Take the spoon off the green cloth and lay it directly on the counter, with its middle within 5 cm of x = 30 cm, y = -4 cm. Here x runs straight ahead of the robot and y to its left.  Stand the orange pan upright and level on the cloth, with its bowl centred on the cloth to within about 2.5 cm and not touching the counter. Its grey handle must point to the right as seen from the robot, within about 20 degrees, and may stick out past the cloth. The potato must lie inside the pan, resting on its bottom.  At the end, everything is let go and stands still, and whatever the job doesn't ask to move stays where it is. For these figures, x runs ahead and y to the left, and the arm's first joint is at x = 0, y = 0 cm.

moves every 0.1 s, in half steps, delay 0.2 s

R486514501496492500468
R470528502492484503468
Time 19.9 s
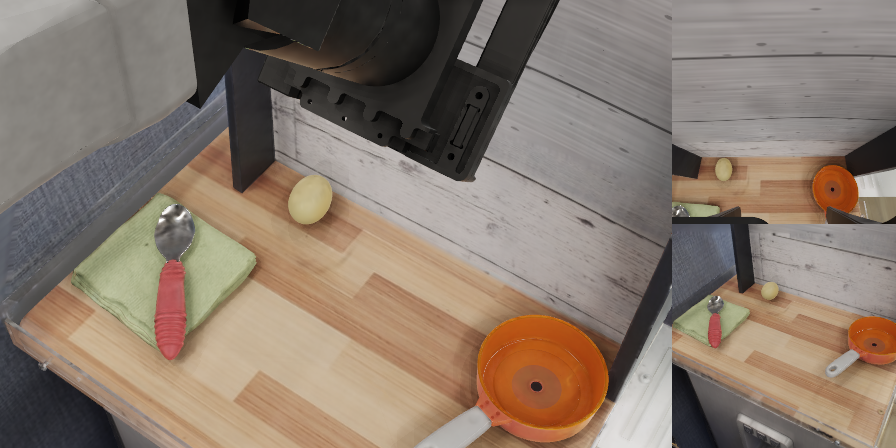C552 R512594342542569558582499442074

R452550502486474503481
R432572502480466506500
R436576497481470508500
R436578497479468510500
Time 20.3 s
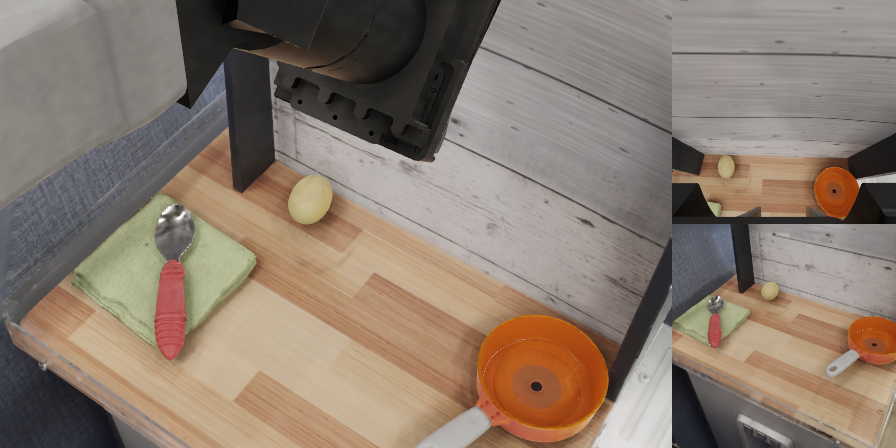C552 R508596343538570560586496449043

R434578497481468508500
R436576497481468508500
R429582496479466510500
R429582496479466510500
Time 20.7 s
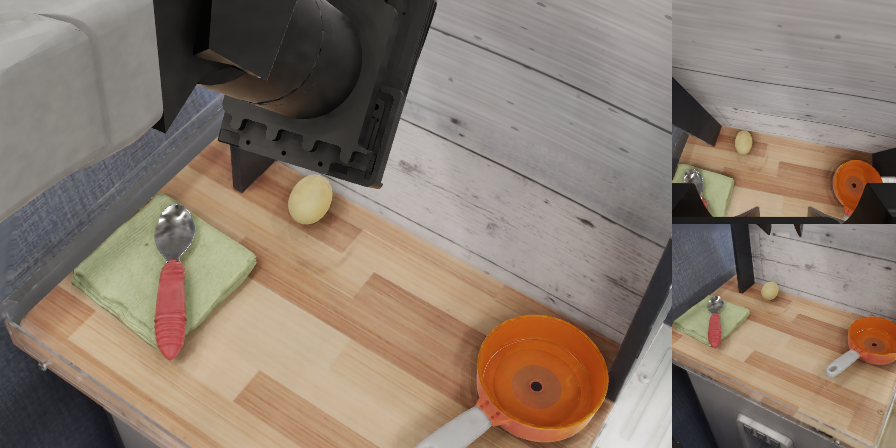C552 R499605343528576558593495463041

R435578495481468510500
R431586494477466510500
R431590496475466510500
R433590495477468510500
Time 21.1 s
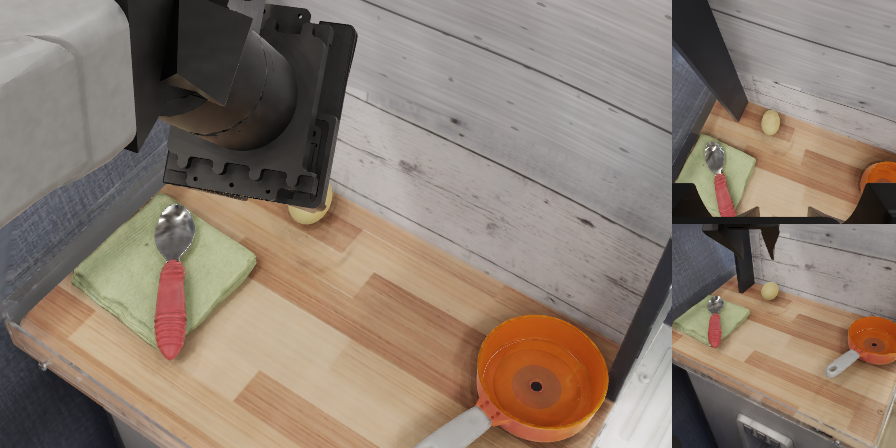C552 R490612344518580557597495477041

R435590491475470510500
R441584489477472508500
R445578490479474508500
R453570488481478508500
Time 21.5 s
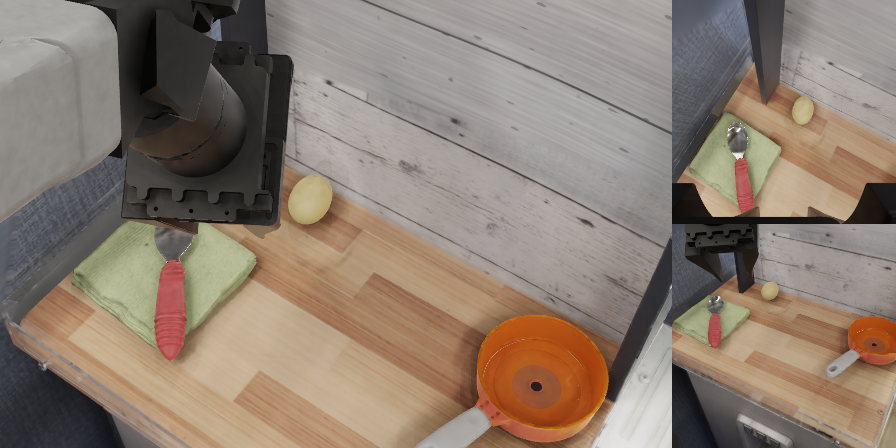C552 R481621345508585552600496492041

R461564485481482508500
R466558483483484507500
R468556483482486505500
R470554478482486505500
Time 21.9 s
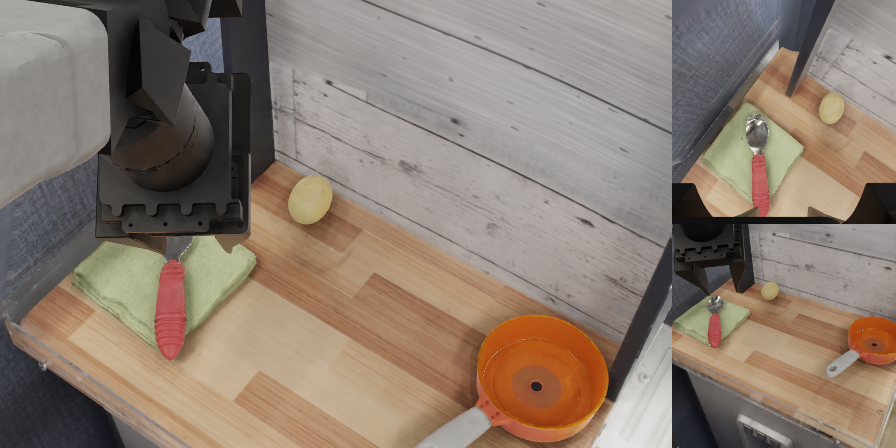C552 R476625346502587549600497501041

R470554478482488505500
R472552478482488505500
R474552478482490505500
R474552476482490505500
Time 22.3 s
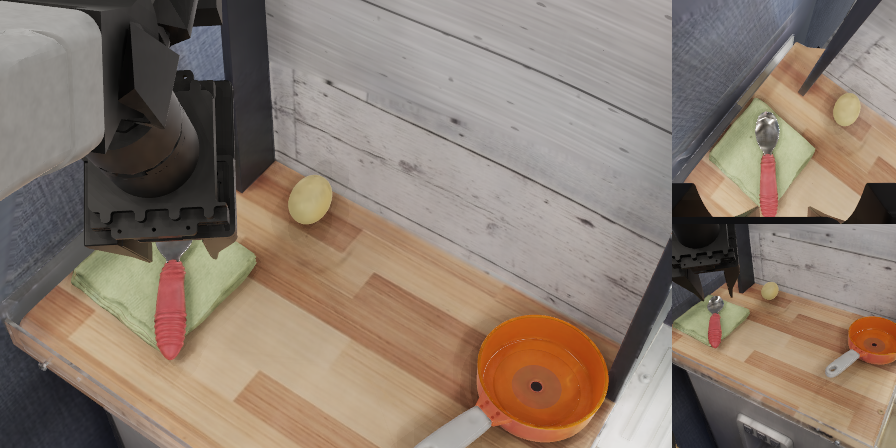C552 R473628346500588547600497505041

R480546476484492505500
R482542475484492505500
R486540477486494505500
R486540477486494505500
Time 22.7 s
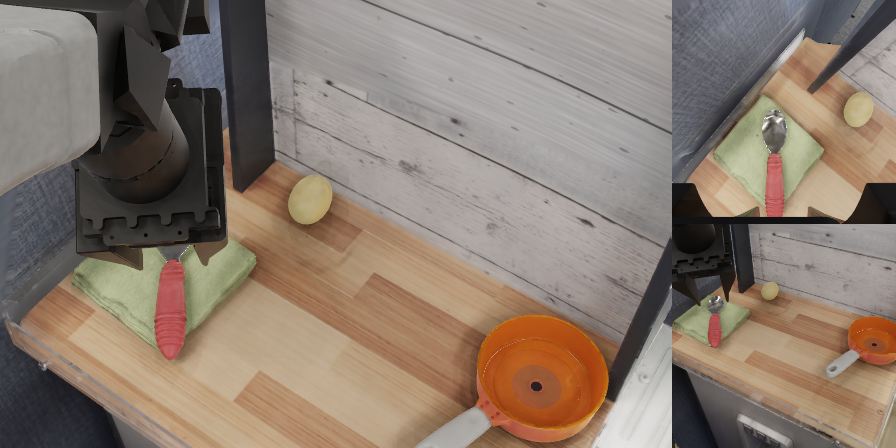C552 R472629346499589546600498507041

R486538477486494505500
R486538477486496505500
R488532479486496505500
R491518487492498503500
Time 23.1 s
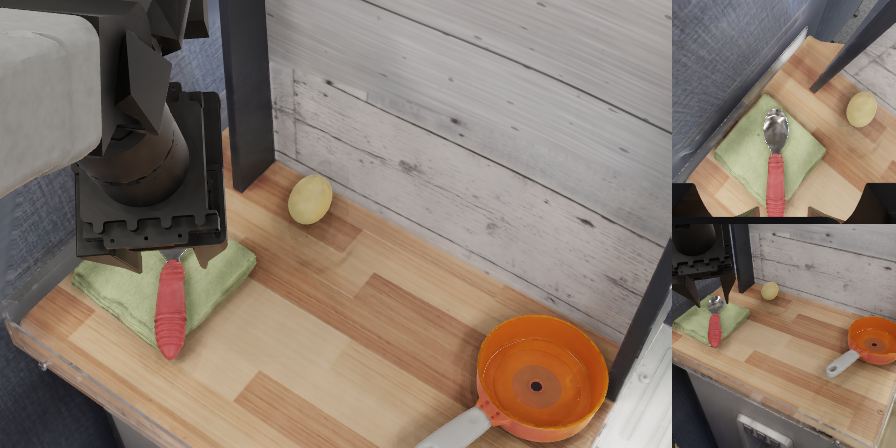C552 R471632344497590544600499508041

R496506494
R498502496
hold
hold
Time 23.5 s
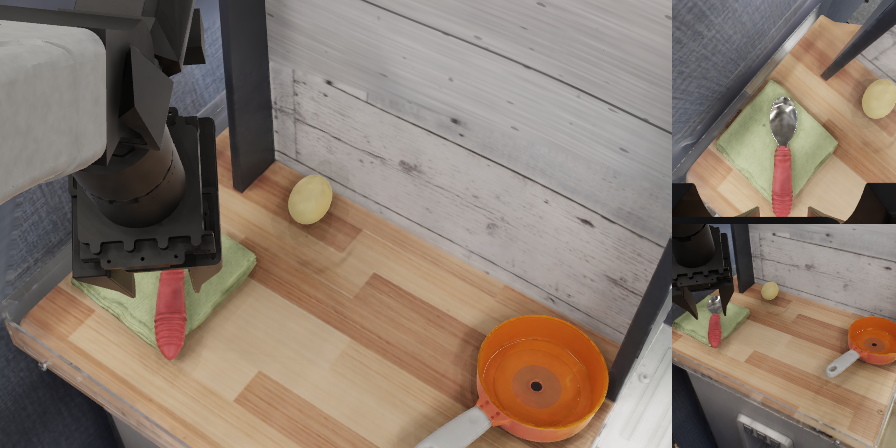C552 R470634343496591541600500510041

hold
R501506516504502500500
R501516534508506499500
R500530544506506500500
R498542544504506500500
R498544530500506500500
R502540520500506500500
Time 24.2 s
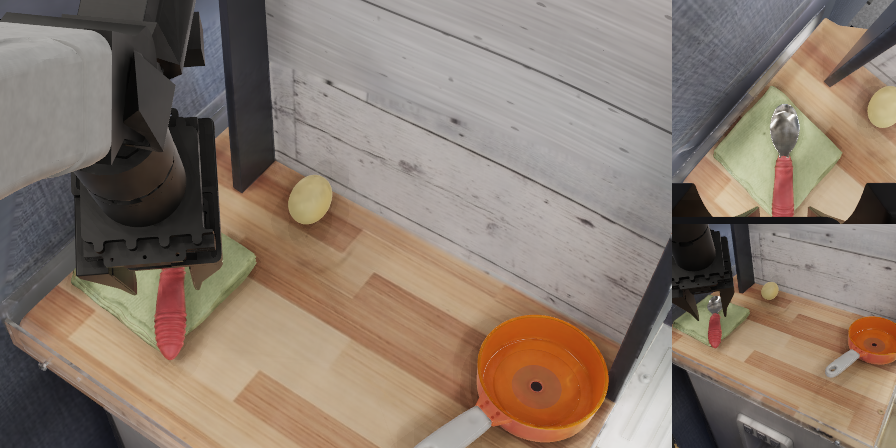C552 R469639346495591540599501511041

R503524514502506500500
R503512512504506498500
R503502514504506498500
R505498512504506498500
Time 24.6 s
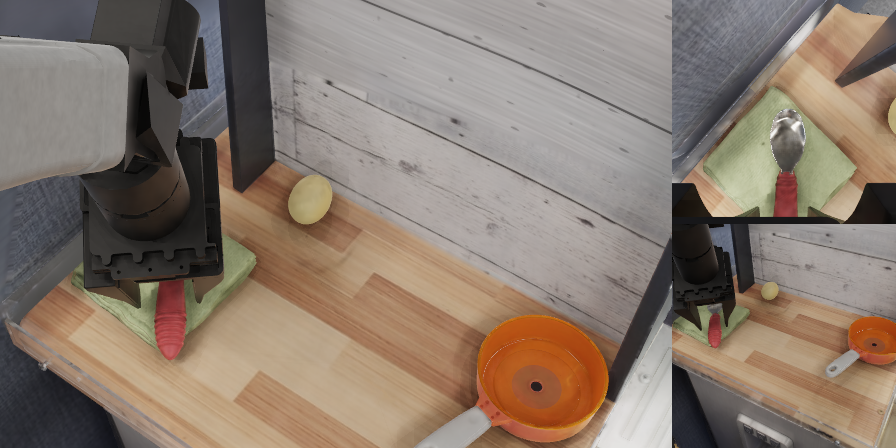C552 R469644347494592539599501511041

R505498510504508498500
R507500509502508498500
R505500508502506500460
R504500506502504500460
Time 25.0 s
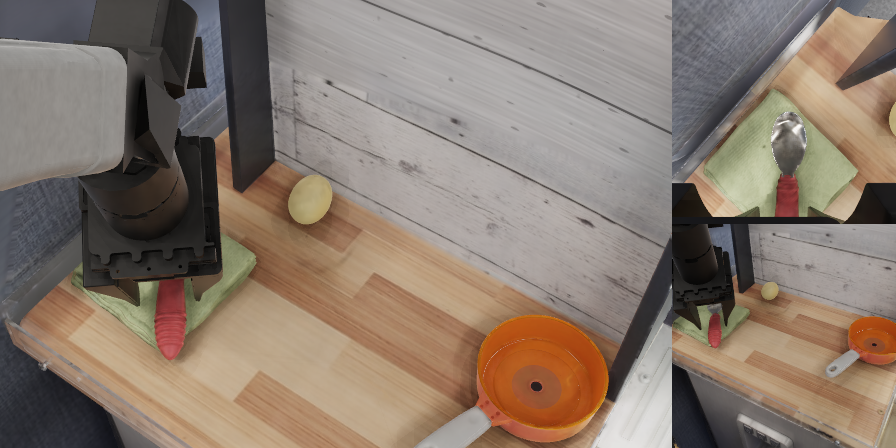C552 R469644348495592540599502510041

R504498504502502498473
R504498504502502498484
R504498502500502498484
R502498502500500500484
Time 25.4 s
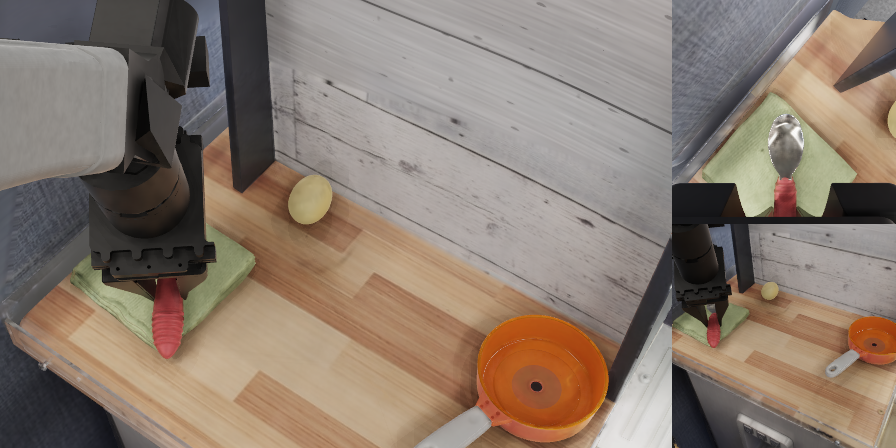C552 R469644349495591540600501509017

R503486488496500500490
R502474474490498501490
R510438475496498500490
R514402481502500500490
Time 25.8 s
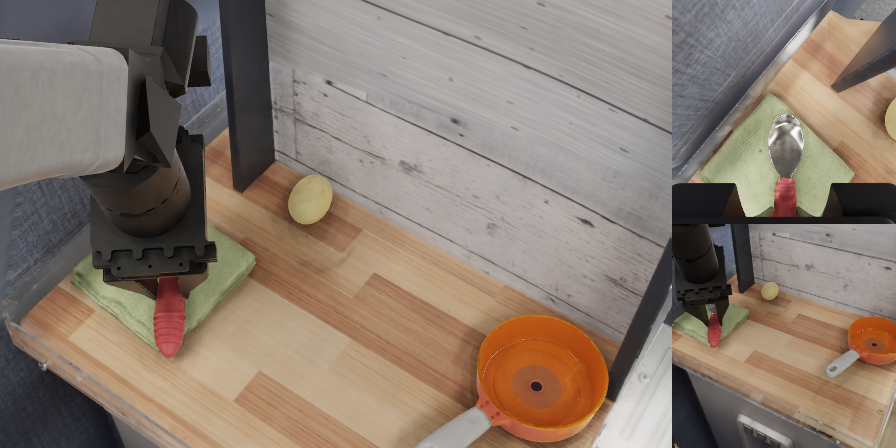C552 R469644348496592540600501508017

R513408489
R509432493
R503468486
R500488476492494501490
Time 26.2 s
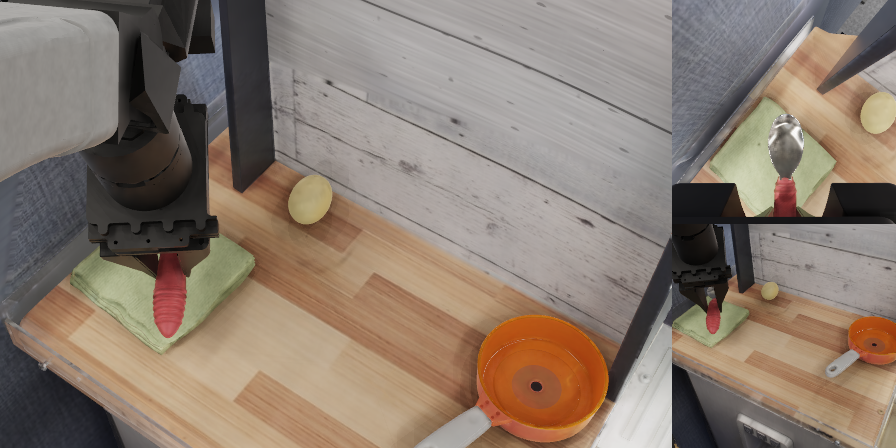C552 R471633349497590544600500506017

R500486480494494500490
R501484488
R502484496
R500484502
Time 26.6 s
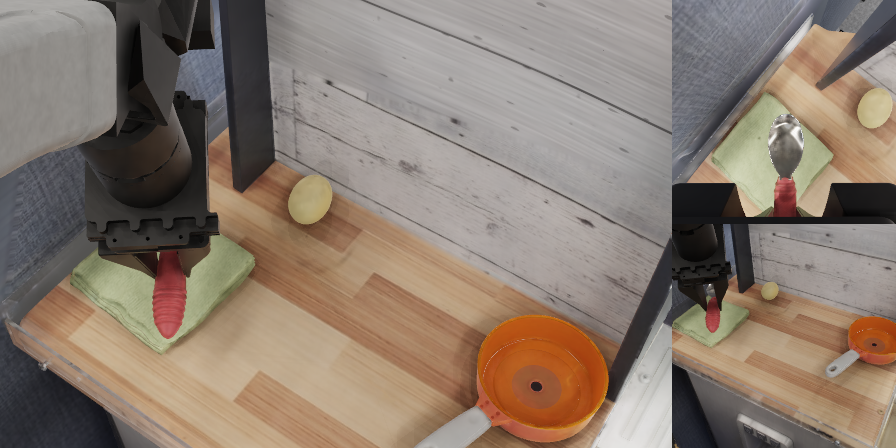C552 R471634346496592539600501507017

R498490504
R496498502
R496502502
R496502502
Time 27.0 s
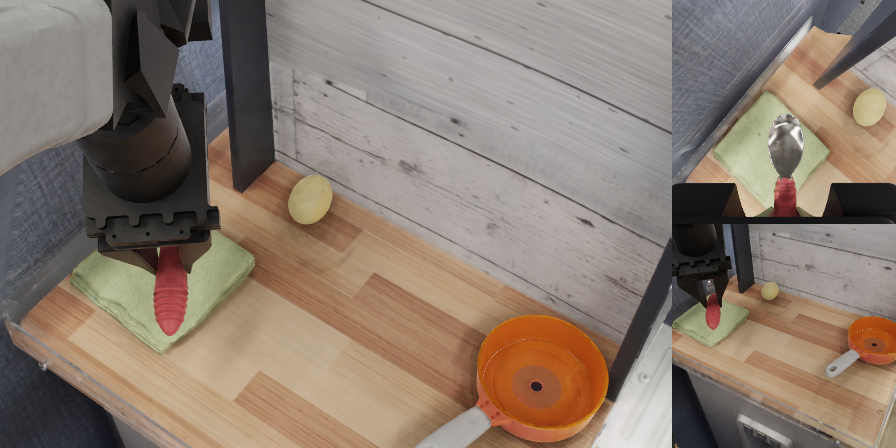C552 R471632346497591540600500508017

R496502502
hold
hold
hold
R516504495500510500490
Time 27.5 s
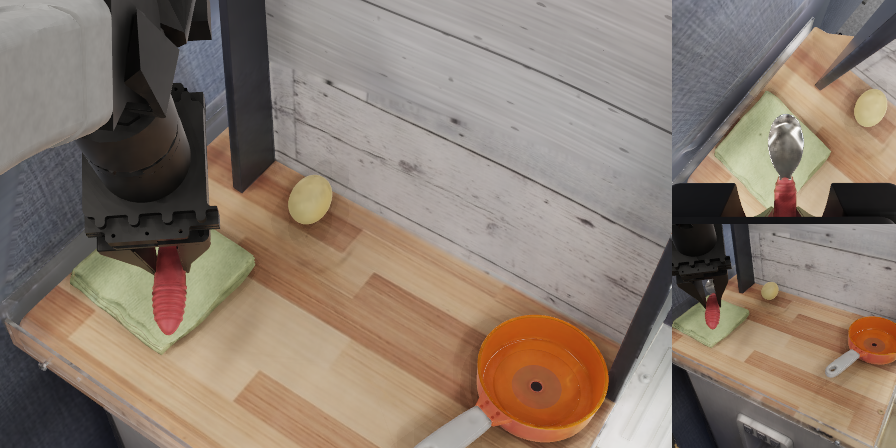C552 R471632346496591540600501509017

R533504489500520500490
R558506477500532500490
R573508466500542500490
R581512457500548500490
R580518449498550500490
R555520461498538500490
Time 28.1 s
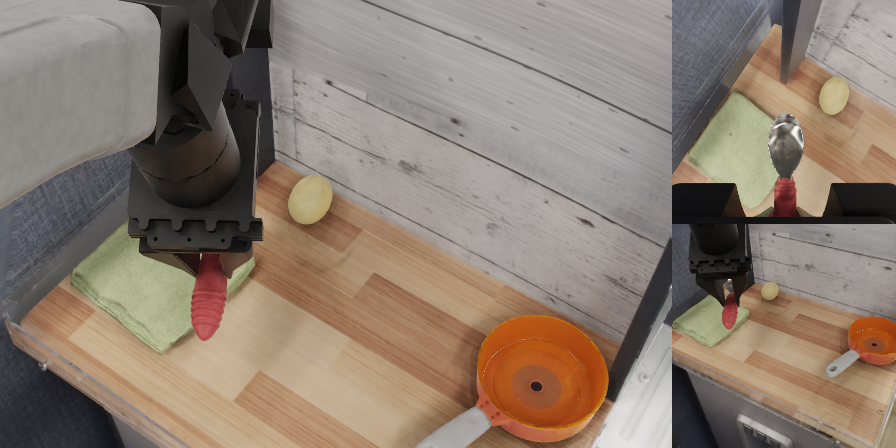C552 R482631343503591542600501491017

R555520463498538498490
R563520463500542498490
R552518470500534496490
R566522471502540496490
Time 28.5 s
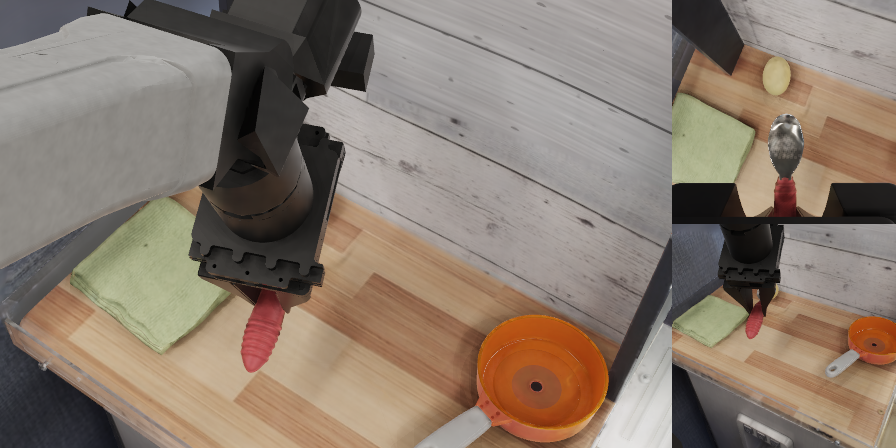C552 R491632338509591540596503473017

R568524474502540494490
R557526479502536494490
R555538481502532494490
R543550486500526496490
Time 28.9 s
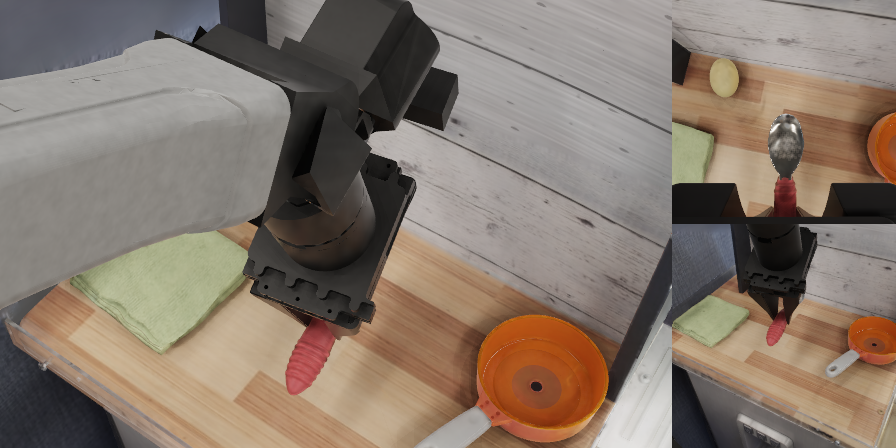C552 R502632334517591539590502456017

R537556487500524496490
R531550489500520498490
R521548488498516498490
R513544489496512498490
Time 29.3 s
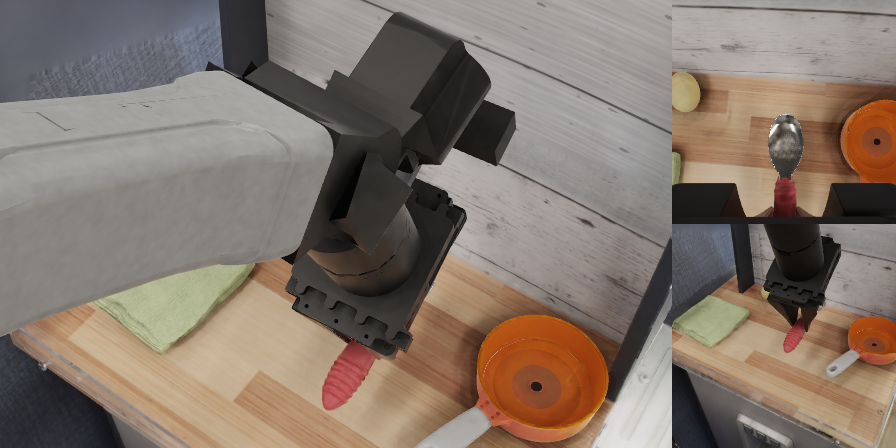C552 R506636332521590538585502448017

R507546487494510500490
R503548484492510501490
R505546482492510501490
R505546482492510501490
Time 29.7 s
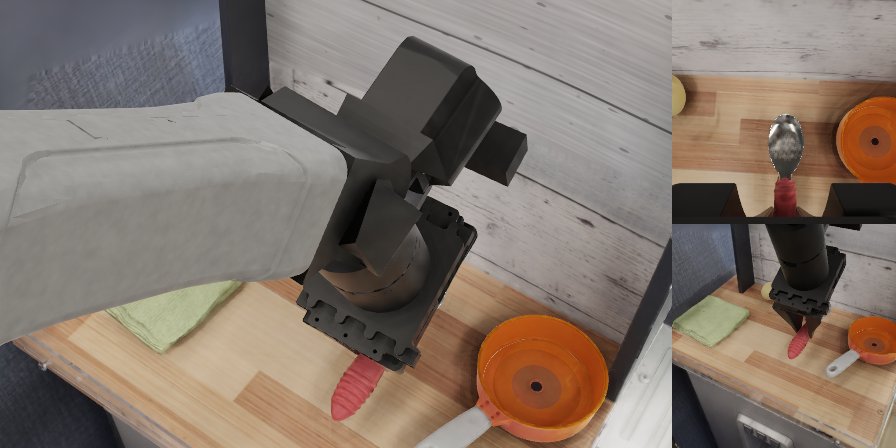C552 R507639332521590538585503447017

R505544482492510501490
R505540484494510500490
R505534486494510500490
R505530486494510498490
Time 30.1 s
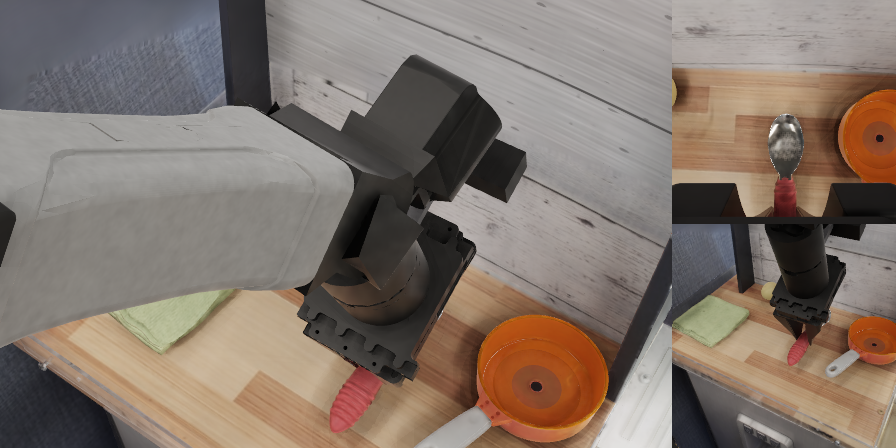C552 R507641331521591537584503446017

R503528488494508498490
R503528488494508498490
R503528488494508500490
R501524488494508500490
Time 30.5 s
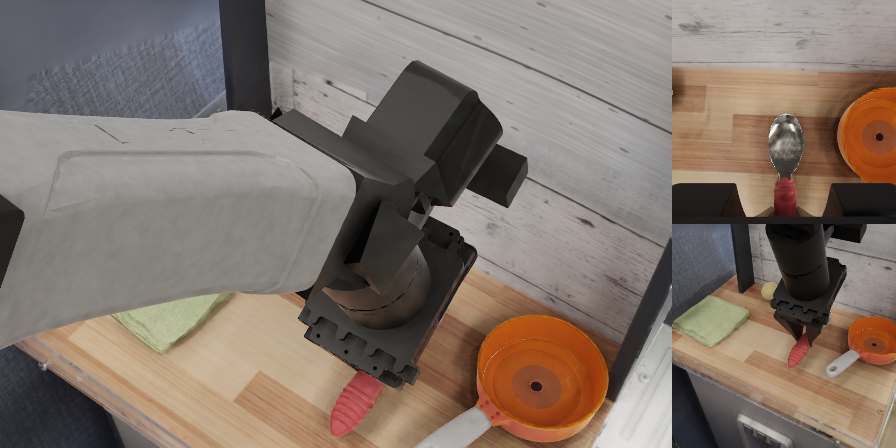C552 R507642331521591537584502445017

R501514492498506500490
R504504498
R504500502
R504498502
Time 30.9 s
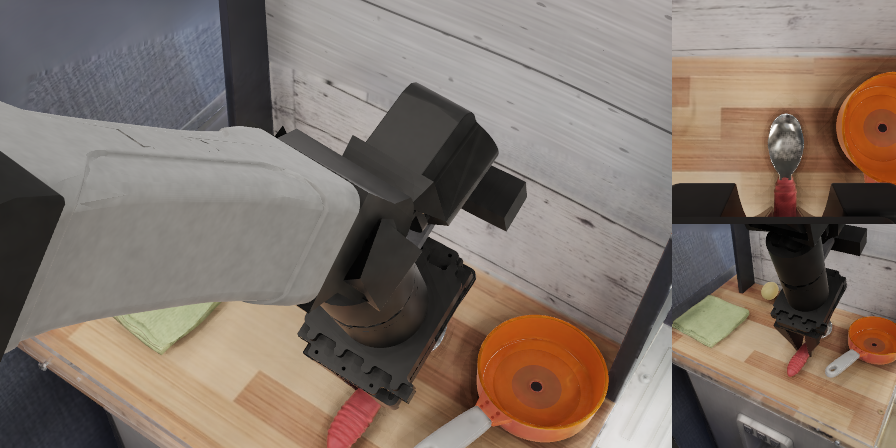C552 R507645329522592534582501443017

hold
hold
hold
hold
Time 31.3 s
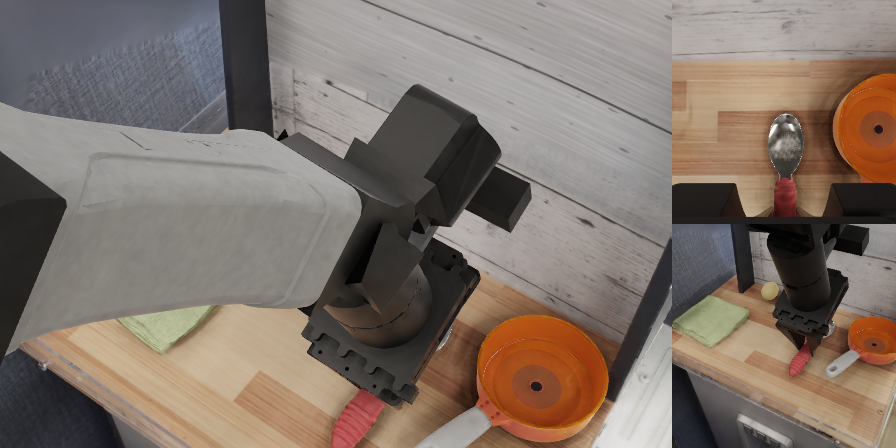C552 R508645329523591534582501442017

R498500500500498500526
R498500500498498500526
R498500500498498500524
hold
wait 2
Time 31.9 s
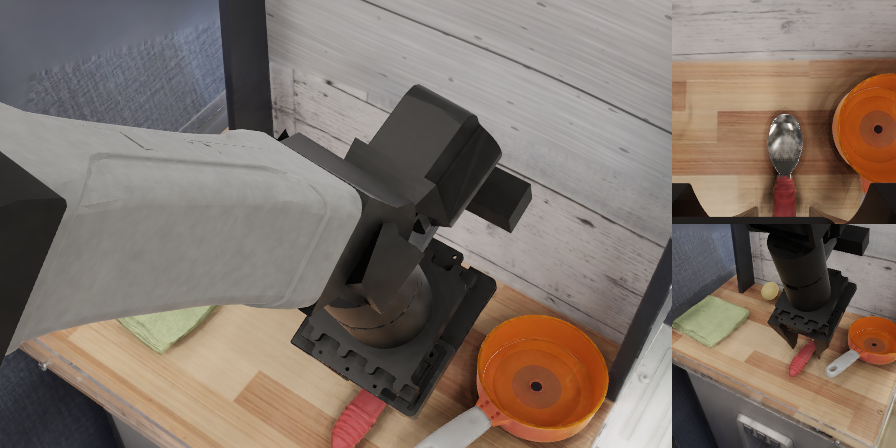C552 R508645329523591534582501442042

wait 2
R498488494
R493476491496500502500
R501452484498510502500
R510426481500522500500
R532422479507530493500
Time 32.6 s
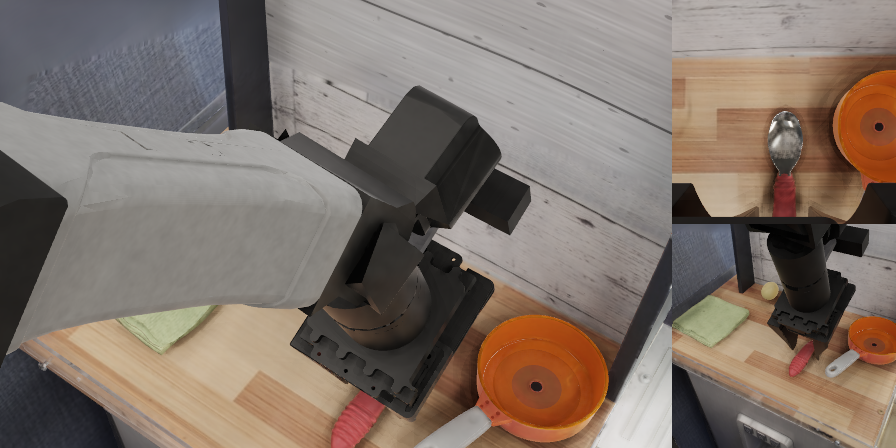C552 R507645328521592532582501442042

R546432474511532489500
R544454470509530491500
R528470476506522496500
R521478482504518496500
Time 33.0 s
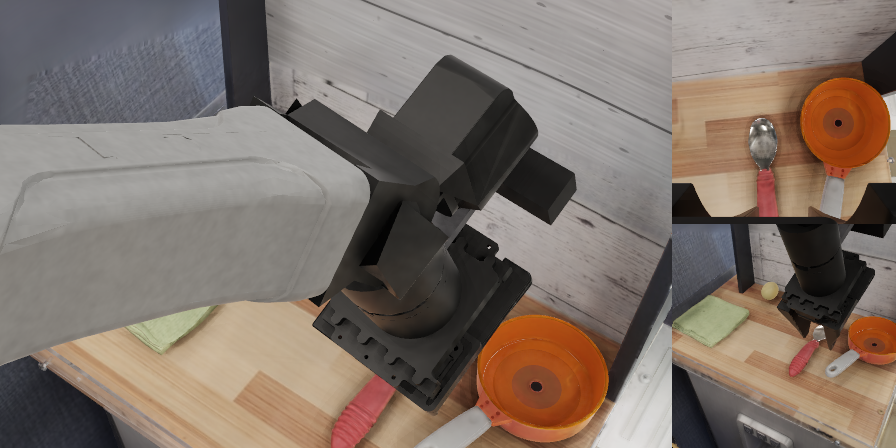C552 R514637325529590532573500432042

R517480485506516496500
R517480483506516496500
R517482485506516496500
R515484487506514496500
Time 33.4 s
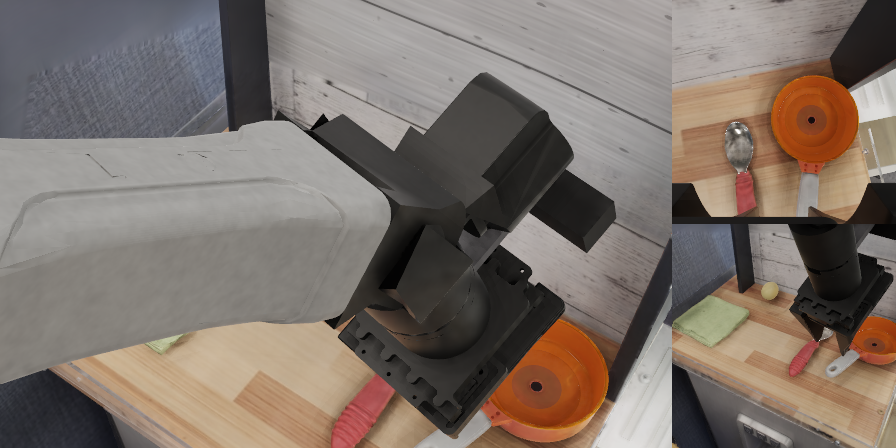C552 R517637322532590530568500427042

R513486487506512496500
R515488487506512496500
R513488489508512495500
R509488493508508495500
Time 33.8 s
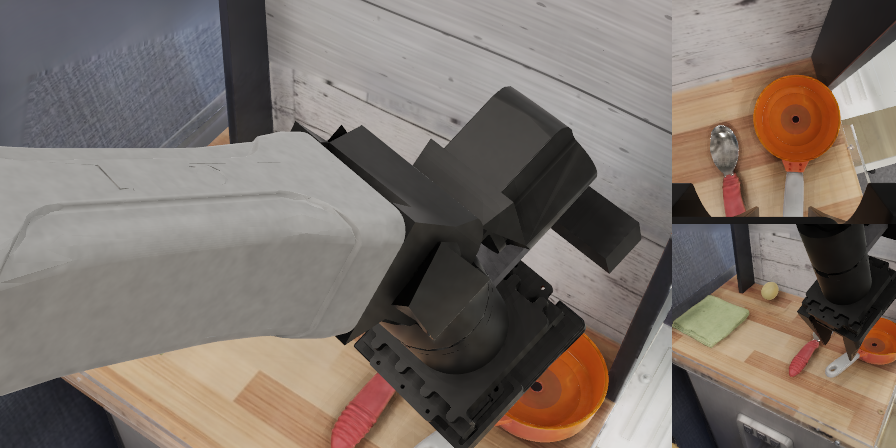C552 R519637320534590528564500423042

R506488498506506496500
R502488502506504496500
R502488502506504496500
R502488502506504496500
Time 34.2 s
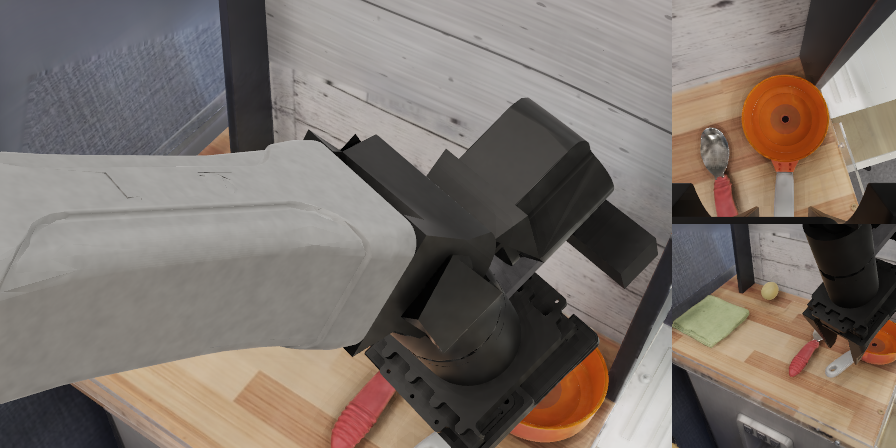C552 R520637319534590527562500422042

R502488502506504496500
R502490502506504496500
R502494502504502496500
hold
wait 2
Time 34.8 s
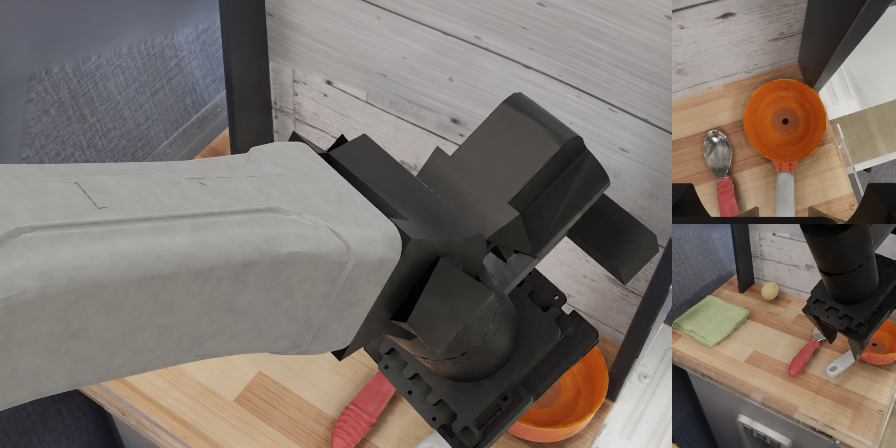C552 R520635319536589529561501421042

hold
hold
hold
hold
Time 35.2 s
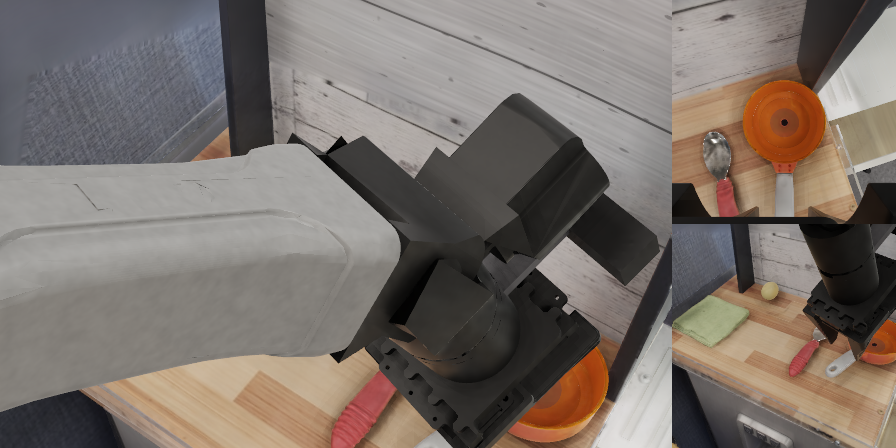C552 R520635319537588529561500421042

R511508509502498498500
R524514518506496496500
R528530520504496496500
R525548516
R511560507497496506500
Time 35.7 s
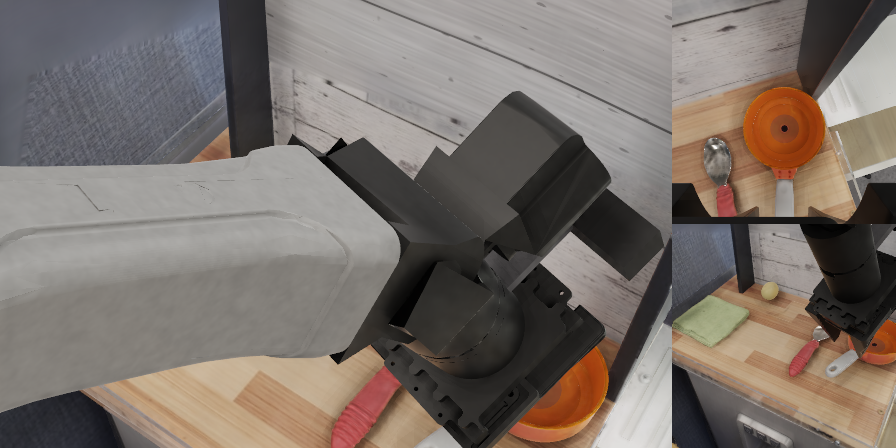C552 R523635321540586531561500421042

R500560500495496508500
R500540500497496506500
R500524502498496504500
R502514502498496504500
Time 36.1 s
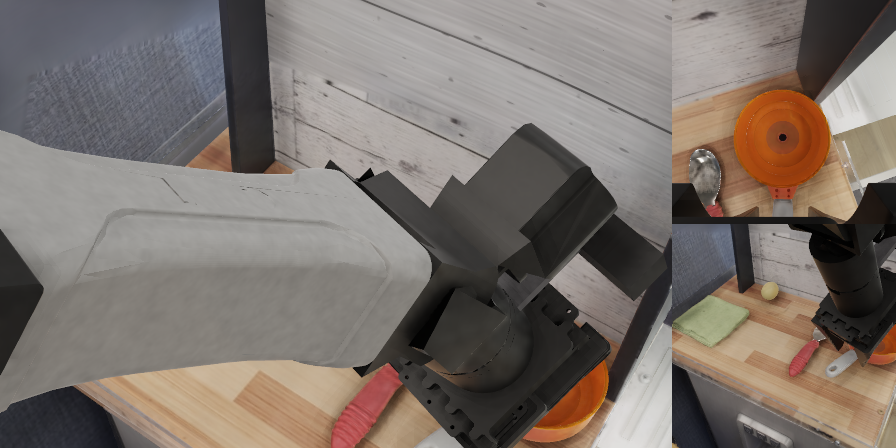C552 R523643321538588530561500421042

R500514502498496504500
R498514500496496504460
R498514500496496504460
R498512500498496504473
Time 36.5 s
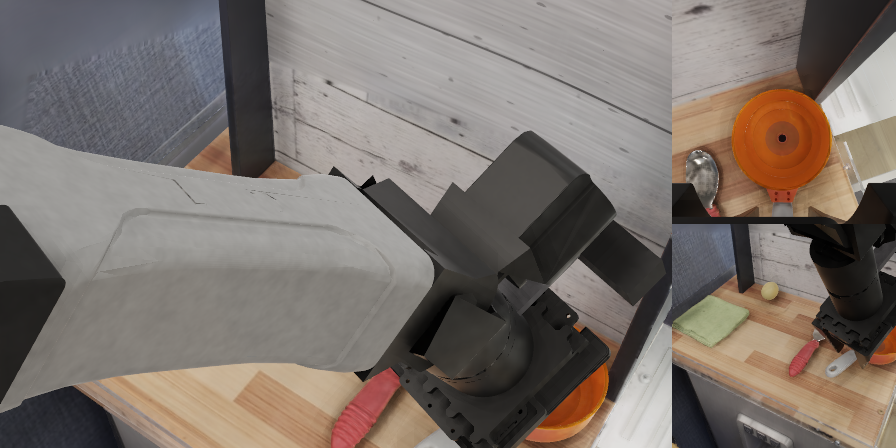C552 R524643321539587530561500420028

R500508500498496504486
R500508498498496502486
R500506498498498502486
R487492491495498506490
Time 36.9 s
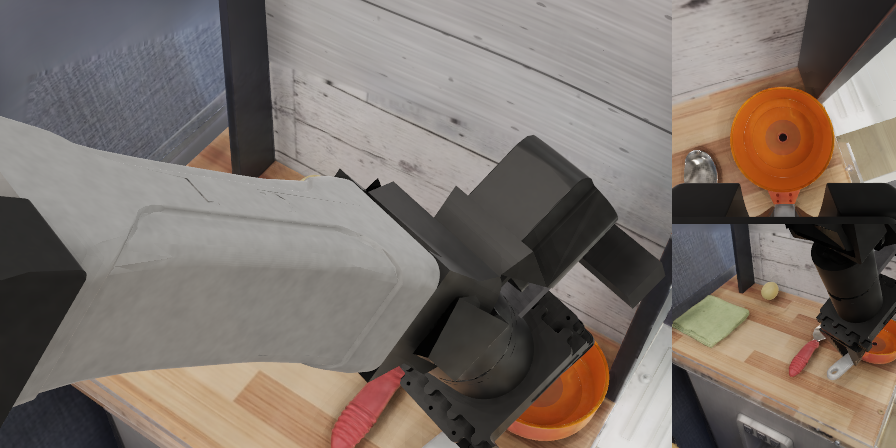C552 R524644321538588530561501421015

R475482484491500511490
R473444492495500506490
R472408500498498502490
R482412503
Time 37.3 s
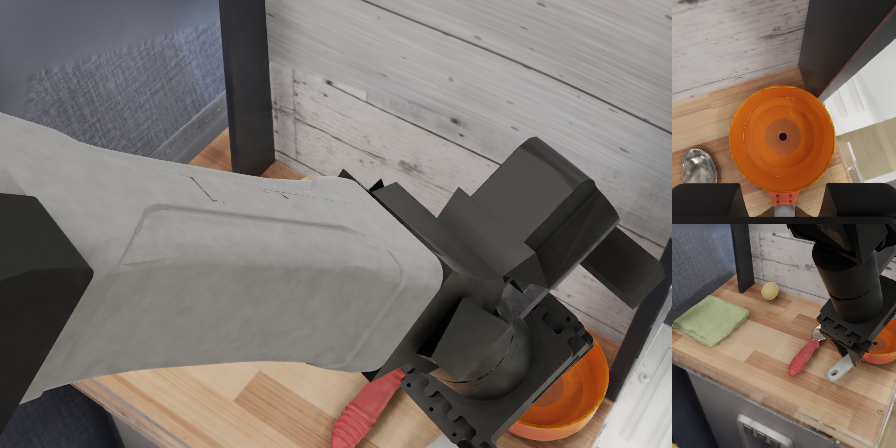C552 R523644321535589528562501421015

R489428509505500494490
R488460503
R484478495
R486480497
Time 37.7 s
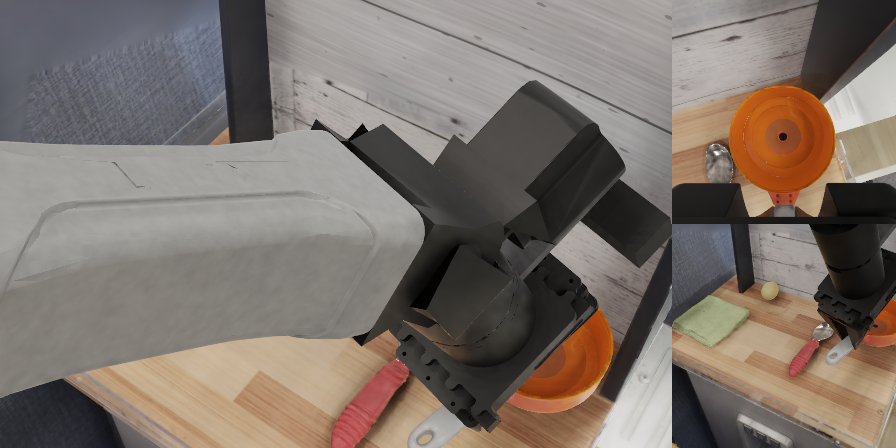C552 R522635322537588530563501422015

R488478499
R492478501
R500478502
R504484504
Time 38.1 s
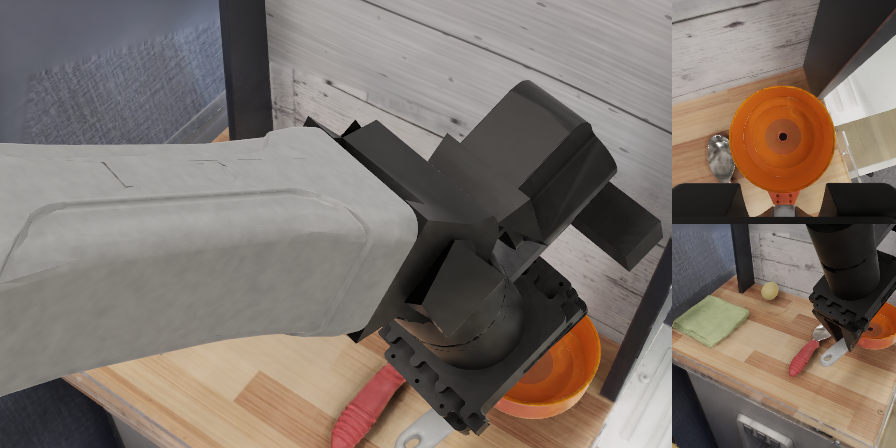C552 R520634321535589529563501422015

R504492504
hold
hold
hold
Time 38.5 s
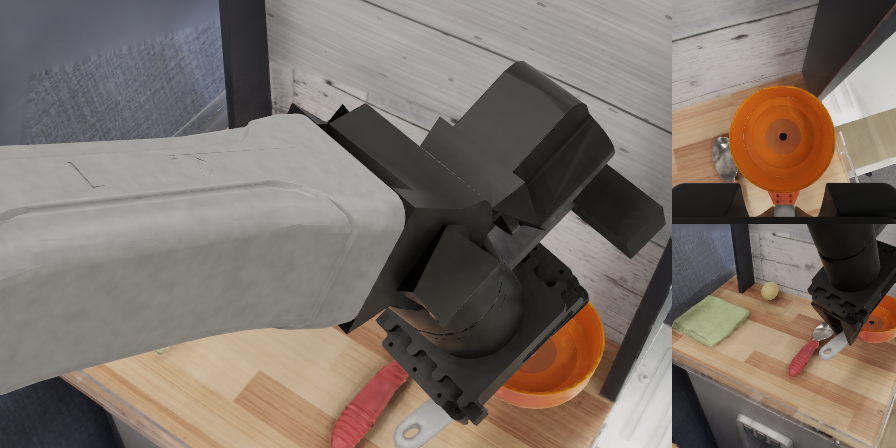C552 R520632321536588530562501421015

hold
R491500507500484500490
R481500514500468500490
R470500523500452500490
R460500525500442502490
R452502528500436504490
R448504526500434504490
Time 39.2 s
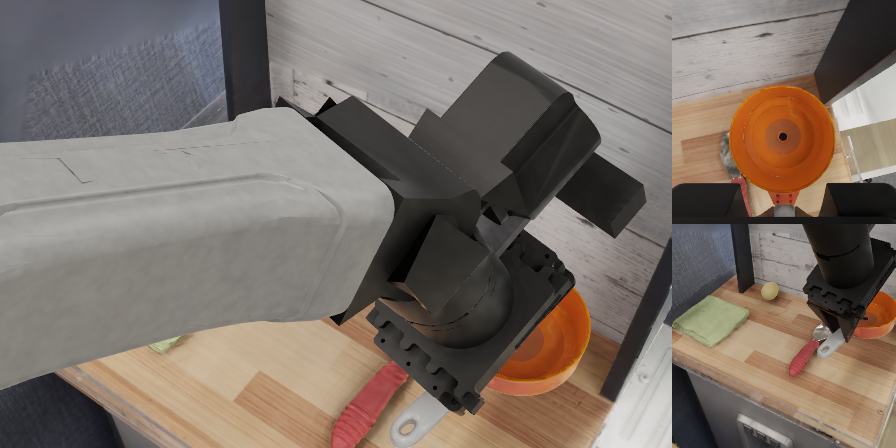C552 R518632324533588534572499431015

R446506526500434504490
R446504526500432504490
R446506526500432504490
R448506524502432504490
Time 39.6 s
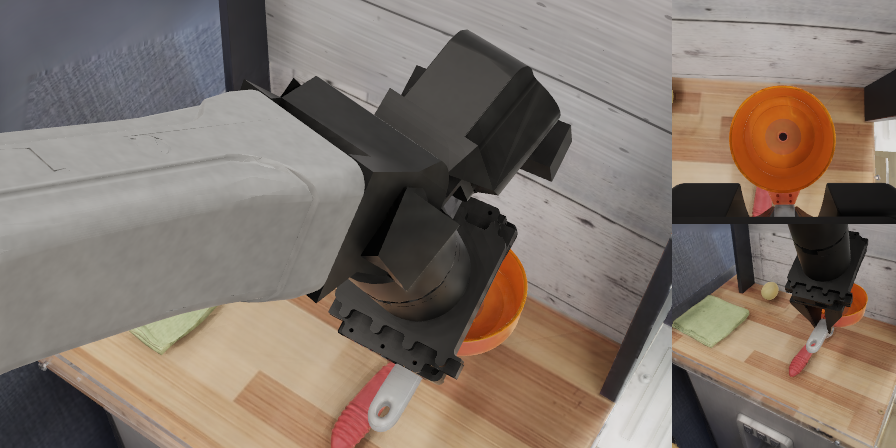C552 R511631328522588541589499454015

R448504526502432504490
R450502528502434504490
R448502528502434504490
R450502530502434504490
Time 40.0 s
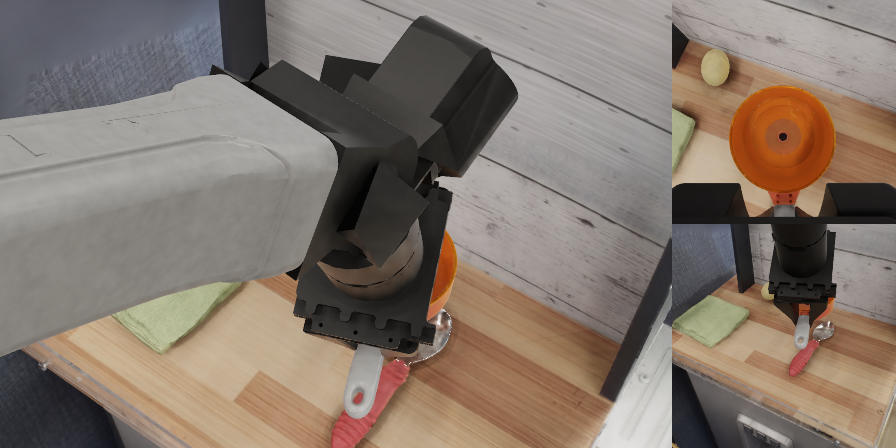C552 R504632331509589545598499482015

R450506528502434504490
R450510526500432506490
R450514526498432506490
R450516524497434508490
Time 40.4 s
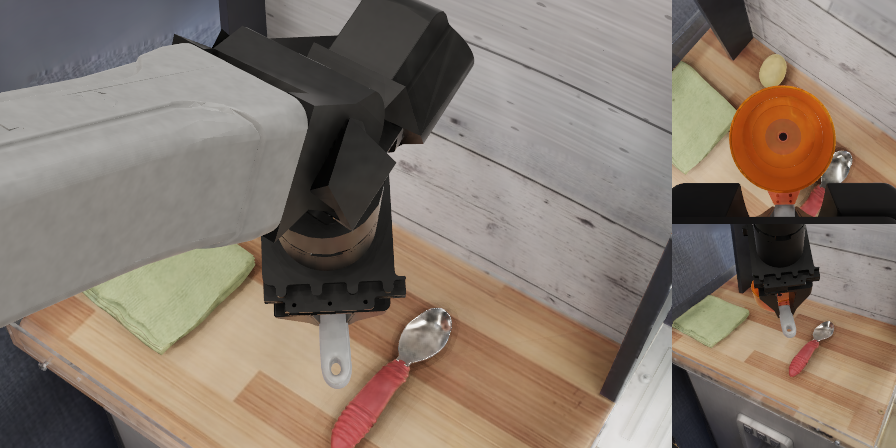C552 R498630335496588547599498512015

R448516524498434506490
R448516522498434506490
R448518522498434506490
R450518524499434508490
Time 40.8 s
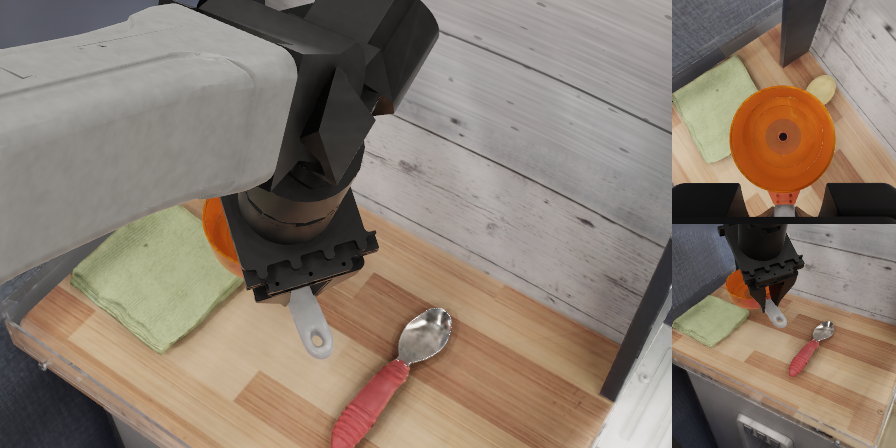C552 R491630339483588543591498540015

R452522524499434508490
R452526522499434508490
R458536522500442506490
R466542521500454506490
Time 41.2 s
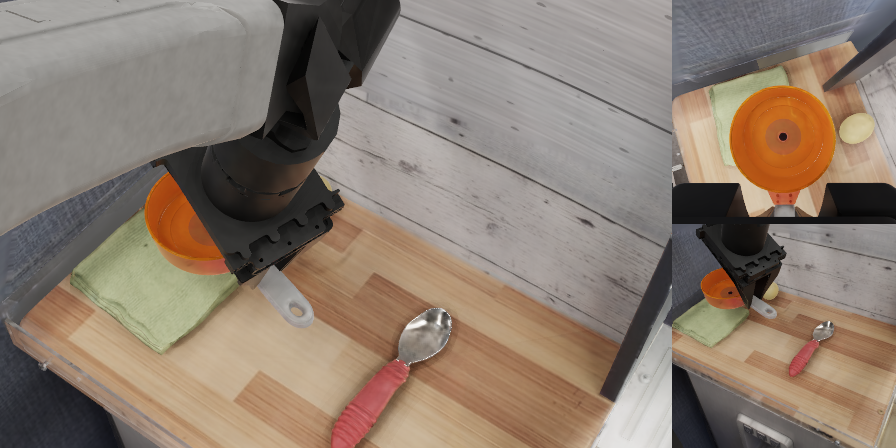C552 R486631343471589536575498566015

R473542518502464506490
R481540514500476506490
R485536511502482506490
R487536509503488508490
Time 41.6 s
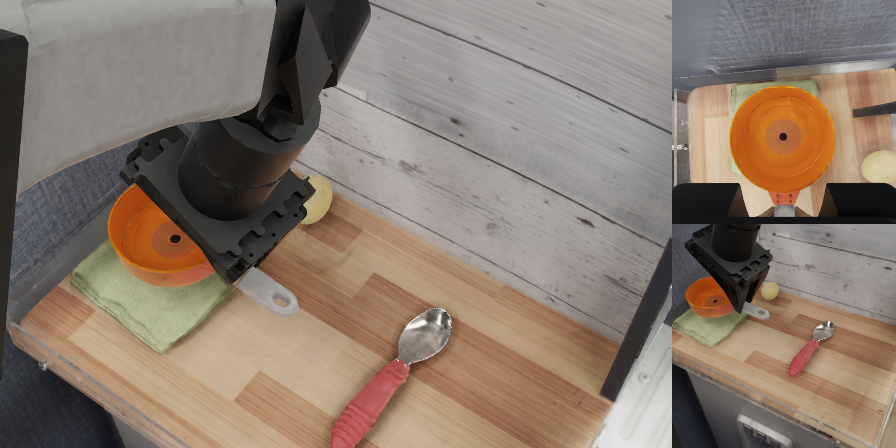C552 R482635345465589529563499578015

R489538507503490508490
R487542507501490508490
R486546505501492508490
R486544501499492508490
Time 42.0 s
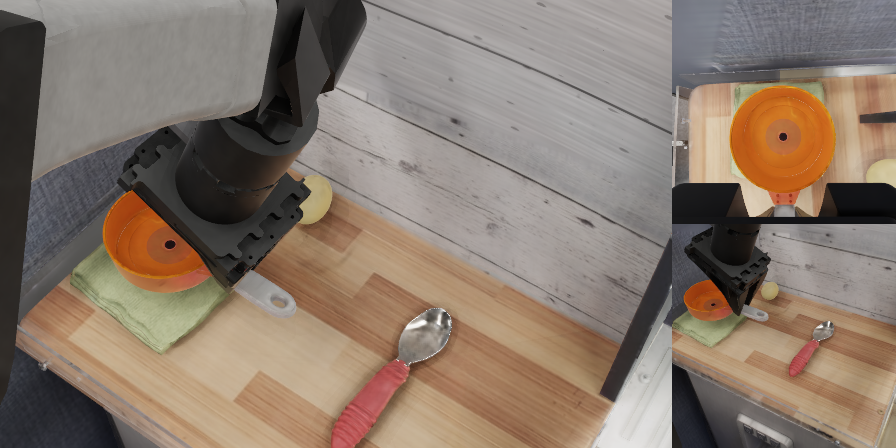C552 R482636346464589528561499579015

R486540501501492508490
R486534501501492508490
R486534501501494508490
R488532501501494508490
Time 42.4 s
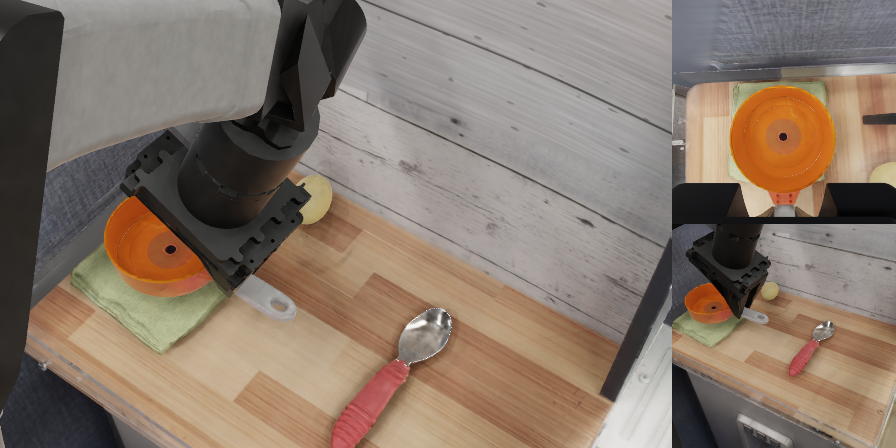C552 R482637346464589527561500580015

R488532501501494508490
R490528499500494506490
R494516500
R498504504
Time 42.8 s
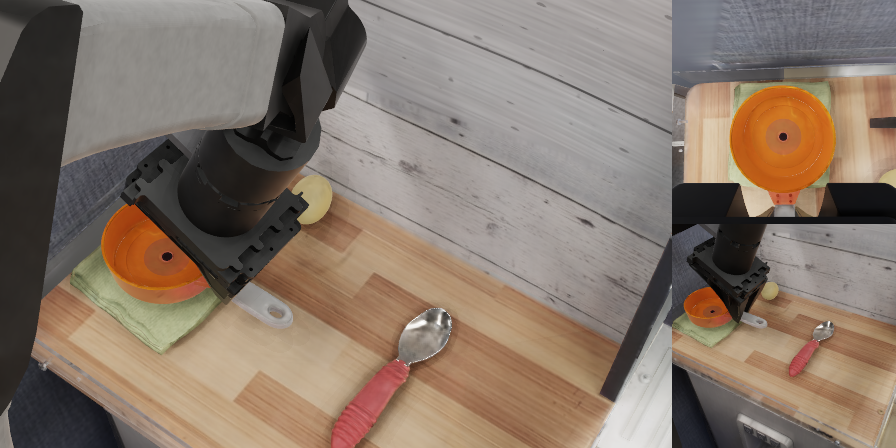C552 R480641345461588526559503581015

hold
hold
hold
hold
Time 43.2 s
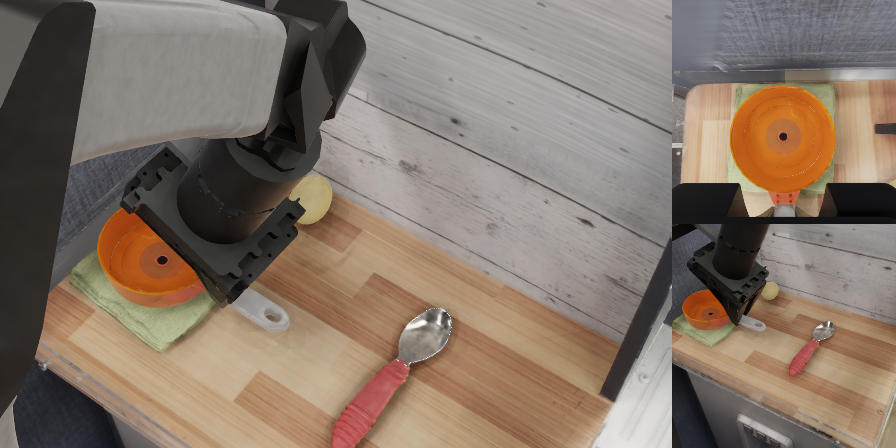C552 R480641346460588527558501581014

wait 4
R500500498498500500532
R500500496498500500532
R500500498498500500529
R500500498498500500508
hold
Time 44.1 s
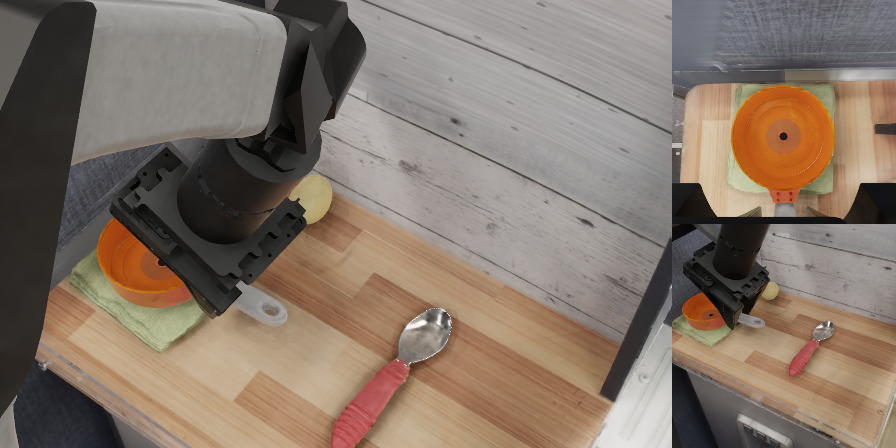C552 R480642346460588527558501582048

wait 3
R498484494
R497470488496500500500
R500456498500514502500
R505440516508526503500
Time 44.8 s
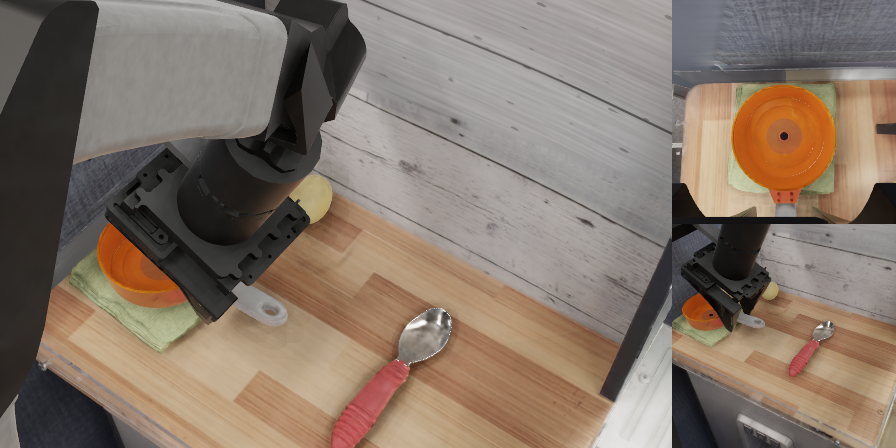C552 R480642345460588526558503581046

R515436533518540503500
R519434541526550504500
R522442548531556506508
R526456550531560506508
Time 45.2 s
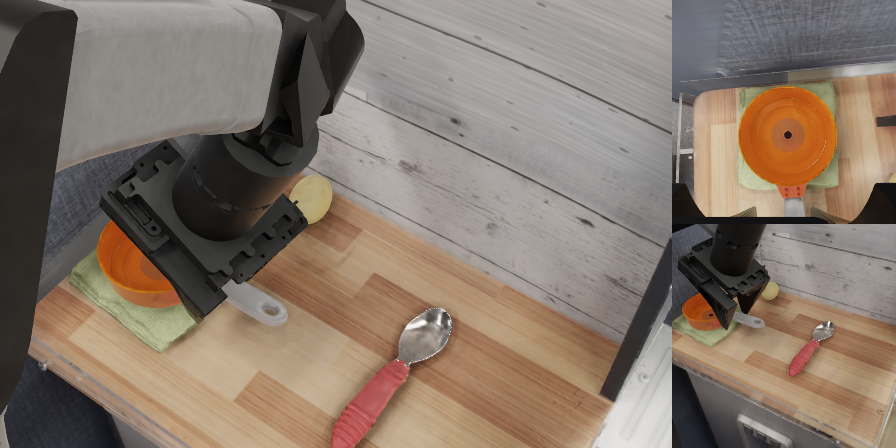C552 R479637345461587530567504574046

R524470544529562510506
R524474544529562510500
R528472546531564508500
R532468550533564505500
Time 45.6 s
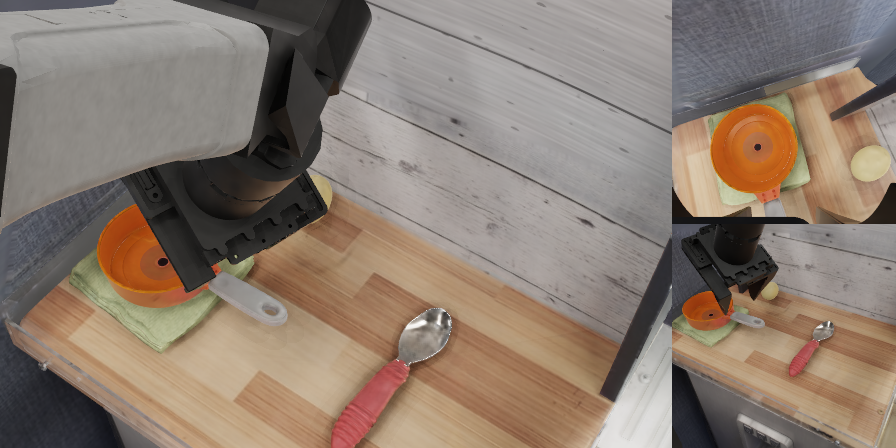C552 R481636349469582547584501554055

R536468551532566503500
R538468549532566503500
R540468549532566503500
R540468547532566503500
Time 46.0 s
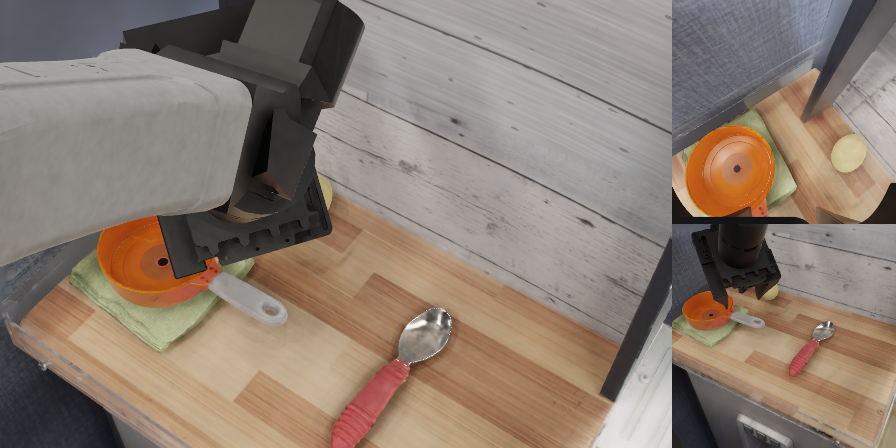C552 R483636353480577561596501529055

R538466547532566503500
R536466547534566503500
R534466545534566503500
R536464543534566503500
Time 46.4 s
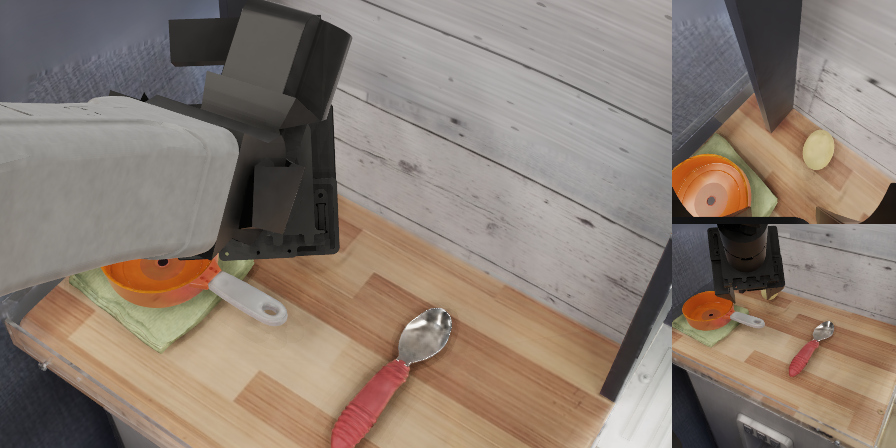C552 R487637357497572570600503501055

R535462541534564503500
R533464539534560503500
R531468534530552504500
R524476528526548504500
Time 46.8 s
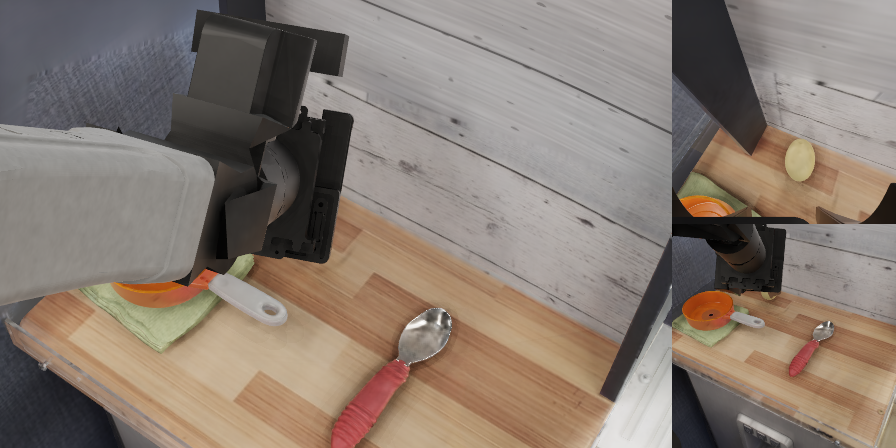C552 R489637361515565574597506475055

R520482526524546504500
R516492523521544506500
R515496515516534505500
R515494509512524503500
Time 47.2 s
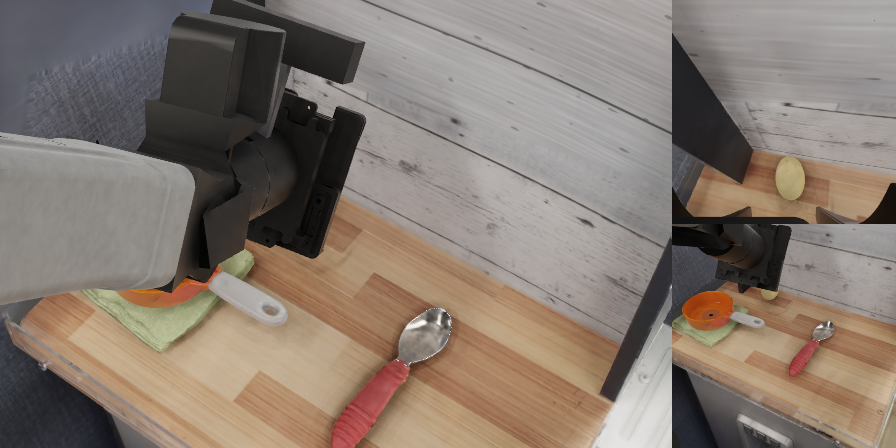C552 R491635364528559575590510458055

R515490507510516501500
R511488509510512501500
R507490507508508499500
R507490507508508499500
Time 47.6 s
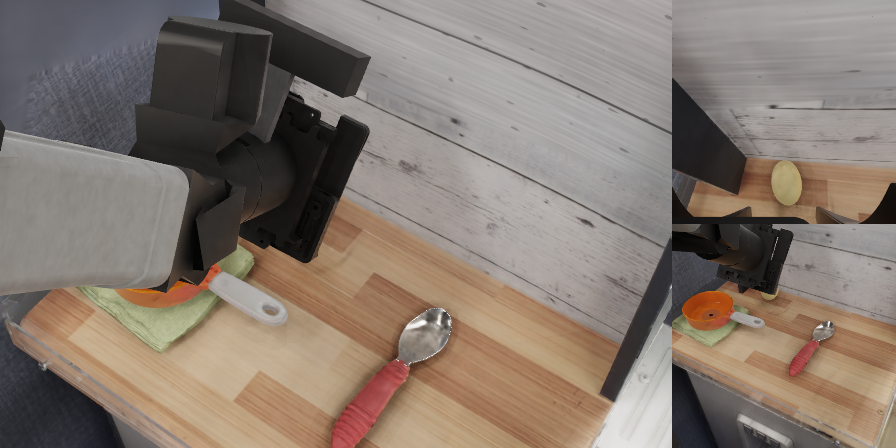C552 R492636365533558574587512452055

R504492506508506499500
R502496504504504500500
hold
hold
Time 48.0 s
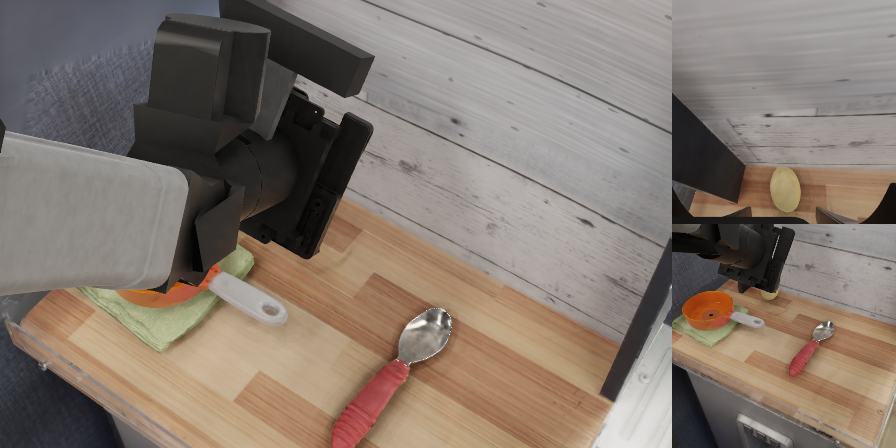C552 R493635366536556575585513450055

hold
hold
R505502518504496500500
R511506537508494497500
R518522547506494500500
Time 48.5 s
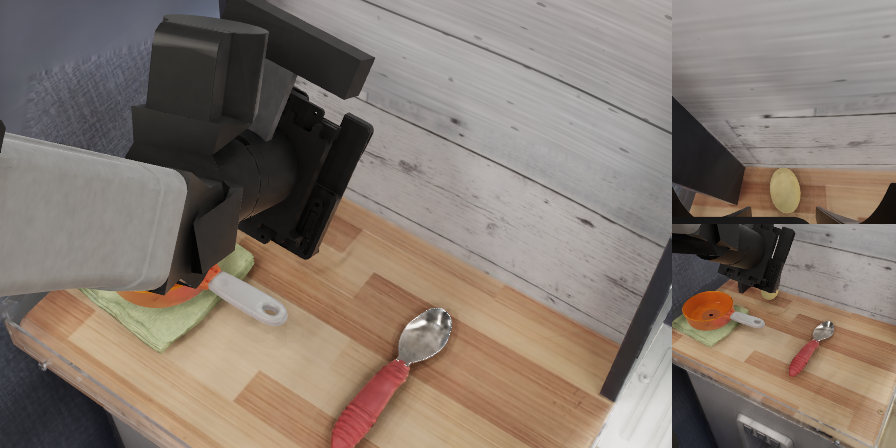C552 R493635366536555575585514449055

R524528552506496498500
R522524548506496498500
R522516542506496498500
R519496535508496497500
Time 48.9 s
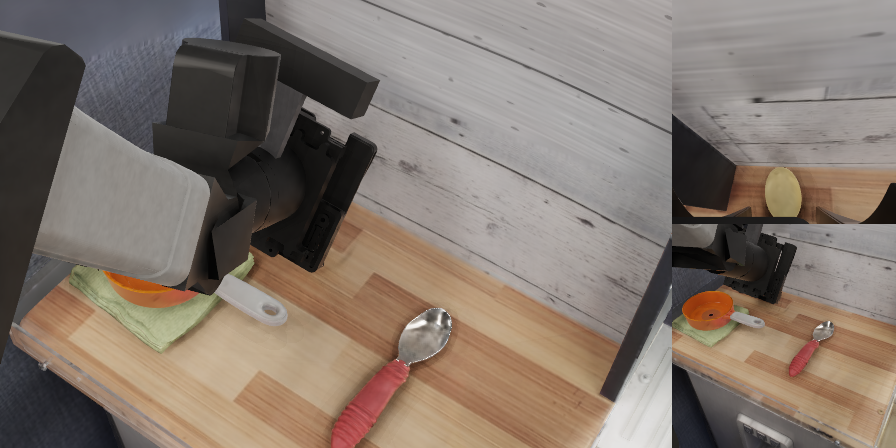C552 R494645369535559573585513449055

R514496527506496500500
R500500500500500500500
hold
hold
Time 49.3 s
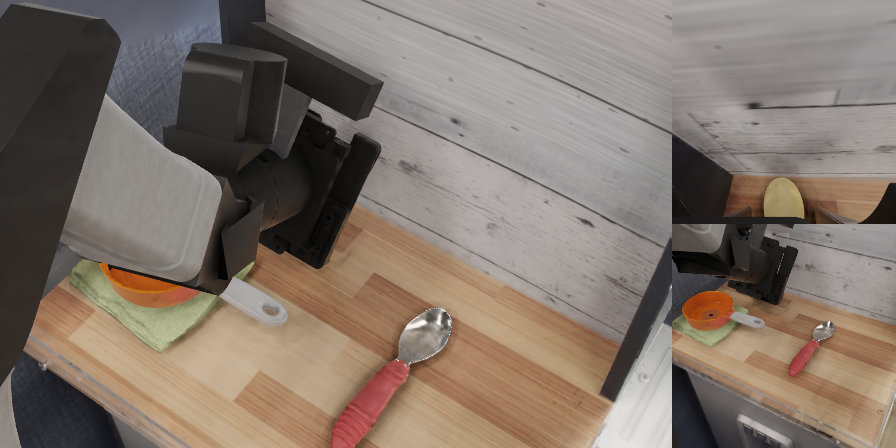C552 R495645371536557574585513449055

hold
R504496502498498500500
R506494503498494498500
R509494509
R509494513
R509494513
R509494513
R509494511498496498460
R509494511498496498460
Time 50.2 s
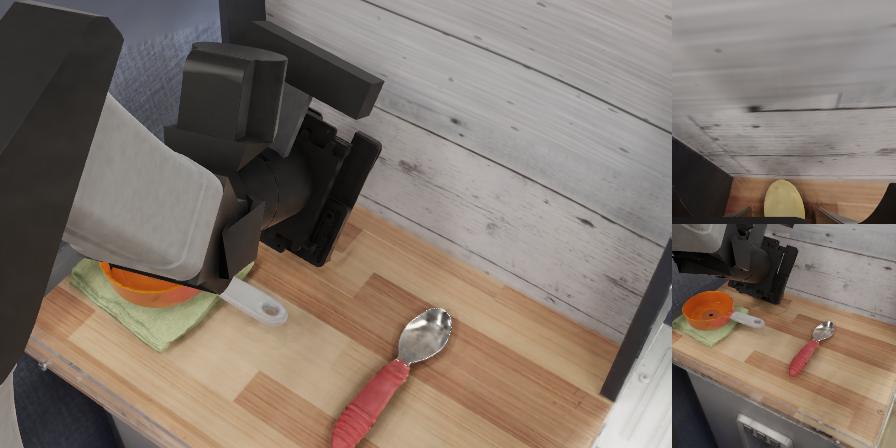C552 R495645372536556574585513449055

R509494511498496498460
R507496507498496500473
R500502500496496500475
R500502500498498500475
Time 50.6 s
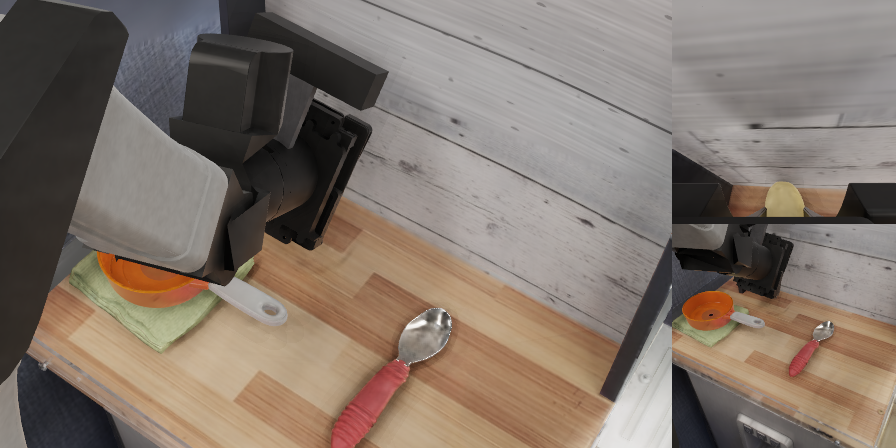C552 R496644373536556575585512449026

R500502500500498500475
R495494488494500502490
R492486477490500503490
R494444474496500502490
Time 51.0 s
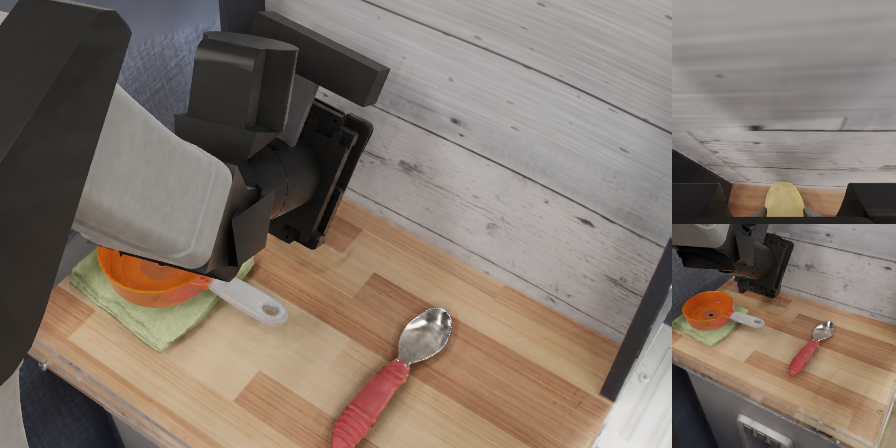C552 R496645373535557574586512450026

R496400474506500500490
R499404486510500497490
R500430496510500497490
R496474496
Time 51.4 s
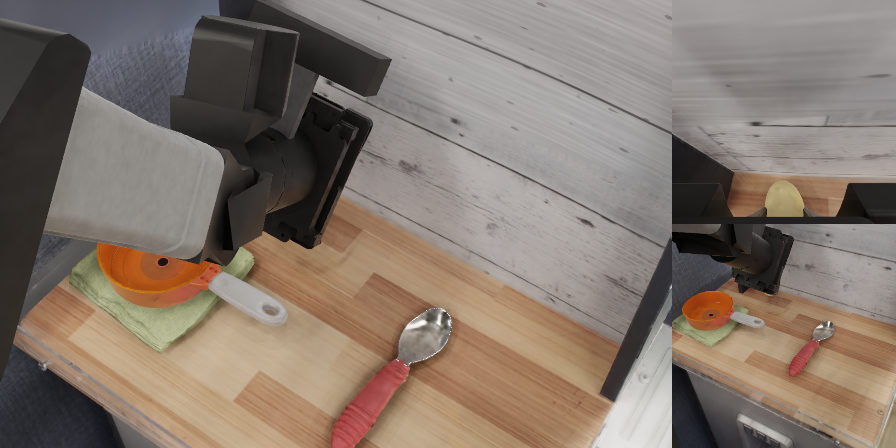C552 R496636370535558574586512450026

R493502487
R493502487
R495496490
R496494494
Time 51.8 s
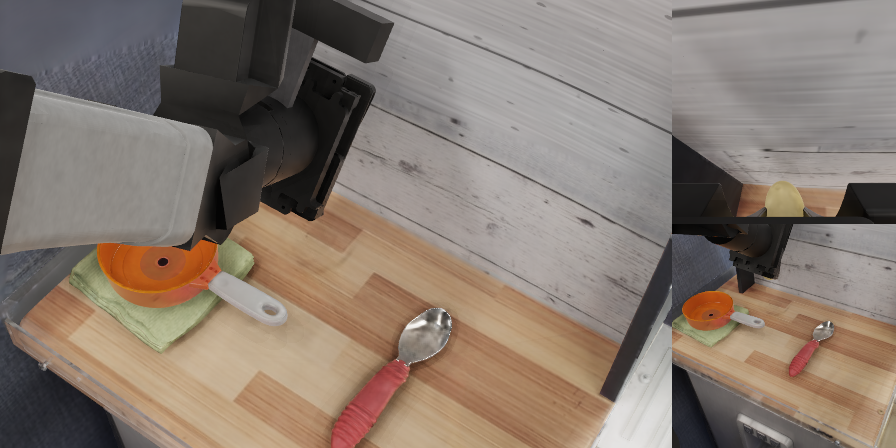C552 R496633370535557574586512450026

R496492494
R498492496
R498498496
R498504496
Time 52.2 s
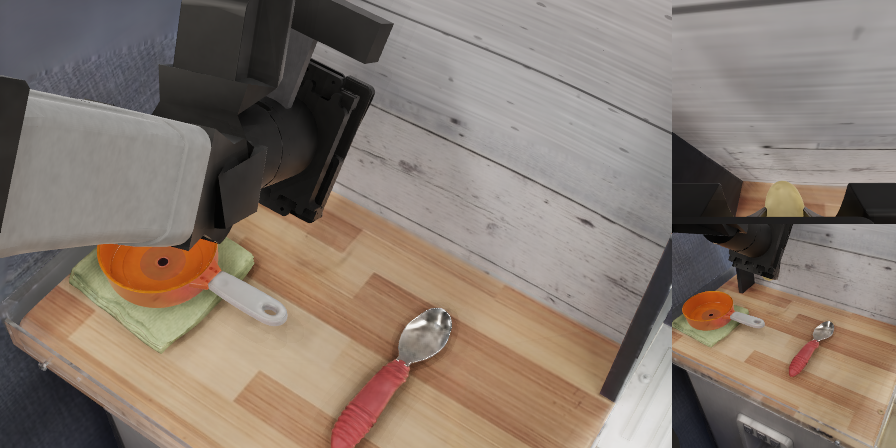C552 R496632370535557575586512450026

R498508494
R498508496
R498506498
hold
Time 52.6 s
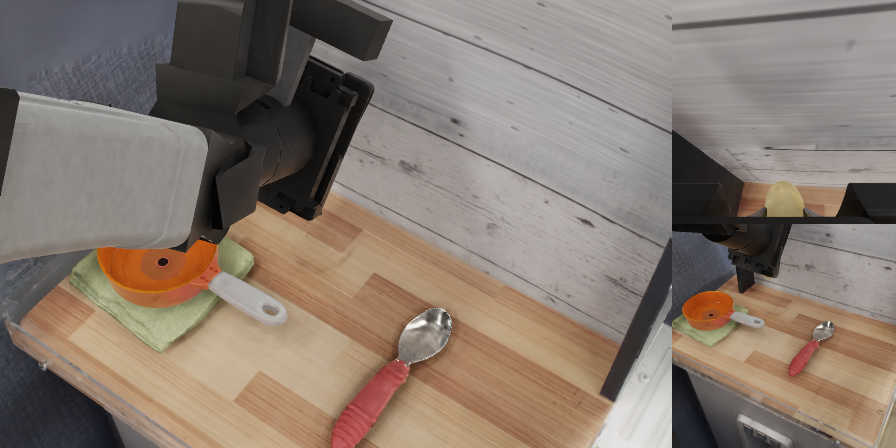C552 R495632369535557574586512450026

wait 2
R485502485492498501490
R467504469482498499490
R444498456476494500490
R426490450472492498490
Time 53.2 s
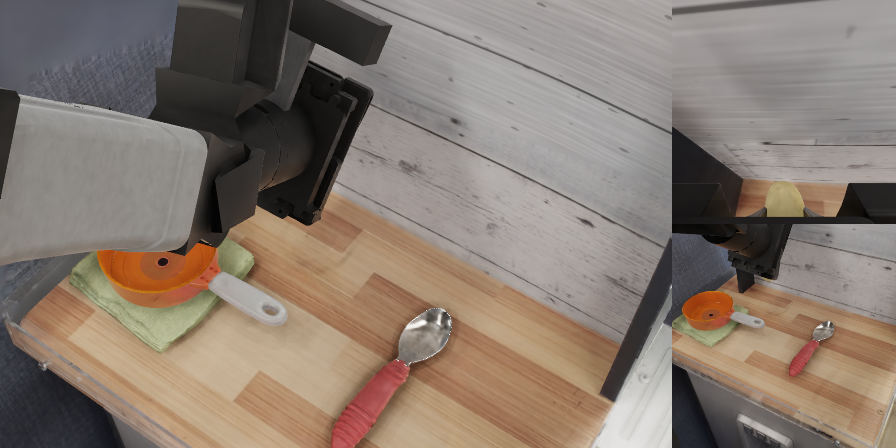C552 R494633368534559573586511451026

R431490447472494498490
R432492451474494496490
R431492462478494496490
R436488473484496495490
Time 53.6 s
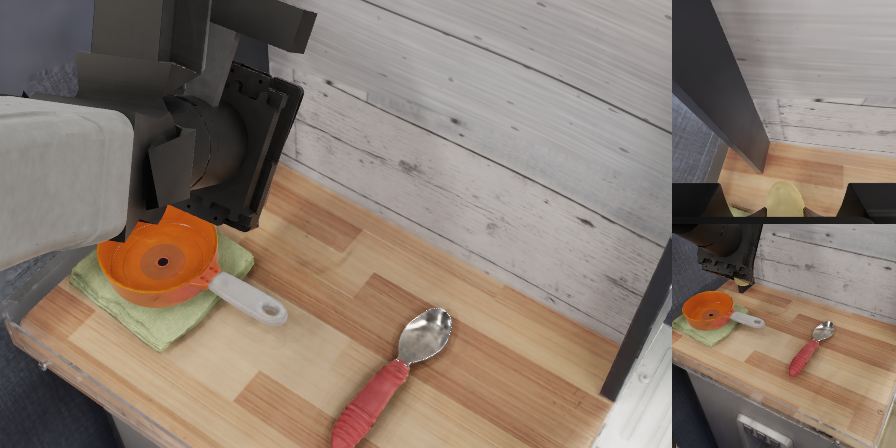C552 R481631361527567569591506458026

R447498492494496497490
R463502511504496496490
R474506520508498497490
R485518515506500498490
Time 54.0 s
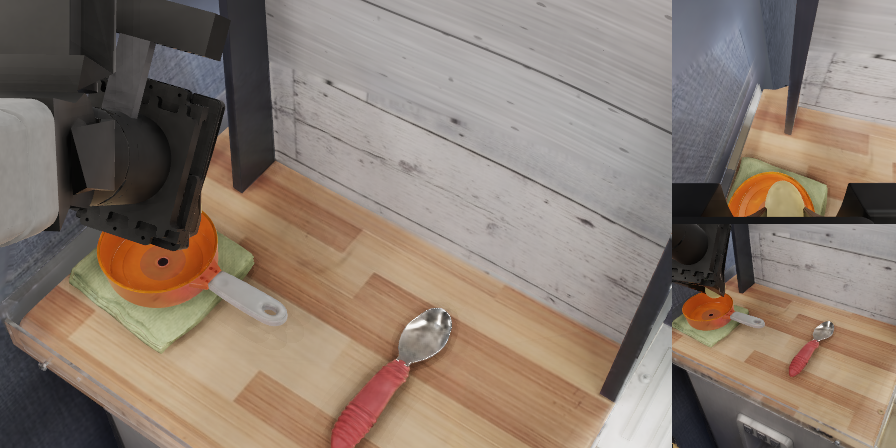C552 R469633358523572566594502466026

R495526510
R503530508500506498490
R503528508
R501522510
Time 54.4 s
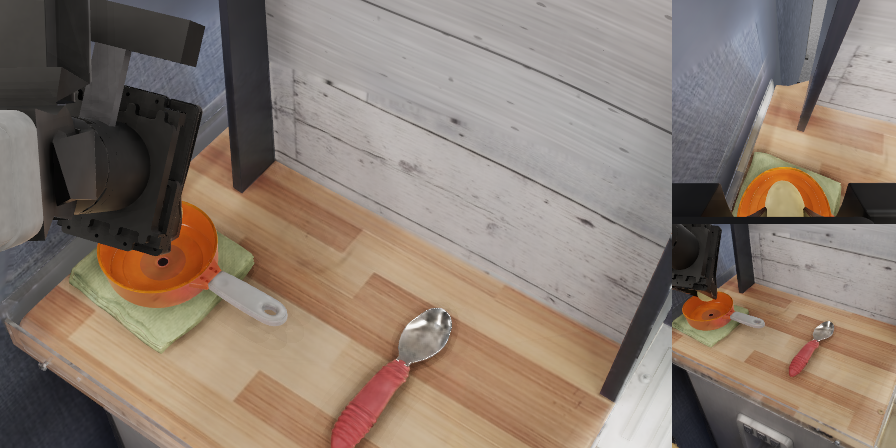C552 R467636357521572566595502468026

R501520510502504498490
R501522510
R501522510
R501518510502504498490
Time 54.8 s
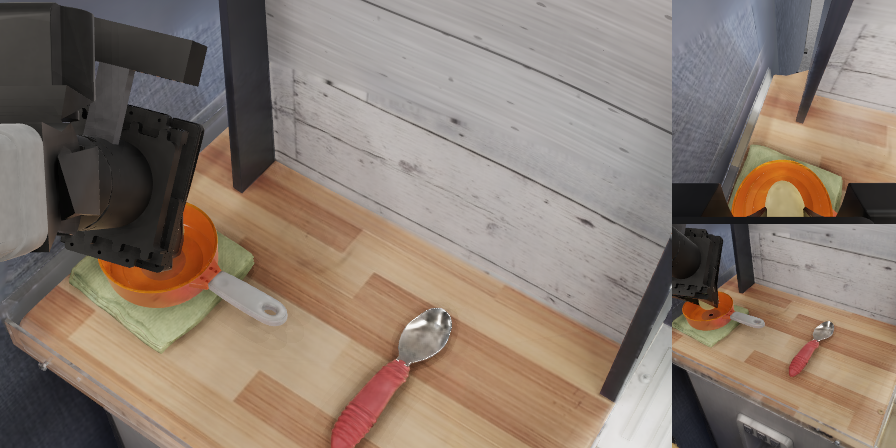C552 R467638356521573565595501468026

R501512512
R501506514504504498490
R501504516504504498490
R501504516504504498490
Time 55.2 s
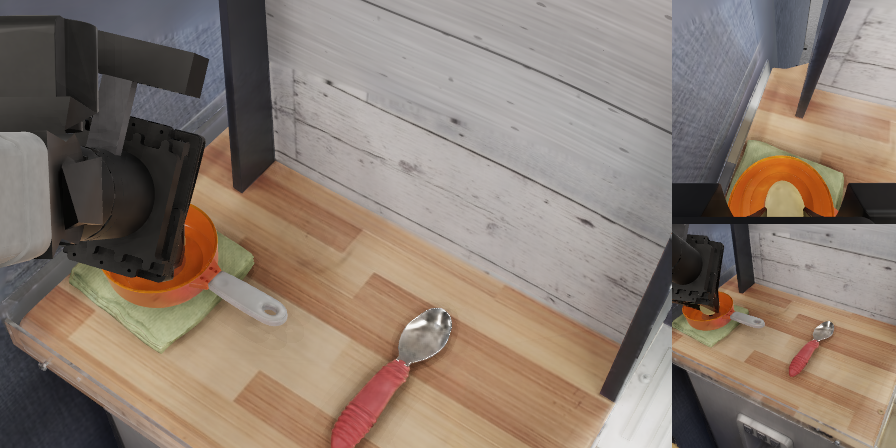C552 R467640356521574564595501468026

R501504512
R503498510
R503494510
R500496506
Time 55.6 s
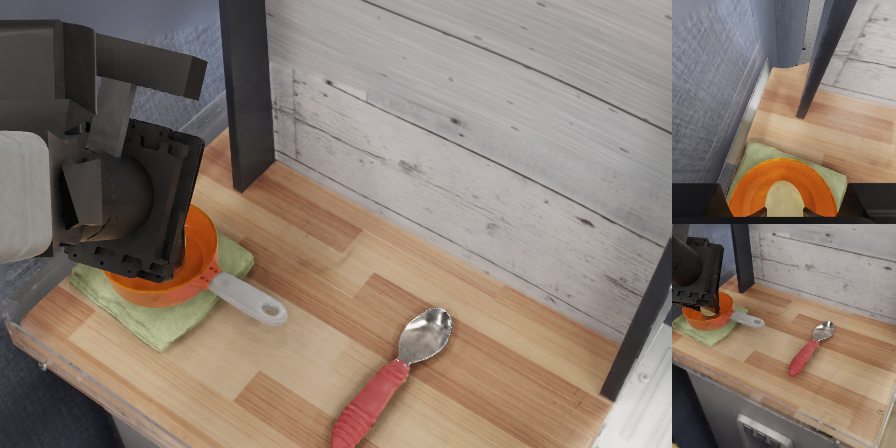C552 R467641357523573564594500467026

R500496504
hold
hold
hold
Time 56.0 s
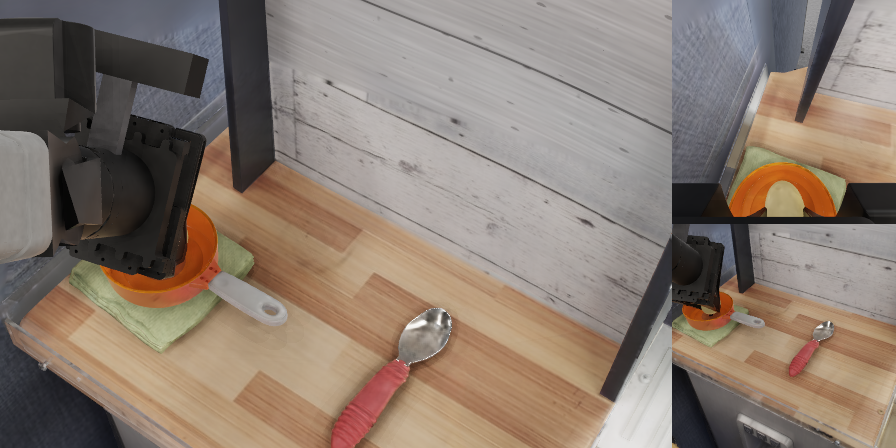C552 R467641357523573565594500466026

hold
hold
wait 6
R500502498
hold
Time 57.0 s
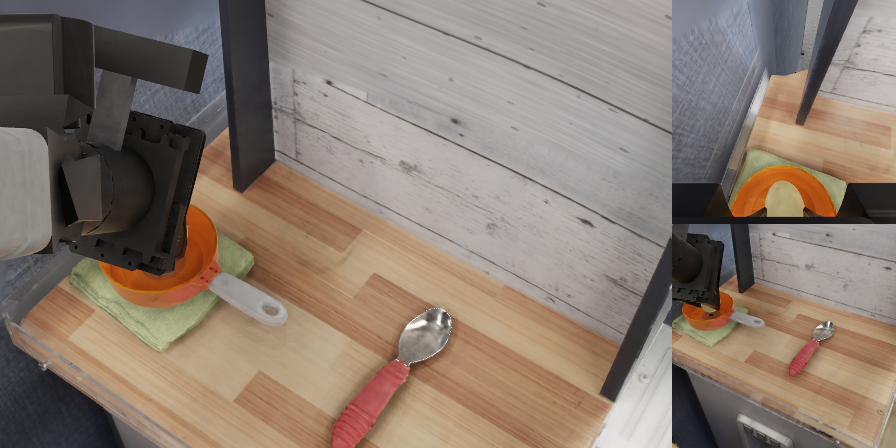C552 R467641358523572565594500466026

R500502498498500500516
R500502498500500500516
R500502496500500500515
R500502496
R500502496
R500502496
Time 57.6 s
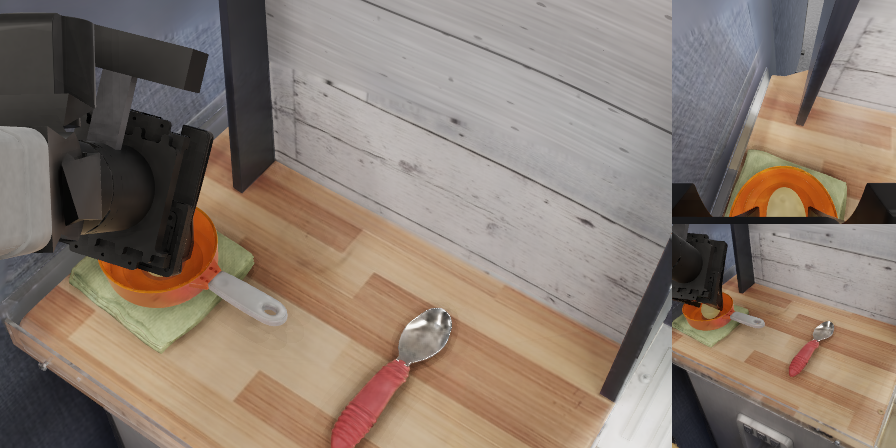C552 R467640358523572565594500466040

R500502496
R500502496
R499494492498500500500
R499486490496500500500
R499466486494500500500
R499442484494500500500
R497412482
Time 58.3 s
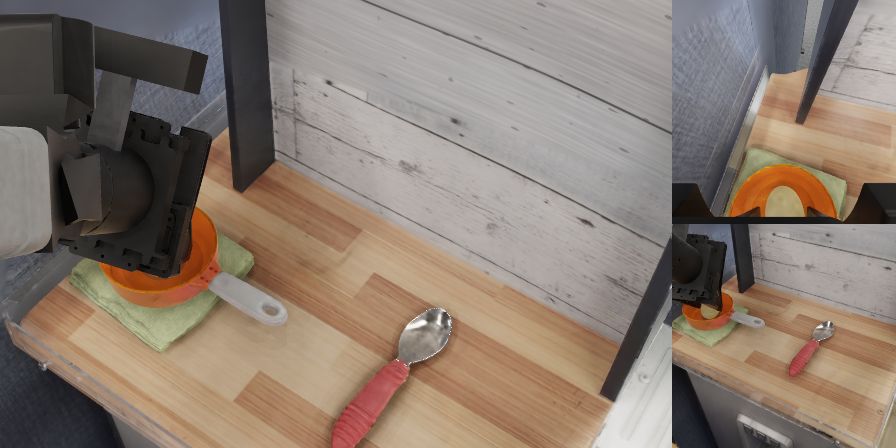C552 R467641357523574563594499466040

R494398476498502500500
R489396469500502500500
R487402463502502500500
R493438464
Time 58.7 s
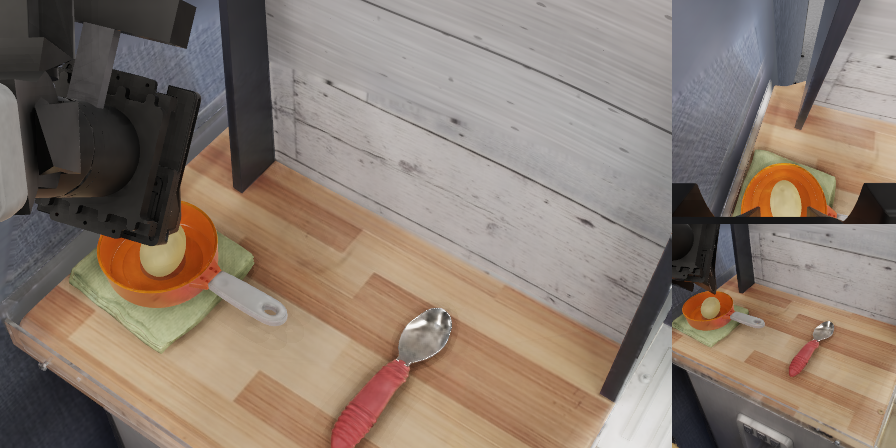C552 R466626356522572566594501467040

R502470470
R508494477492504499500
R507498483492504499500
R507494489
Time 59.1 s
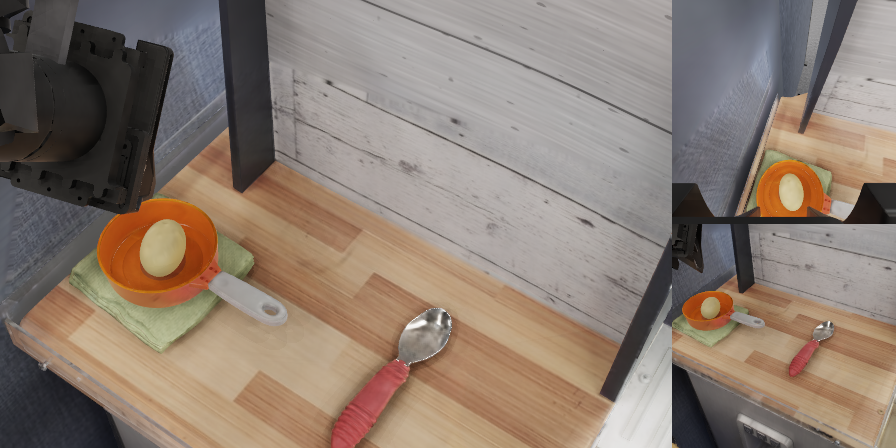C552 R464619353522572566594501467040

R505492494
R506490498
R504492500
R504494500
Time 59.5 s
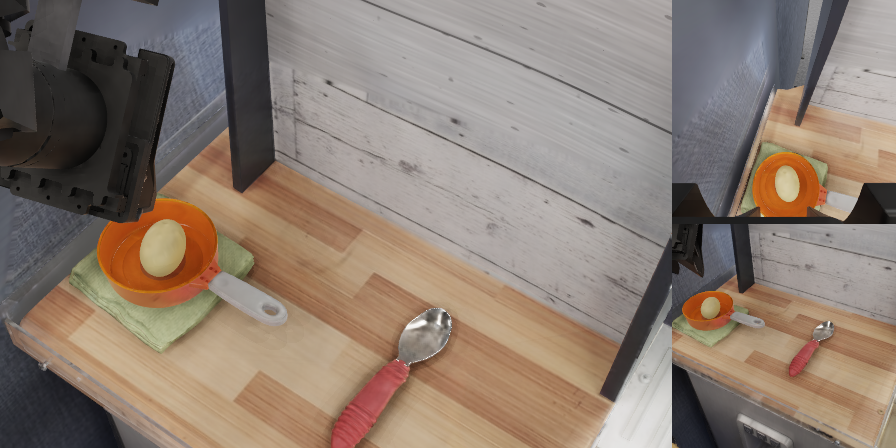C552 R465619352523573564594500466040

R502496500
hold
hold
hold
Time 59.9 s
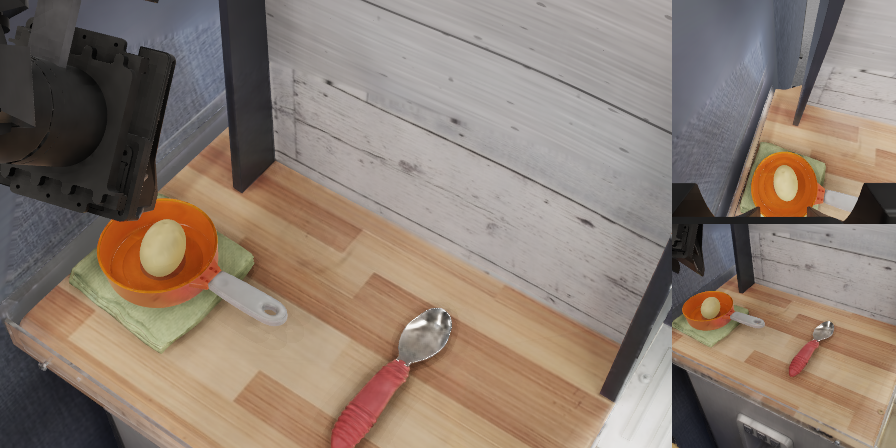C552 R465619352523573564594500466040

hold
hold
hold
hold
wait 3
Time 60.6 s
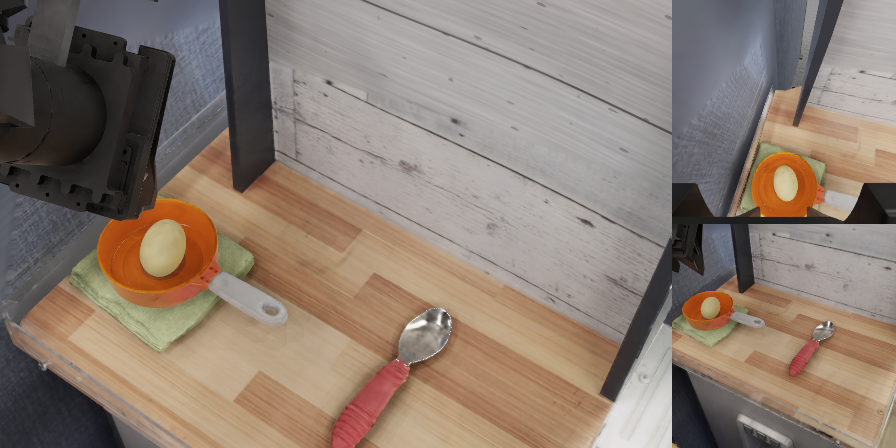C552 R465618352523573564594500466040

hold
hold
hold
hold
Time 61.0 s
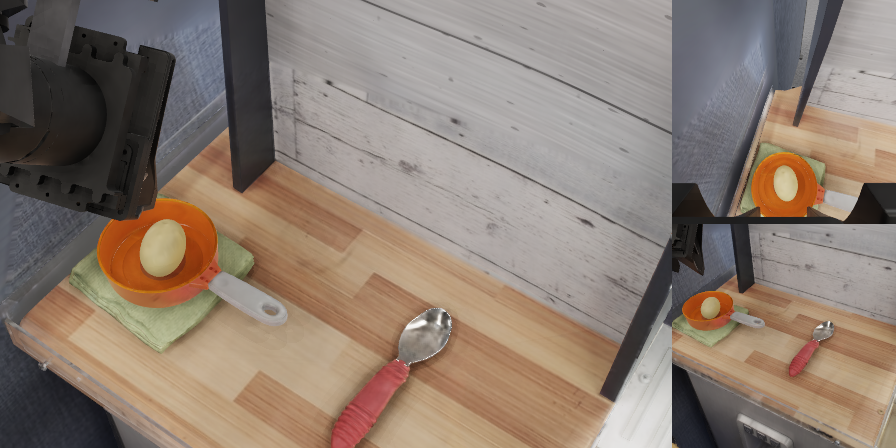C552 R465618352523573564594500466040

hold
hold
hold
hold
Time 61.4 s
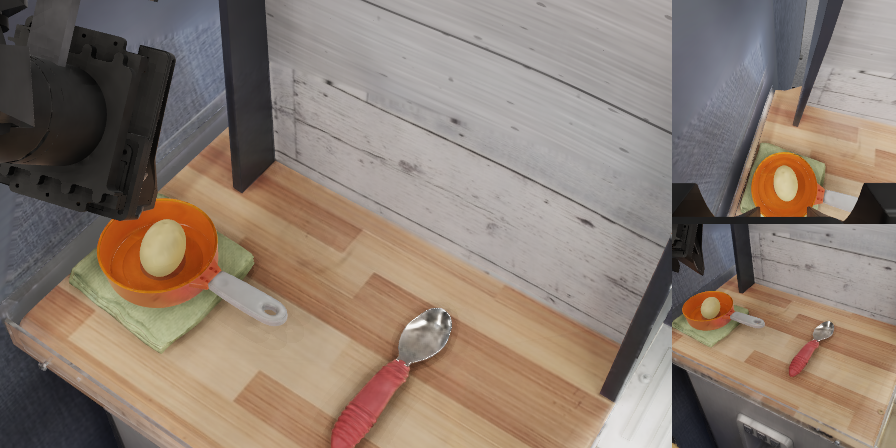C552 R465618352523573564594500466040

hold
hold
hold
hold
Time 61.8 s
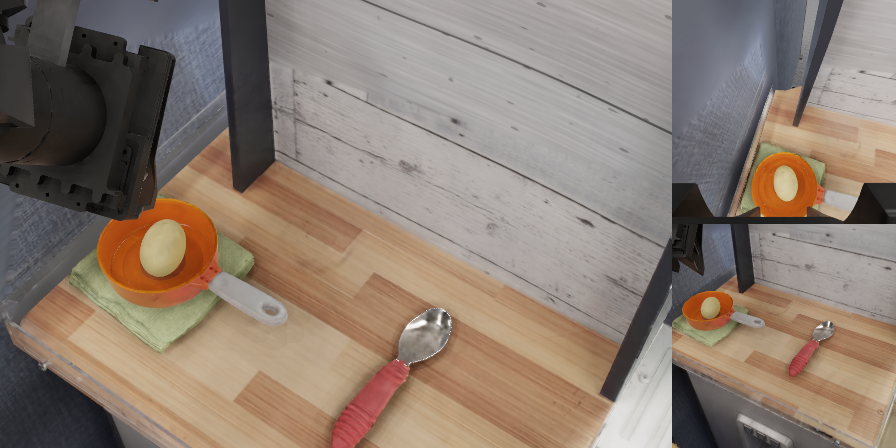C552 R465618352523573564594500466040

done
